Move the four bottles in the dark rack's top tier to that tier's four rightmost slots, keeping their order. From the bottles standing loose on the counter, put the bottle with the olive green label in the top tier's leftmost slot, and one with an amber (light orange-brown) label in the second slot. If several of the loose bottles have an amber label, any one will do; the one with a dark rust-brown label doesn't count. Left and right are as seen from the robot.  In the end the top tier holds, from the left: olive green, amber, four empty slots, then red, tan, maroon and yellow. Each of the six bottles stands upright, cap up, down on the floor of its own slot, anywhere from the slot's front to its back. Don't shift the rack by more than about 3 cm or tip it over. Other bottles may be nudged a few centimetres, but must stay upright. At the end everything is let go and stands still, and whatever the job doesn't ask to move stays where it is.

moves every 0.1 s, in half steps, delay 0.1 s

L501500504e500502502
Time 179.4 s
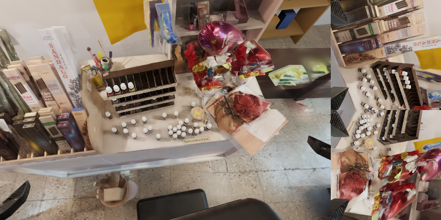C565 R610625296454558568583500556103e616636195 L399626261521559578597499474103e424635164

L506502515503502496500e498506512
L511504530505506493500e494512523
L517504547508508489500e492516537
L524504563510510487500e488520549
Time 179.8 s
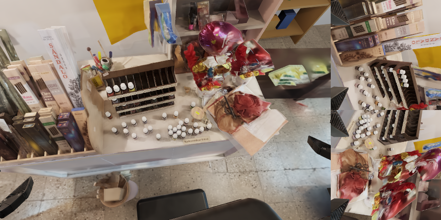C565 R610625296454558568583500556103e616636195 L400627265525557578596497472103e424637167

L534504576510512485500e488522561
L542502588511516484500e484522572
L553498600511520484500e483520582
L562494607511522484500e481516590
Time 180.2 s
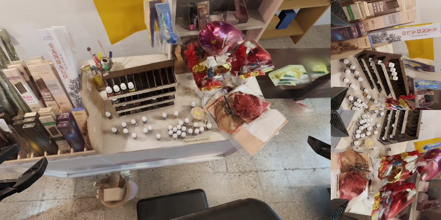C565 R610625296454558568583500556103e616636195 L407628281538548579592489463103e422641179

L573488611508522485500e482510596
L583486613506524489500e483504603
L593482612505526493500e483496605
L597482611503526494500e485488605
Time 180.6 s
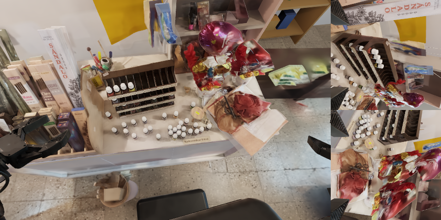C565 R610625296454558568583500556103e616636195 L423628303554541574584482449103e418643198

L605482604500528498500e485480605
L604484596499526504500e487472603
L602486585498524510500e488466597
L597490577498522514500e489460591
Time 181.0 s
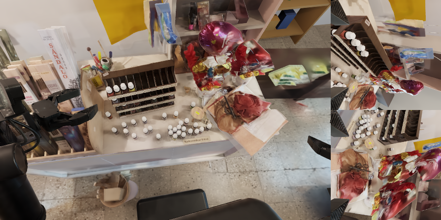C565 R610625296454558568583500556103e616636195 L443626323566542562573481435103e416639218

L588496569495520515500e490454586
L575502561495516519500e491450580
L560506552494512521500e491448569
L549508545496510524500e492446562
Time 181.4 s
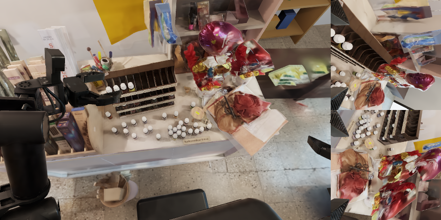C565 R610625296454558568583500556103e616636195 L460628336568552552567487427103e414630234

L534512540496508524500e493448554
L522514536496506524500e495450546
L511512532496504522500e494454539
L504510525497502518500e495460532
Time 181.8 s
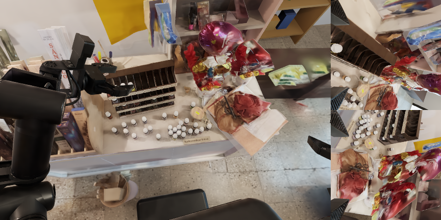C565 R610625296454558568583500556103e616636195 L467632344561564547564495424103e413621244

L497508520497500516500e496468522
L495506515498500512500e497476516
L494502511501500508500e498484510
L495500505e498494502
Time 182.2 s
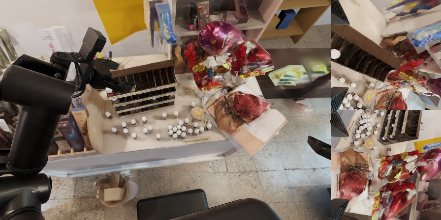C565 R610625296454558568583500556103e616636195 L467634347555570545564499423103e413615248

hold
hold
hold
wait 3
L500508500500500500460
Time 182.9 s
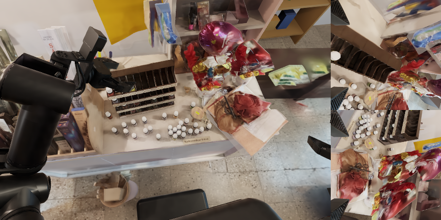C565 R610625296454558568583500556103e616636195 L467634347554571545564500423103e412615249

L500516498500502500460
L499520496498500500460
L499522496498500500460
L500520498500500500463
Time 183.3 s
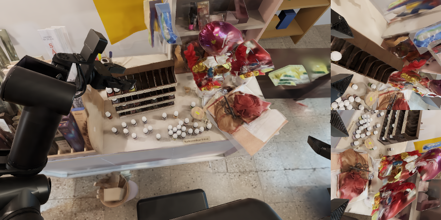C565 R610625296454558568583500556103e616636195 L467636347554571545564501423061e412616248

L498520498500500500474
L498518498498500498486
L498518498
L498518498
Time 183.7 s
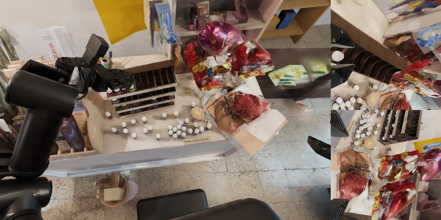C565 R610625296454558568583500556103e616636195 L466639347554571545563500423031e412618246

L500518498
L498518498
L498518498
L498520500
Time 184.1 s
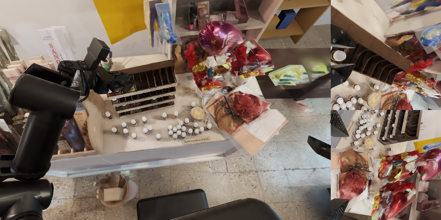C565 R610625296454558568583500556103e616636195 L466643347555571545563500423030e412619245

L498518500
L500512498500500500480
L500506498500500500480
L500502498500500500485e492494499
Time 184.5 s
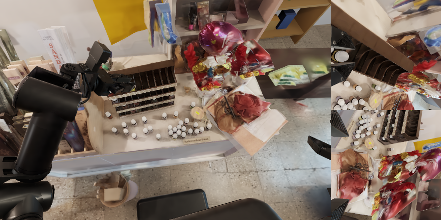C565 R610625296454558568583500556103e616636195 L466645347555571545563500423023e412620244

L500500498500500500490e492492499
L500498498500500500490
L502498500500500500490
L502490500
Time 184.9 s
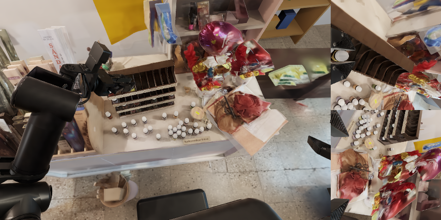C565 R610625296454558568583500556103e616636195 L466645347554571545564501423021e412619244

L502484502
L502476502
L502472502
L504458501
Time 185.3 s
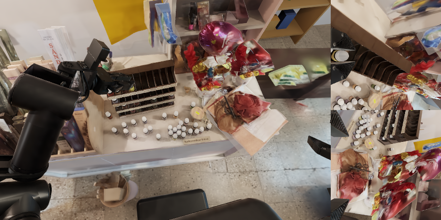C565 R610625296454558568583500556103e616636195 L466642347554571545564500423021e412618245

L504446501
L504460501
L506482501
L507498497
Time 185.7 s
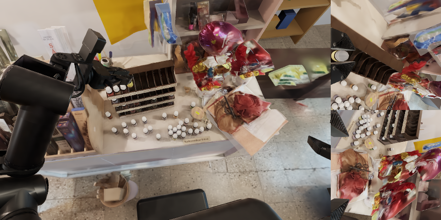C565 R610625296454558568583500556103e616636195 L465635348554571546564501423021e411615247

L505500497
L505500497
L505500497
hold
hold
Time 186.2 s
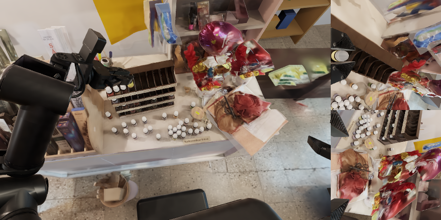C565 R610625296454558568583500556103e616636195 L466635347554571545564500423021e411615248

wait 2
L511500506e507498507
L541502519500500498490e522498524
L584504532499500494490e544498542
L618506537e562494557
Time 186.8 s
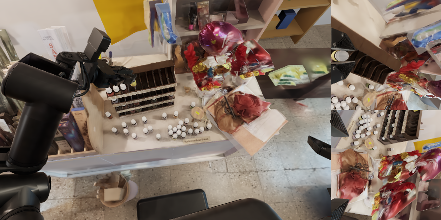C565 R610625296454558568583500556103e616636195 L471636350554570546564500423021e414614251

L638504537e573488563
L645500530e577482561
L635496520500502502490e575478553
L608494509499502504490e562478541
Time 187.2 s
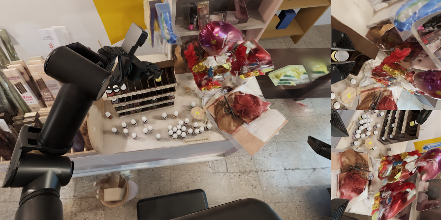C565 R610625296454558568583500556103e616636195 L496638357555570546565499424021e427612261

L568494503e541484525
L528496501e516494511
L506498501
hold
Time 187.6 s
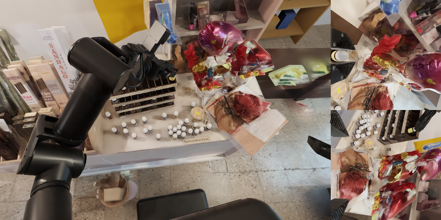C565 R610625296454558568583500556103e616636195 L508637358554571545564500423021e434610266

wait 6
L498508500
L498516500
L496520499
L494524499
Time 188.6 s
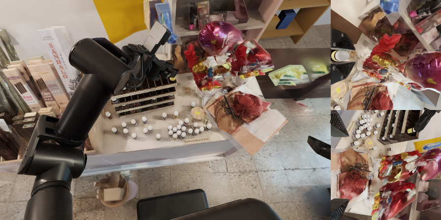C565 R610625296454558568583500556103e616636195 L509638358555570545564499423021e434610265

L496524499e485498495
L496522499e485494495
L494520501
L496520501
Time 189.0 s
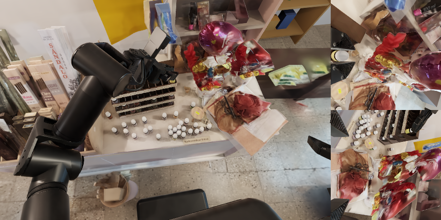C565 R610625296454558568583500556103e616636195 L508642357555571545564500423021e432611265

L498516500
L496514501
L496512501
L496510499500500502514e490492498
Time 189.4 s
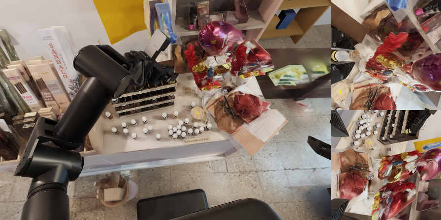C565 R610625296454558568583500556103e616636195 L509644358555570545564500423021e432611264

L496506499500500502507e488490500
L493496503
L495492503
L496488501
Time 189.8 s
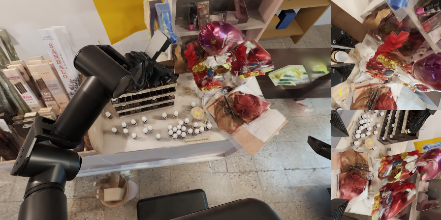C565 R610625296454558568583500556103e616636195 L509644357554571545564500423028e431610264

L498482500
L500478500
L502476500
L502478502e491478505
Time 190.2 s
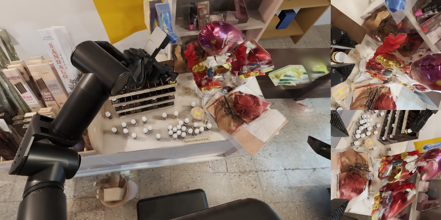C565 R610625296454558568583500556103e616636195 L508641357554571545564500423028e431608265

L502478502e489476504
L491480505
L493488503
L496496501
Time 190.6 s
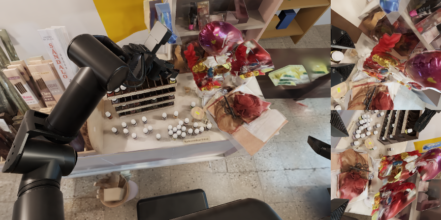C565 R610625296454558568583500556103e616636195 L509637357554571545564500423028e430605266

hold
hold
hold
hold
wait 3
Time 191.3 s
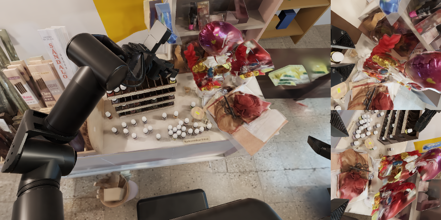C565 R610625296454558568583500556103e616636195 L508637358554571545564500423028e429604266

hold
L488500500e488498496
L459502501502502502500e464490486
L419502501504502503500e434478471
L379504495503500505500e408468455
L351508484503498507500e395458436
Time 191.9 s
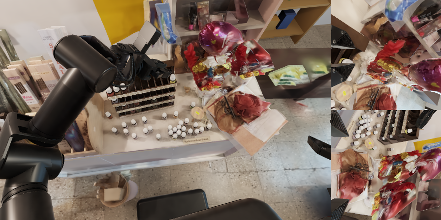C565 R610625296454558568583500556103e616636195 L499637357555570545562501422028e421601262

L342508472e393454424
L344506460498498502500e404454416
L361504455496496499500e422460418
L391502460e443468430
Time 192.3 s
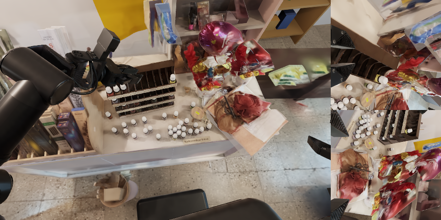C565 R610625296454558568583500556103e616636195 L470638350555571545562501422028e402593248

L434502471498498500500e465480454
L474500488e487492480
L494500497
hold
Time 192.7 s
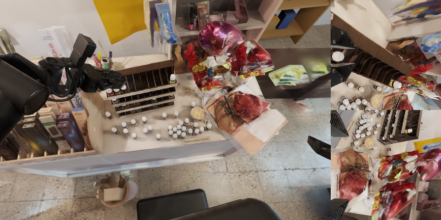C565 R610625296454558568583500556103e616636195 L458638346554571545564500423028e396590240

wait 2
L502512500
L500524500
L500524498
L498526498
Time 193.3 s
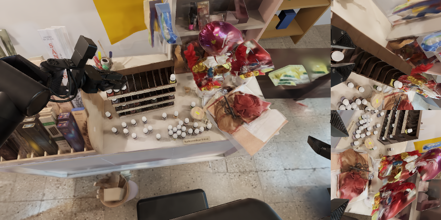C565 R610625296454558568583500556103e616636195 L459640346555571545563500423028e396590240

L498526500
L498522498
L496518497
L498518500
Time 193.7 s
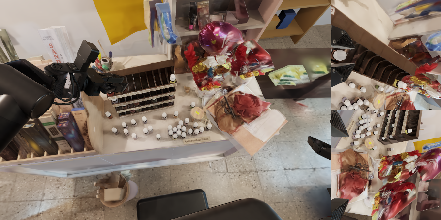C565 R610625296454558568583500556103e616636195 L459643346555571545563500422028e396592239

L496516499500498500483
L498510500500498500483
L498504500500500500487
L498504498498500500493
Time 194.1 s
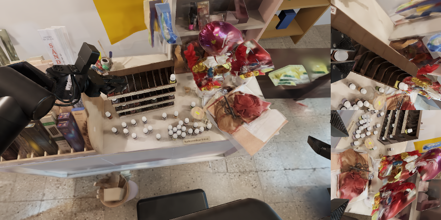C565 R610625296454558568583500556103e616636195 L459645346554571545564501423018e396592239

L498502498498500500493
L500502498500500500493
L500494498
L502488500
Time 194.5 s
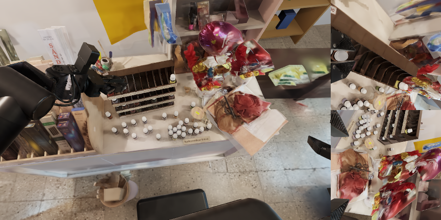C565 R610625296454558568583500556103e616636195 L459645346554571545564500423018e396592239

L502478500
L502468502
L502454502
L502444502
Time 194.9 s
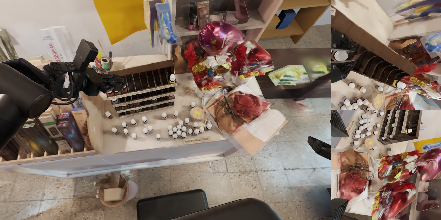C565 R610625296454558568583500556103e616636195 L459641345554571545564500423018e395591239

L501460504
L503480505
L504496501
L504496499
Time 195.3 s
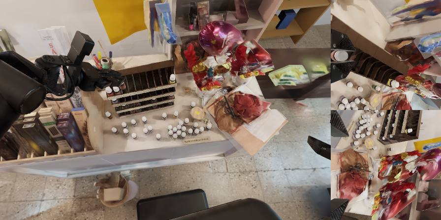C565 R610625296454558568583500556103e616636195 L458635346554571545564501423018e395589240

L504498501
L504498501
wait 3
L519500509e508500513
L565502527500500498490e529504543
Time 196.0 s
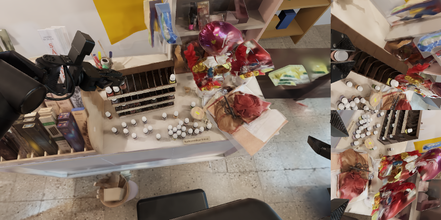C565 R610625296454558568583500556103e616636195 L459635346554571545564501423018e397589241

L623506542e557508576
L667510543e580506594
L681508534e590502594
L657506518e585500575
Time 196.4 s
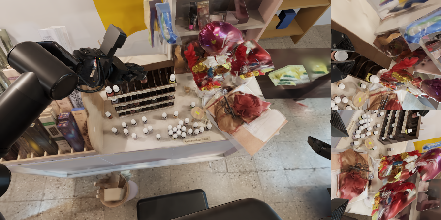C565 R610625296454558568583500556103e616636195 L483636354554570546565500424018e407590254

L605504505500502502490e559498548
L545504499e529498521
L508502501
L496502501
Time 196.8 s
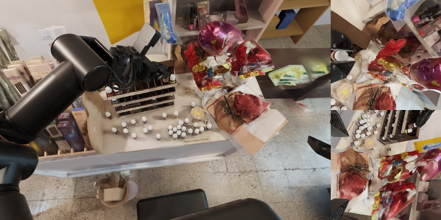C565 R610625296454558568583500556103e616636195 L501637355555570545564500423018e417590263

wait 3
L500510500
L500518500
L500520500
L500522498
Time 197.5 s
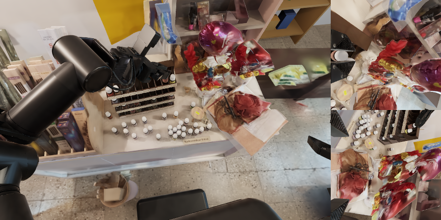C565 R610625296454558568583500556103e616636195 L501638356554570546564500423018e417590263

L500522500
L500522500
L500522500
L500522500
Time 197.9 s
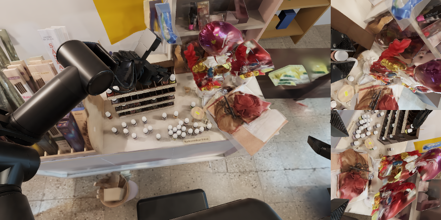C565 R610625296454558568583500556103e616636195 L501642356554570546564501423018e417592262

L500518498
L498512498
L498510500
L498508500500500500514
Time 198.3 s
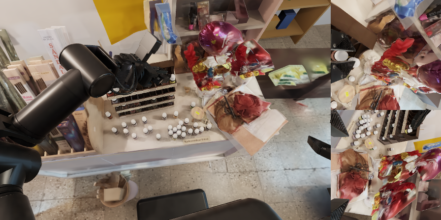C565 R610625296454558568583500556103e616636195 L502644356554570546564500423018e417593262

L498506500498500500507
L500498502
L500494502
L502486498500502500505
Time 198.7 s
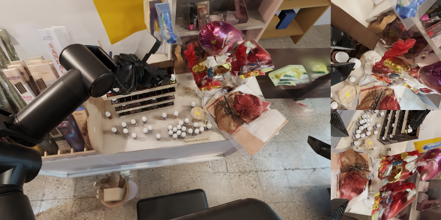C565 R610625296454558568583500556103e616636195 L501645356554571545564500423025e417593262

L500482500500500500505
L502478500
L502476502
L502476500
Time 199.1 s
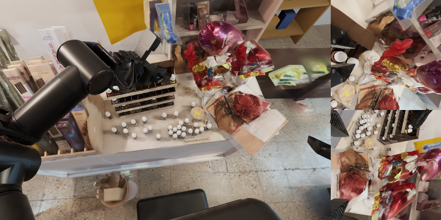C565 R610625296454558568583500556103e616636195 L501642356554571545564500423029e417592263

L502476500
L502478500
L502484502
L502492502
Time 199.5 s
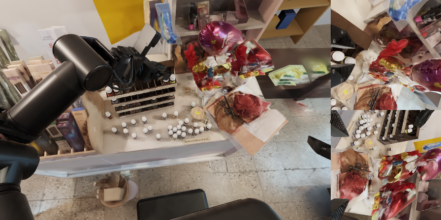C565 R610625296454558568583500556103e616636195 L501638356554571545564500423029e417590263

hold
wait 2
L478500500e485502490
L419502497501500496500e453506462
L346504487e413508425
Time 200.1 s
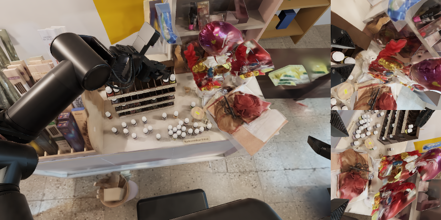C565 R610625296454558568583500556103e616636195 L499636355556570544563499422029e415590261

L294510469e396506394
L288510447e400502380
L316512438499496504500e419496386
L375512449499498506500e450494421
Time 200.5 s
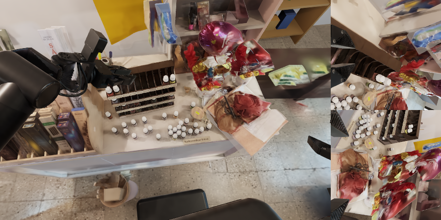C565 R610625296454558568583500556103e616636195 L463637348556570545563499422029e398590244

L445506475e479498464
L487504492
L501502496
hold
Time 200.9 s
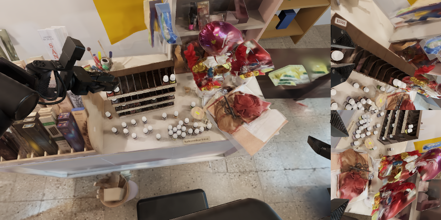C565 R610625296454558568583500556103e616636195 L452638343555571545563500422029e393590235

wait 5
L500514502
L500526502
L498522500
L500522498
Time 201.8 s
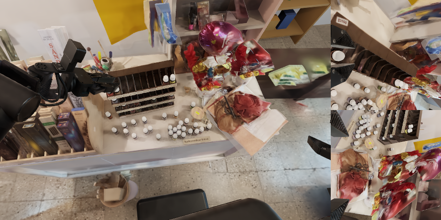C565 R610625296454558568583500556103e616636195 L452640343555571545563501422029e393591235

L500524502
L498520500
L498516500
L500516502
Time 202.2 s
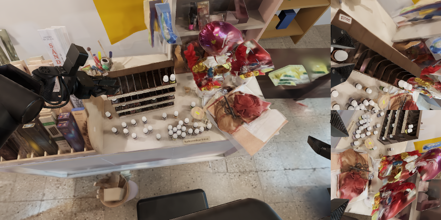C565 R610625296454558568583500556103e616636195 L452643343555571545563500422029e393592235

L500514500500498500481
L500508500498498500481
L502502498498500500486
L502500500500500500490
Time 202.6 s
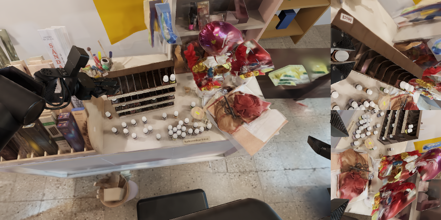C565 R610625296454558568583500556103e616636195 L452645343554571545564500423021e393592234

L502498500500500500490
L502498500500500500490
L502492500
L502484502
L501474504
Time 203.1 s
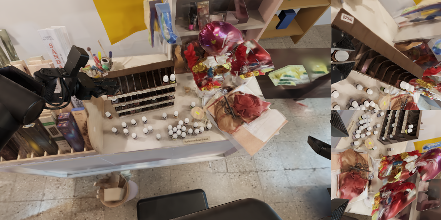C565 R610625296454558568583500556103e616636195 L451645343554571545564500423021e393592235

L501468504
L503454505
L504444503
L503458505
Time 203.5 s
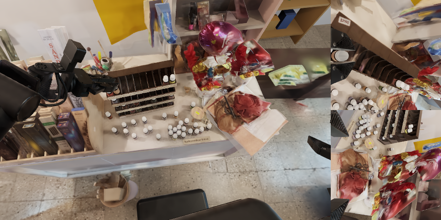C565 R610625296454558568583500556103e616636195 L451639343554572545564500423021e393590235

L504480503
L504496501
L504496501
L504496501
L504498501
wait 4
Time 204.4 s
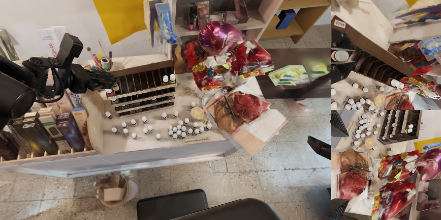C565 R610625296454558568583500556103e616636195 L452635343554571545564500423021e394589237

L519500509e506502511
L566502529501500496490e524504542
L624504547e549508575
L665508547e570508594
L679506533e580502594
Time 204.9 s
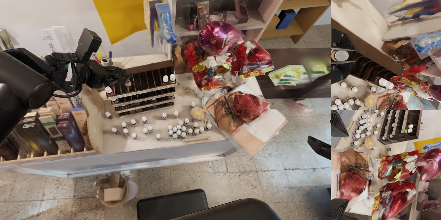C565 R610625296454558568583500556103e616636195 L467636350555570546565499424021e399590245

L657506518500504502490e575498577
L602504507e553498549
L542502503e525498522
L506502503
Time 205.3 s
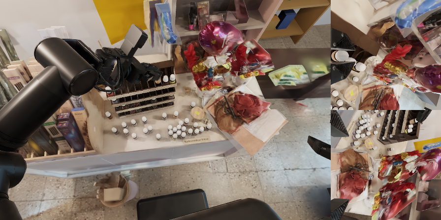C565 R610625296454558568583500556103e616636195 L494637354555570545563499423021e411590258

L496502501
hold
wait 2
L496510499
L496518499
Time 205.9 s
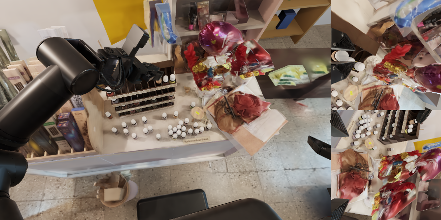C565 R610625296454558568583500556103e616636195 L494637354555570545563500423021e412590259

L494520499
L496522499
L498522500
L498522498
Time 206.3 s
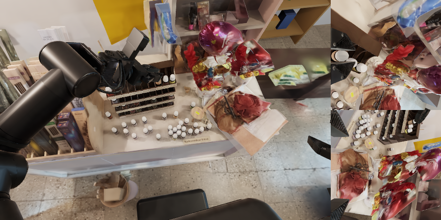C565 R610625296454558568583500556103e616636195 L494640354555570545564500423021e412591258

L498522498
L500522500
L498516500
L498512500
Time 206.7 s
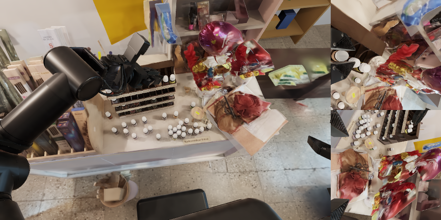C565 R610625296454558568583500556103e616636195 L494644354555570545564500423021e412593258

L500510500
L500508500500500502514
L498504500500500502507
L500498500
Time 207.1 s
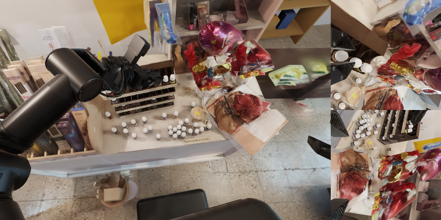C565 R610625296454558568583500556103e616636195 L494645354555571545563500423025e412593258

L500492502
L502486502
L502480500
L502476502
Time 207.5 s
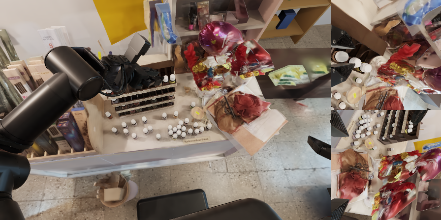C565 R610625296454558568583500556103e616636195 L494643354554571545563500423027e412592258

L500476502
L502476502
L502478500
L502476500
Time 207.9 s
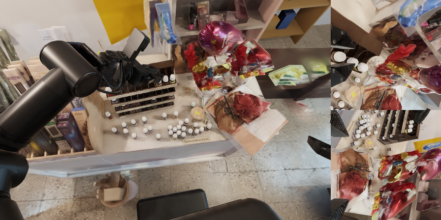C565 R610625296454558568583500556103e616636195 L494639354554571545564500423027e412591259

L500484502
L502492502
hold
hold
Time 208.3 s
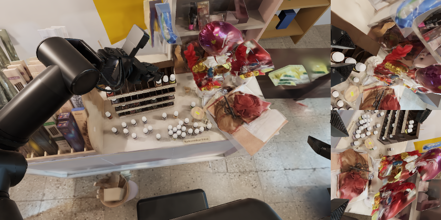C565 R610625296454558568583500556103e616636195 L494637354554571545564500423027e411589258

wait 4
L478500500e487498490
L417502499500498498500e457492463
L343504493e425486427
L291508474e408480396
L287506449e412480382
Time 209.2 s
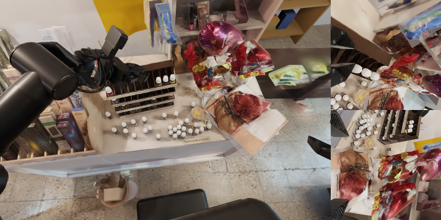C565 R610625296454558568583500556103e616636195 L475637352556570544563499422027e403588250

L316508438499498504500e431482389
L378506450e458488422
L447504475e481494465
L487502492
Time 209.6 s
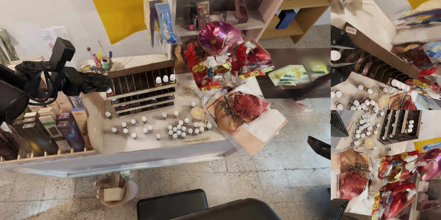C565 R610625296454558568583500556103e616636195 L445638342555571545563500423027e391585233

hold
hold
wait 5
L500512500
L502524500
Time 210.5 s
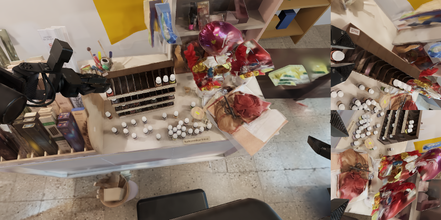C565 R610625296454558568583500556103e616636195 L444638342555571545563500422027e391585231

L500522500
L498524500
L498526502
L500522500
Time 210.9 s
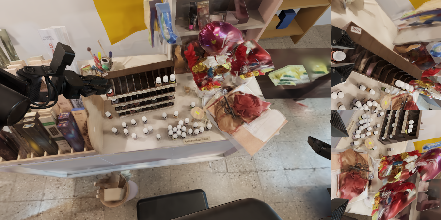C565 R610625296454558568583500556103e616636195 L444642342555570545563500422027e391586231

L500518500
L502516500
L500514500500500500483
L500508500500500500483
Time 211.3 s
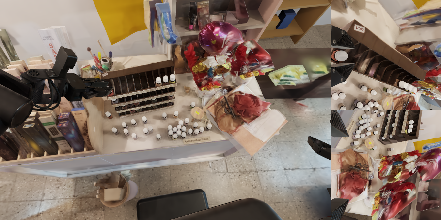C565 R610625296454558568583500556103e616636195 L444645342555570545563500422025e391587231

L500504500500498500487
L500504500498498502493
L498502500498500502493
L500502500498500500493
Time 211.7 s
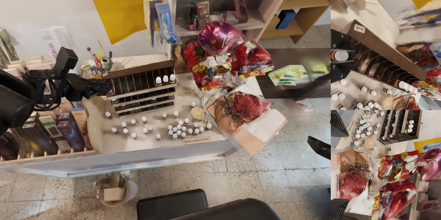C565 R610625296454558568583500556103e616636195 L444645342555571545563500423018e391587231

L500494500
L500488502
L502478502
L501470504
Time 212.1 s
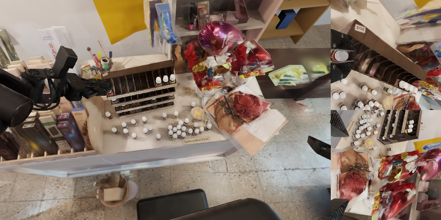C565 R610625296454558568583500556103e616636195 L444644341555571544563499423018e391586232

L501454504
L501442504
L503458507
L503480505
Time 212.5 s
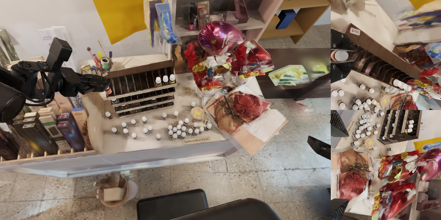C565 R610625296454558568583500556103e616636195 L444636342554571544564499423018e391584232

L504496501
L504496501
L504496501
L504496501
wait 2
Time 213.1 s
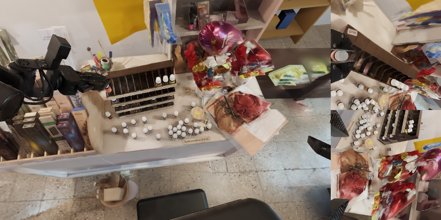C565 R610625296454558568583500556103e616636195 L444635342555571544563500423018e391584232

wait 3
L517502509e504502511
L562504528502500500490e520508540
L622506546e541518574
L667510545e562524595
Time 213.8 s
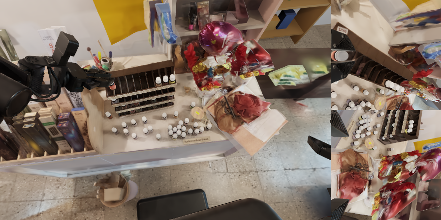C565 R610625296454558568583500556103e616636195 L452635346553571546565501424018e394584237

L681512532e572528595
L662510514e569526576
L609508504e549518548
L547506499e523508522
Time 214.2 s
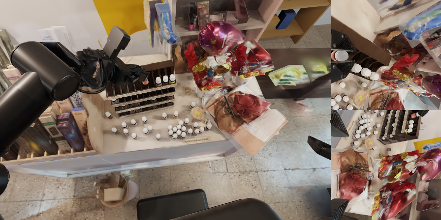C565 R610625296454558568583500556103e616636195 L483636352554571546564501423018e405589253

L506504499
L496504501
L496504501
L496504501
L498502500
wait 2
L498510500
L496516499
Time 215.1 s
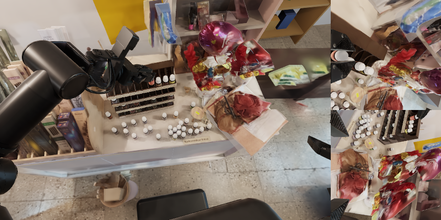C565 R610625296454558568583500556103e616636195 L487637352555571545563500423018e408590255

L496518499
L498520498
L500520498
L500522498
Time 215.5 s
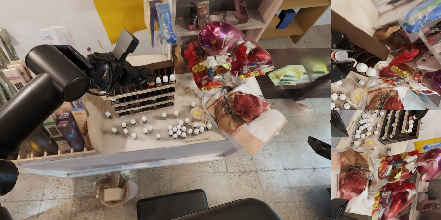C565 R610625296454558568583500556103e616636195 L486640352555570545563500423018e407591255

L500514500
L498512500
L500512500
L500516498
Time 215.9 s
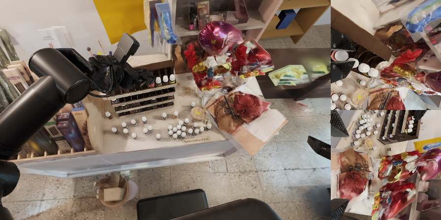C565 R610625296454558568583500556103e616636195 L486642352555570545563501423018e407592254

L500512500
L500510500
L500510500
L500506500500500500514
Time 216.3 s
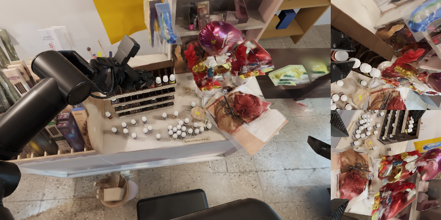C565 R610625296454558568583500556103e616636195 L487644352555570545563500423018e408593254

L500502500498500500507
L500498500
L504492499
L504484499500502500505
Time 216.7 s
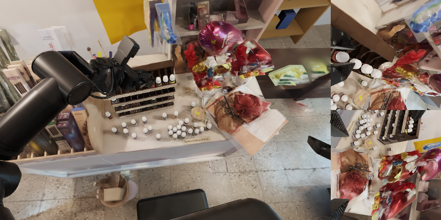C565 R610625296454558568583500556103e616636195 L486645352555571545564500423025e408593254

L504478501502502500505
L504476501
L504484499
L502492500
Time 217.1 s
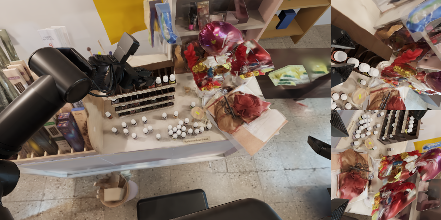C565 R610625296454558568583500556103e616636195 L486642352555571545563500422029e408592255

hold
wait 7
L489486482
L475474466
L453456452
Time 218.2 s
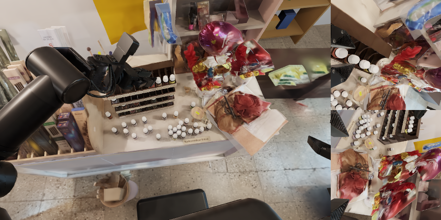C565 R610625296454558568583500556103e616636195 L486640349555571544562500422029e406591253

L443448438
L435442437
L433442438
L425442447
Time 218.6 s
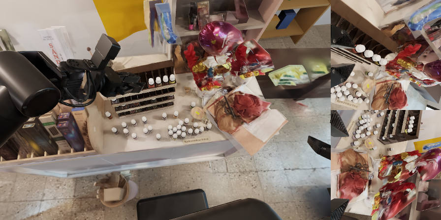C565 R610625296454558568583500556103e616636195 L476630336555571544562500422029e396586241

L418442456
L413442463
L412442467
L412442467
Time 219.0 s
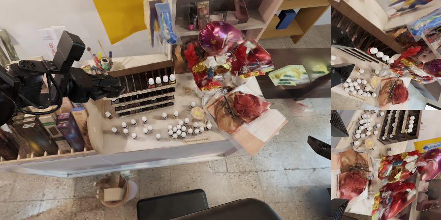C565 R610625296454558568583500556103e616636195 L461619326556571543562499422029e389581228

L412442465
L412442465
L412442465
L412442465
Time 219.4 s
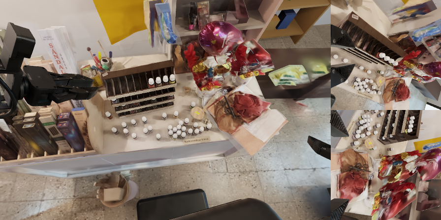C565 R610625296454558568583500556103e616636195 L445608319556571543562499421029e386577216

L412442467
L446464483
L480486497
hold
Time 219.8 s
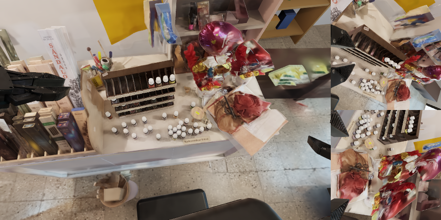C565 R610625296454558568583500556103e616636195 L432600313555571545563500422029e385576209

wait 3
R500502502e500500502
R498506510502502502500e497504504
R498510522e496506510
R497518534501504506500e495510515
R495524546503504507500e493512519
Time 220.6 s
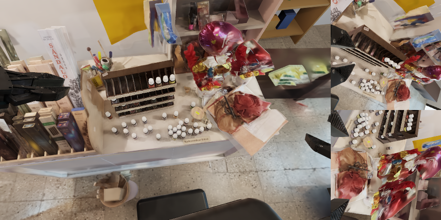C565 R610626299455557569584501554103e615637196 L432599313555571545563500422029e385576209

R487528553505504509500e489516520
R482534560504506511500e486518524
R477540567502508511500e485520530
R468546574500508512500e484520534
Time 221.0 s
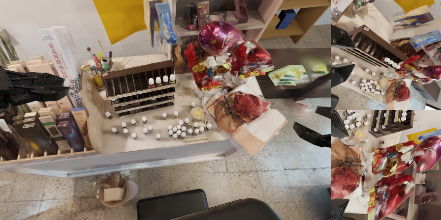C565 R609632310456552573587504550103e613640200 L432599313555571545563500422029e385576209

R459550576500506512500e482520538
R453556577500508512500e478522537
R442558580498508512500e475522539
R433562578496508510500e475520543
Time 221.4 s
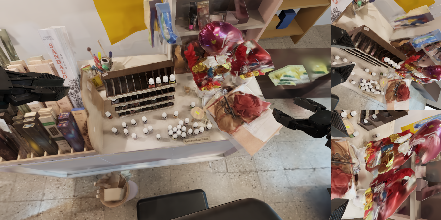C565 R602643326458549576590510543103e609644207 L432599313555571545563500422029e385576209

R425562577497508508500e475518543
R413564571495506507500e473518544
R409564564493506505500e472516546
R401562559493504503500e470514546
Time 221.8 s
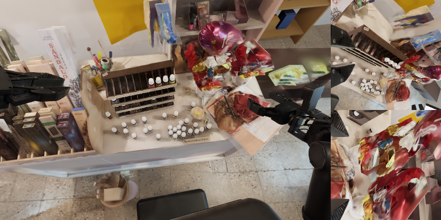C565 R588656342462550578592515536103e604647216 L432599313555571545563500422029e385576209

R399560550492504501500e471512544
R396560544490504498500e473510544
R395556534490502496500e473508542
R398552526493502495500e472506538
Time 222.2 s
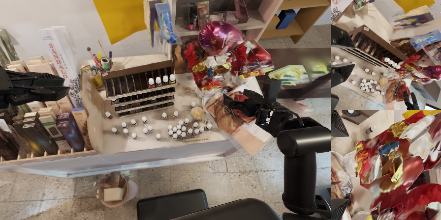C565 R569669352466555576594516530103e599649224 L432599313555571545563500422029e385576209

R404548519493502493500e472504536
R407546509491500490500e474504534
R416540505494500489500e476502533
R425534500494500489500e477500529
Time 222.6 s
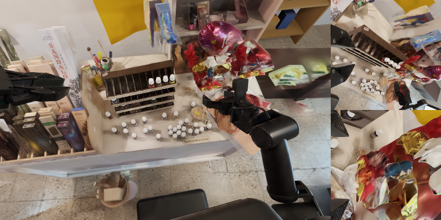C565 R552679355473561574596511527103e594650231 L432599313555571545563500422029e385576209

R434530495496500489500e479500527
R444524495496500489500e482500523
R452522494495500491500e485498520
R462516496497500493500e487498516
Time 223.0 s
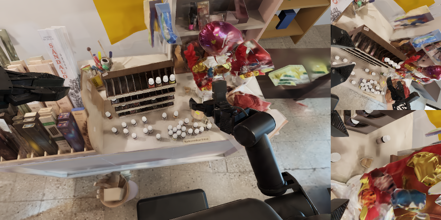C565 R540685354479566572597504525103e590650236 L432599313555571545563500422029e385576209

R472510495499500494500e492500509
R484506497e495500505
R492502499e498500502
hold
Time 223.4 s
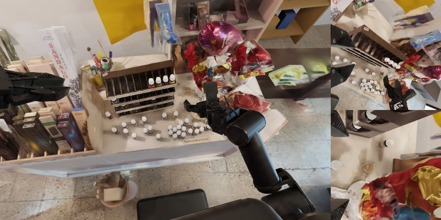C565 R536687354481567572597500525103e588650238 L432599313555571545563500422029e385576209

hold
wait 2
R496508501500500500460
R496516501500500500460
R496520499500498500460
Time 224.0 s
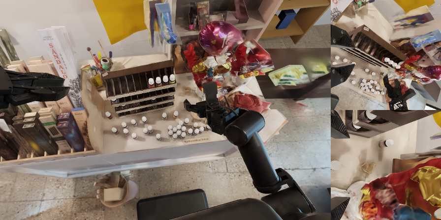C565 R536688354481567572597500525091e588650238 L432599313555571545563500422029e385576209

R496518499500498500460
R500520500498500500462
R500520500498500500473e517494507
R498518500500500500485e519492507
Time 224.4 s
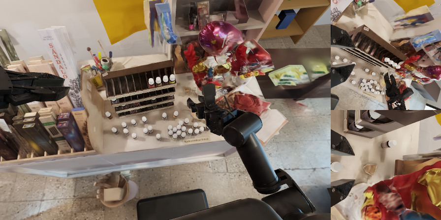C565 R535692354481567572597501525039e589650238 L432599313555571545563500422029e385576209

R502516502500500498495
R500518500
R500516500
R500518500
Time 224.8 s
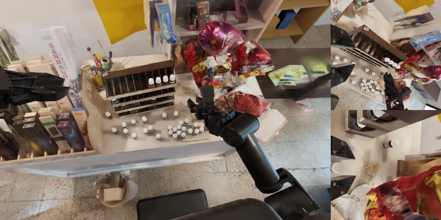C565 R534695354481567572597501525030e591649239 L432599313555571545563500422029e385576209

R500520500
R502520498e513496504
R502518498e515494505
R504510501500500498480
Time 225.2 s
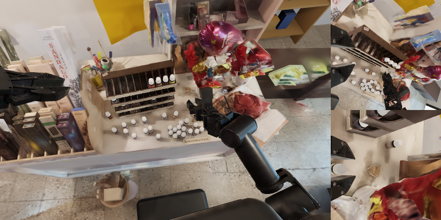C565 R534698354481567572597501525030e592649239 L432599313555571545563500422029e385576209

R502504500500500498480
R502500500500500500485
R502498500500500500490
R502498500500500500490
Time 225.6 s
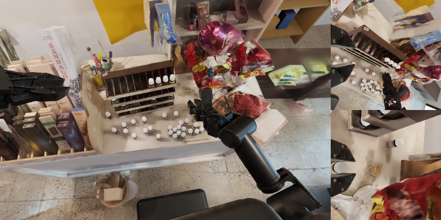C565 R534699354481567572597500525021e592649239 L432599313555571545563500422029e385576209

R502496500500500500490
R502488500
R502482500
R498464500
R496450499e508494511
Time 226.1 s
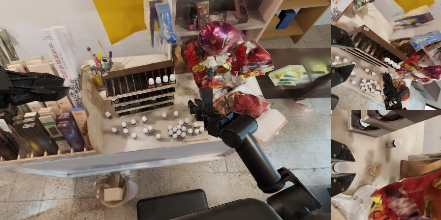C565 R534697354481567571597500525021e593649240 L432599313555571545563500422029e385576209

R468438495502494500490e503494521
R449438490502488498490
R422438479502484500490
R411438475502484502490
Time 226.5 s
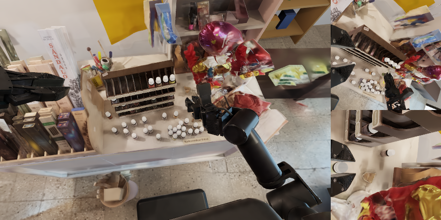C565 R528686351478568570595500530021e591648243 L432599313555571545563500422029e385576209

R406438470502484502490
R407438471502484502490
R407438471502484502490e464490537
R409436471502486500490e465486541
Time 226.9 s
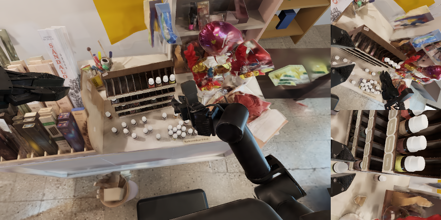C565 R510675345470568567591501540021e583648248 L432599313555571545563500422029e385576209

R411438473502486498490
R407440471502484502490
R405442474502484502490e451478543
R406442481500484500490e451470551
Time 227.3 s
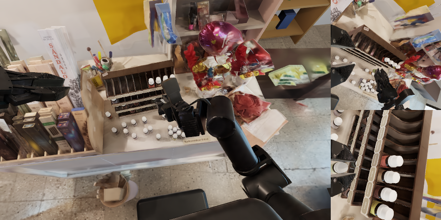C565 R492664338463567564587501550021e573645255 L432599313555571545563500422029e385576209

R407440489502484500490
R405438489502484500490
R405442487502484500490
R405438489502486500490e474434571
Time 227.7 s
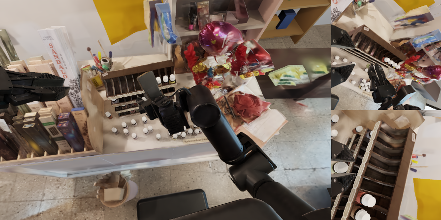C565 R473653335456567559581501559021e562638264 L432599313555571545563500422029e385576209

R410440493502486498490e483420578
R413442500505486497490
R424444516502486498490
R431446525502484498490e484396562
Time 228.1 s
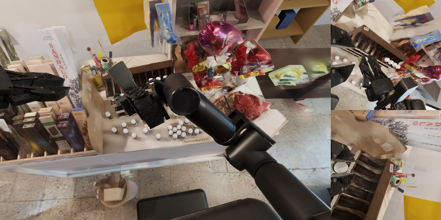C565 R454642333450567554574502567021e557623277 L432599313555571545563500422029e385576209

R451452541504486499490
R465460543505486497490
R481478527502494498490
R494488511
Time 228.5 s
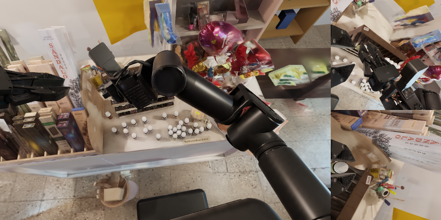C565 R444634339444567549567501574021e554607286 L432599313555571545563500422029e385576209

hold
hold
hold
R493502505
R486504510
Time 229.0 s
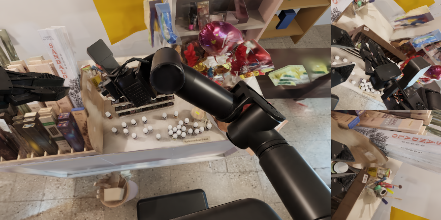C565 R444633340445567549567501574021e554605287 L432599313555571545563500422029e385576209

R488504510
R490504509
R489508508e501474508
R490508509e501474508
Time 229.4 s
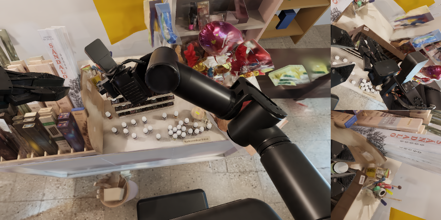C565 R441634341444567549567501574021e553602288 L432599313555571545563500422029e385576209

R498512512
R499516508
R499516504
R500518500e507490505
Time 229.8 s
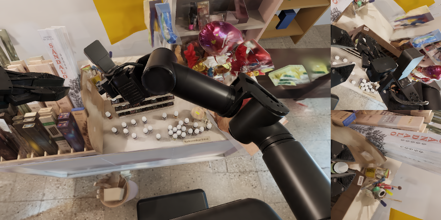C565 R440637343445567550567500574021e553600289 L432599313555571545563500422029e385576209

R500520500e509488506
R505516505
R502514502
R500516500
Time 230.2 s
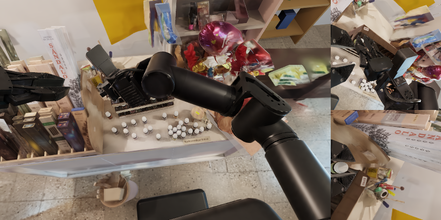C565 R440640342445567549567501574021e554599289 L432599313555571545563500422029e385576209

R500518500
R500518500e506492503
R500516502e507490505
R503512505
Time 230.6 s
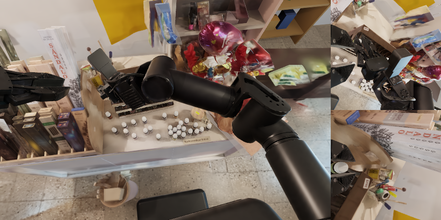C565 R439644342444567549567501574021e555599289 L432599313555571545563500422029e385576209

R504510503
R502508502
R502506502500500500514
R500502502500500500507
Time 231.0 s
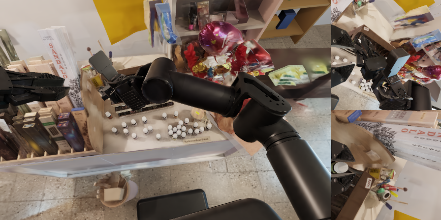C565 R439645342445567549567501574022e555599289 L432599313555571545563500422029e385576209

R502496502e503482505
R500492502e505478507
R503484505
R502480502
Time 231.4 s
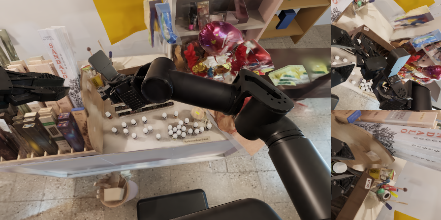C565 R439645342444567549567501574028e555597290 L432599313555571545563500422029e385576209

R502480502
R502478502
R502484502
R500490502
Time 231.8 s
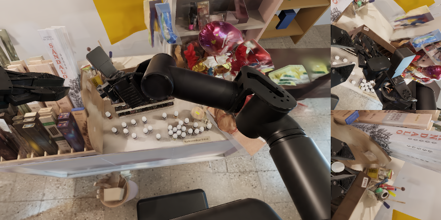C565 R439641342445567549567501574028e555595290 L432599313555571545563500422029e385576209

Re504488503
Re504488503
R504498503
hold
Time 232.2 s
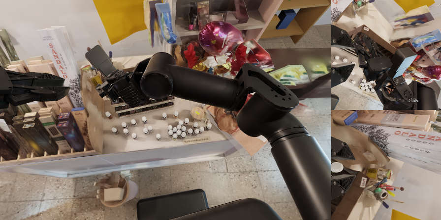C565 R439640342445567549567501574028e556593291 L432599313555571545563500422029e385576209

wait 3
R515488484
R527476470
R542460452
R552452440
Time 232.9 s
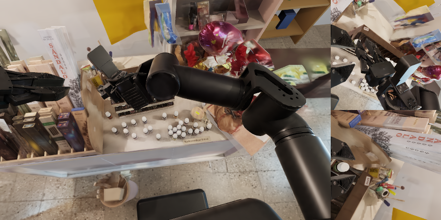C565 R444637338445567550567500574028e561593292 L432599313555571545563500422029e385576209

R553448436
R553448436
R555448438
R555448438
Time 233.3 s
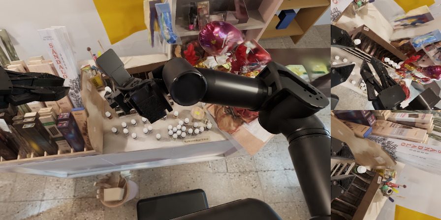C565 R455627325445567549567500574028e571593292 L432599313555571545563500422029e385576209

R530468462
R508488489
hold
hold
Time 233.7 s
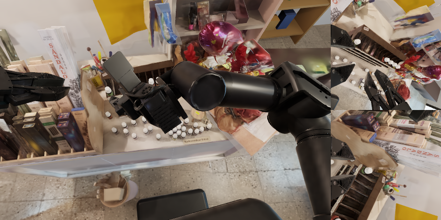C565 R460621319445567549567500574028e577593292 L432599313555571545563500422029e385576209

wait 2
R498504500e500500500
R498516502500502500500e500500500
R499534506498504498500e502500500
R500552510498508498500e502498500
R501566516498510498500e504498501
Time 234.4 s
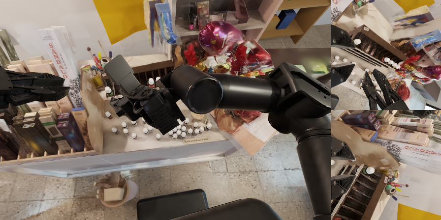C565 R460626320446567550569501573028e577593292 L432599313555571545563500422029e385576209

R508582515498510498500e506500499
R513590520500512498500e508500499
R522600524503514496500e508498499
R530604525503512496500e510498500
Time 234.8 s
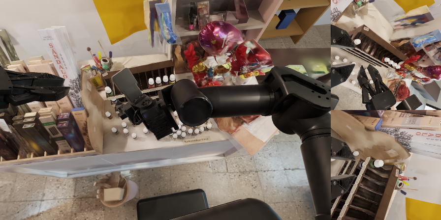C565 R461641324450567554575502566028e578593292 L432599313555571545563500422029e385576209

R542608527504512499500e514498498
R553606533506512501500e516498499
R564606529506508499500e518496499
R575598526508508499500e521496497
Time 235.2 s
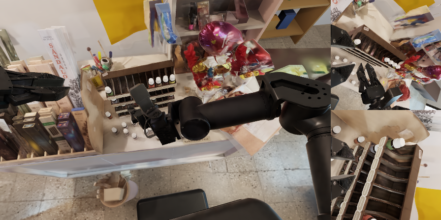C565 R469662330454565560580501560028e581593292 L432599313555571545563500422029e385576209

R583588526510506502500e521496497
R590580521510504502500e523496498
R594570517510502502500e523494498
R594560509508500501500e523494498
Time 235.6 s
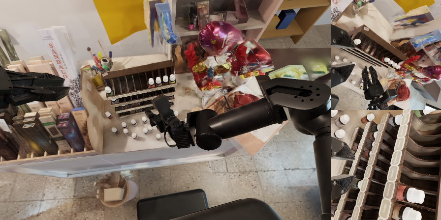C565 R484677335454559567583500556028e585592291 L432599313555571545563500422029e385576209

R594550505508498501500e523494496
R589538500508496503500e523492496
R585530498506496503500e521492497
R578520496506498501500e519492497
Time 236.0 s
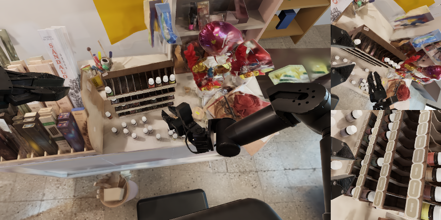C565 R502686335451553569582500558028e590591291 L432599313555571545563500422029e385576209

R567514497506498501500e515494496
R554510495502496502500e512494498
R541506495e511494498
R525502498e506496499
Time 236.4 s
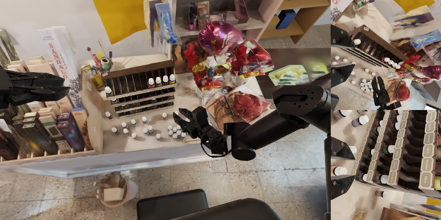C565 R514688334449551569581501559028e593590290 L432599313555571545563500422029e385576209

R509500497e500500500
hold
hold
hold
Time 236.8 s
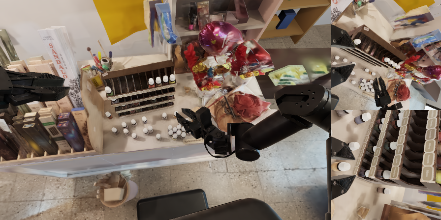C565 R516688334449551569581500559028e593589290 L432599313555571545563500422029e385576209

hold
R493508507
R488516512
R492514511
R490516509
R490520515e499524496
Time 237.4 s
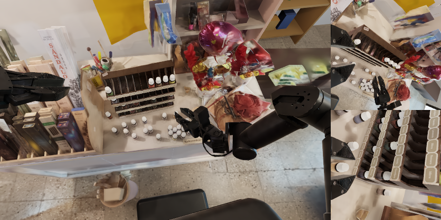C565 R514690336448551569580501560028e592591290 L432599313555571545563500422029e385576209

R487522516e497528495
R489522516
R490524515
R490526513
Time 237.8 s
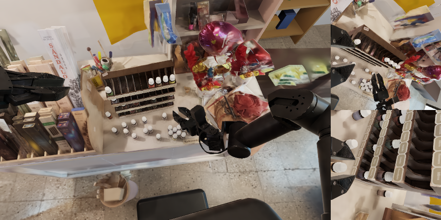C565 R512694339448551569580501560028e591595290 L432599313555571545563500422029e385576209

R495522507
R500520502
R500512500502500500482
R500506502502500500482
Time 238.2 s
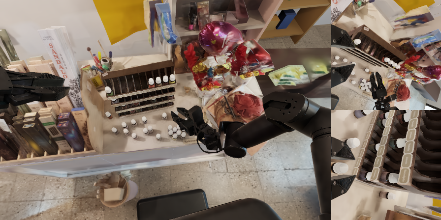C565 R511698340448550569580500560025e589599289 L432599313555571545563500422029e385576209

R500502500500500500487
R502500500500500500490
R502500500500500500490
R502500500500500500490
R502492500
R502484500
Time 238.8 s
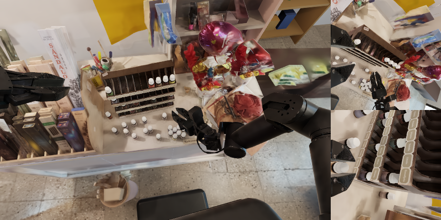C565 R511698340448550569580500560021e589599289 L432599313555571545563500422029e385576209

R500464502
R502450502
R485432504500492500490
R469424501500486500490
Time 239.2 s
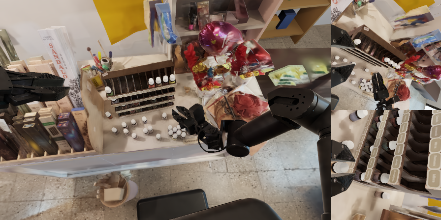C565 R510691339447550568579501561021e590592290 L432599313555571545563500422029e385576209

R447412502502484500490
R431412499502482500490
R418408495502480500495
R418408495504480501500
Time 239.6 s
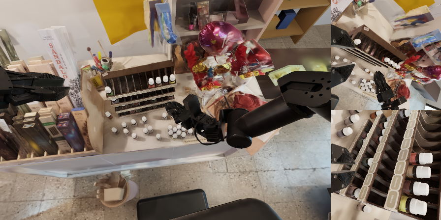C565 R499676338439551561571501570011e590579292 L432599313555571545563500422029e385576209

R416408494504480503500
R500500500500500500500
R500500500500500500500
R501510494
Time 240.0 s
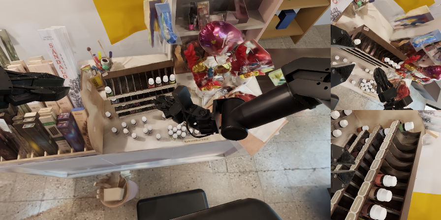C565 R490666337434550557566500575010e587571292 L432599313555571545563500422029e385576209

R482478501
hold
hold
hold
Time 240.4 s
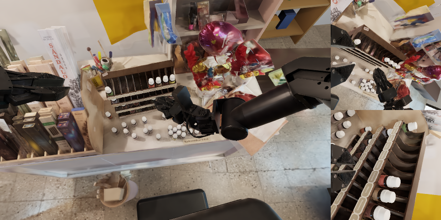C565 R489665337434550556565501576010e587570292 L432599313555571545563500422029e385576209

hold
R500500500500500500519
R500496500500500500519
R500494500500500500514
R502494502500500500505
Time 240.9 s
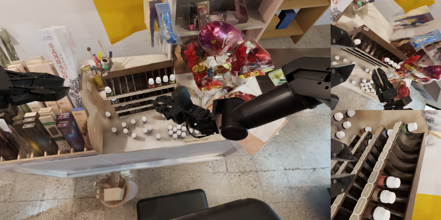C565 R489665337434550555565501576025e587570292 L432599313555571545563500422029e385576209

R502496502
hold
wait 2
R494502501500496502500e506510499
R480508497501488508500e520536499
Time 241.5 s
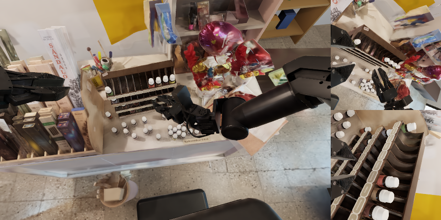C565 R489664337433550555564501577028e588571291 L432599313555571545563500422029e385576209

R476520498502478514500e539570494
R494542501502474514500e555594485
R532568513503476507500e565604472
R572596518501480496500e569602461
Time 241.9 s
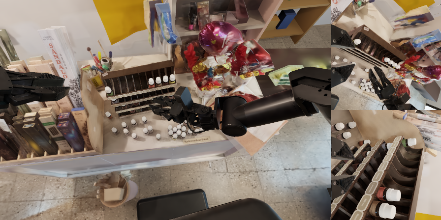C565 R485669335420543542548504588028e596583289 L432599313555571545563500422029e385576209

R602612521500488490500e564588456
R607604515498494488500e551568458
R578576507498498489500e533542471
R536532506e512518488
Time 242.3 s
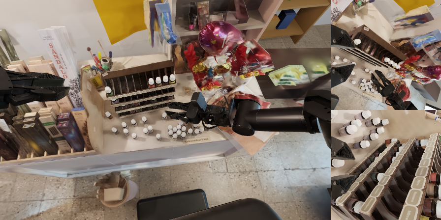C565 R503688337419549533539501592028e607599282 L432599313555571545563500422029e385576209

R508506501
hold
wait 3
R498508502
R496518501
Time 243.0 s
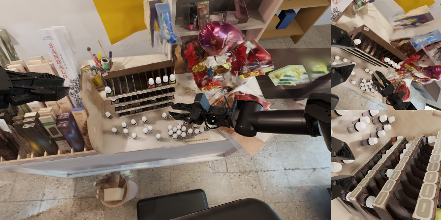C565 R505691338420550534539501592028e608601281 L432599313555571545563500422029e385576209

R494524497
R494524497
R496522499
R496522499
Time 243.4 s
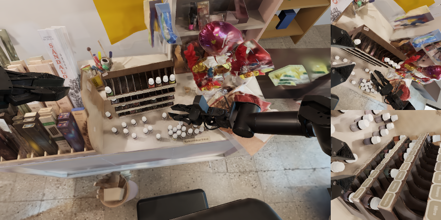C565 R505695338420550534539500592028e606603281 L432599313555571545563500422029e385576209

R496520497
R496520497
R498512498500500500481
R498506498500500500481
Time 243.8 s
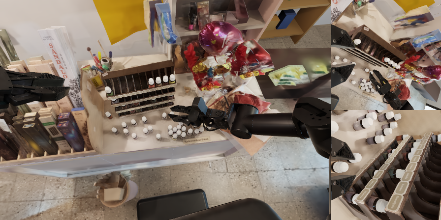C565 R505698338420550534539500592026e604606281 L432599313555571545563500422029e385576209

R498500500500500500486
R498500500500500500490
R498498500500500500490
R498498500500500500490
R498490500
R500482502
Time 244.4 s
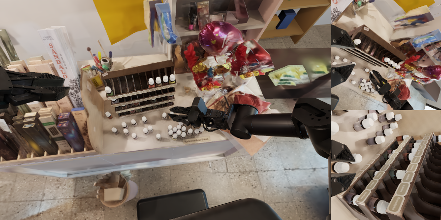C565 R504698338420550534539501592021e604606281 L432599313555571545563500422029e385576209

R502464502
R502450502
R495430503
R491414503
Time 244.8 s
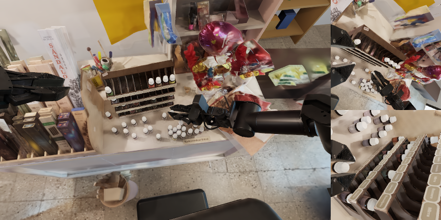C565 R504691337420550533539501592021e607601281 L432599313555571545563500422029e385576209

R465408500
R441408499
R424408494502496500490
R420410493
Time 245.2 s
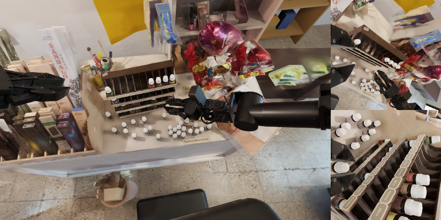C565 R497675337421551534540501592021e609591283 L432599313555571545563500422029e385576209

R422410495
R422412493
R420412493
R420414493
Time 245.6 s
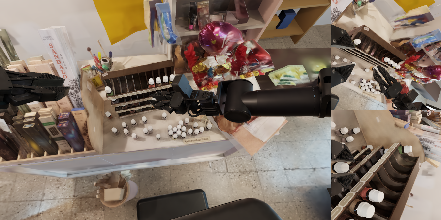C565 R482658336421551533539501592021e603582287 L432599313555571545563500422029e385576209

R420414493
R422414495
R426424504
R435434516
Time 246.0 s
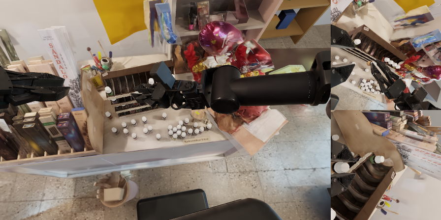C565 R467642335420551533538501592021e594575290 L432599313555571545563500422029e385576209

R447450526502498500490
R453460529
R474478520
R489492504
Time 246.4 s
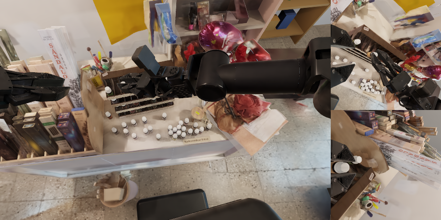C565 R457633339420550532537500593021e586571292 L432599313555571545563500422029e385576209

hold
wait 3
R493502503
R485502506
R485502504
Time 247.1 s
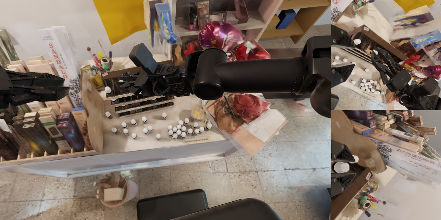C565 R455633340420550533537500593021e584571292 L432599313555571545563500422029e385576209

R485502504
R483504505
R485502504
R485504504
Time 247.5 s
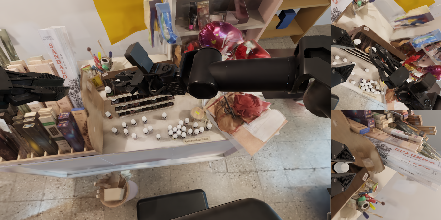C565 R452633341420550532537500593021e581571293 L432599313555571545563500422029e385576209

R483504507
R485504504
R485506504
R485508504
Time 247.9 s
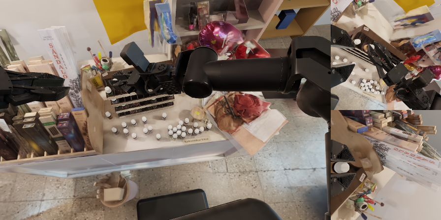C565 R449634342420550533537500593021e578572293 L432599313555571545563500422029e385576209

R486508502
R489510502
R491514503
R496514501
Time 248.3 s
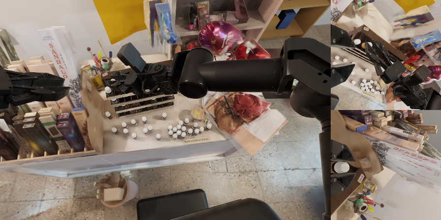C565 R447636343420550532537500593021e575573294 L432599313555571545563500422029e385576209

R498518500
R500520500
R500518498e502522500
R500518498e502522500
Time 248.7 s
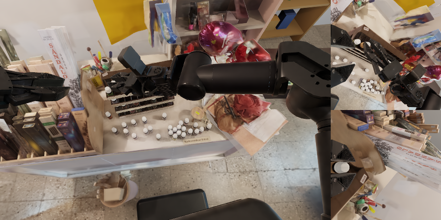C565 R446639343420550532537500593021e574576294 L432599313555571545563500422029e385576209

R500516502
R501516504
R500516502
R498518498
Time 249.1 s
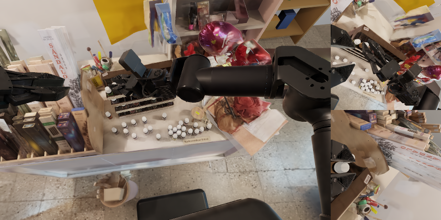C565 R446642343420550532537500593021e574579294 L432599313555571545563500422029e385576209

R498516498
R500512500
R500510500
R500506500500500500514
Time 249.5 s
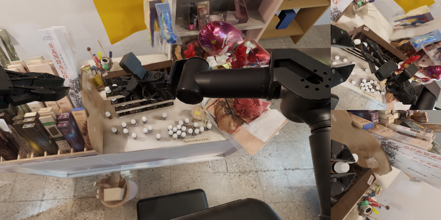C565 R446645343420550532537500593021e573580294 L432599313555571545563500422029e385576209

R498502498500500500507
R498496500e504510499
R498492500e506508499
R500486502
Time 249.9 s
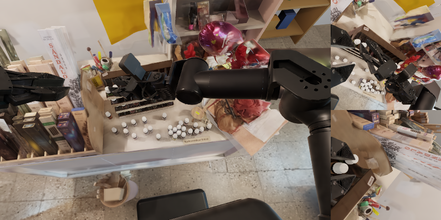C565 R446645343420550532537500593027e574581294 L432599313555571545563500422029e385576209

R502482502
R502478500
R502476500
R502484500
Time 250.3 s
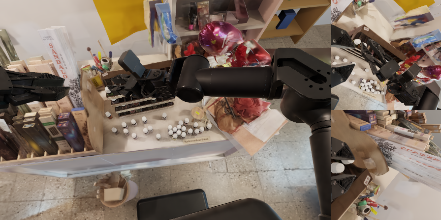C565 R446642343420550532537500593027e574580294 L432599313555571545563500422029e385576209

R500492500
hold
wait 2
R520486489
R538474478
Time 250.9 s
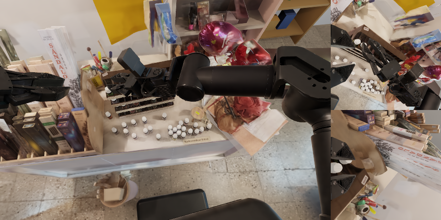C565 R446640342420550532537500593027e576578294 L432599313555571545563500422029e385576209

R560454465
R576442454
R584434455
R588434460
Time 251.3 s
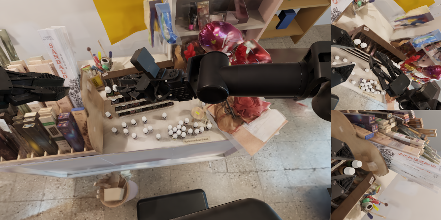C565 R459631335420551532538501593027e590573291 L432599313555571545563500422029e385576209

R591436476
R595436491
R597434502
R598434506
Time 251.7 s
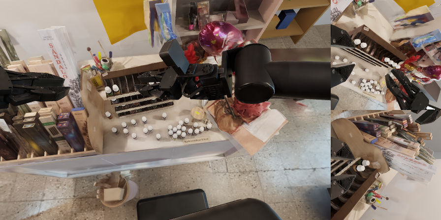C565 R478619330420551532537501593027e609567282 L432599313555571545563500422029e385576209

R598434508
R598434506
R598434506
R598434508
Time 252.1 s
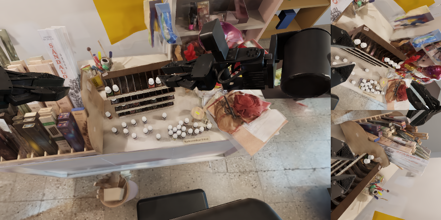C565 R498607331420551531537501593027e624564270 L432599313555571545563500422029e385576209

R598434510
R598434508
R559456510
R519480509
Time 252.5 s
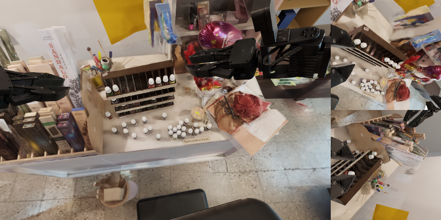C565 R517596331420551532537501593027e634564259 L432599313555571545563500422029e385576209

hold
hold
hold
hold
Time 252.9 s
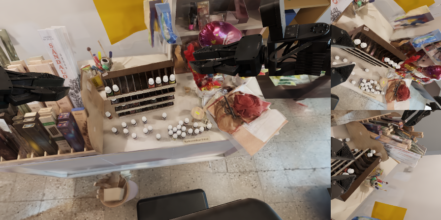C565 R518594332420550532538500593027e635564257 L432599313555571545563500422029e385576209

hold
hold
hold
hold
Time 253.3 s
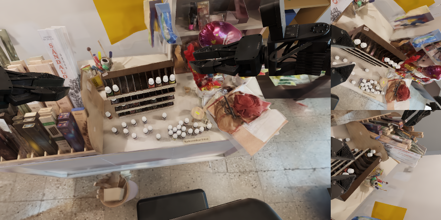C565 R518594332420550532538500593027e635564257 L432599313555571545563500422029e385576209

hold
hold
hold
hold
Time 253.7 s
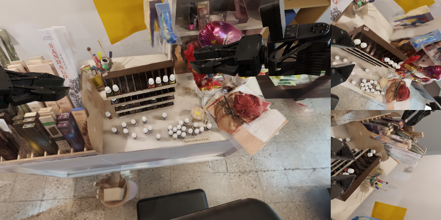C565 R518594332420550532537500593027e635564257 L432599313555571545563500422029e385576209

done
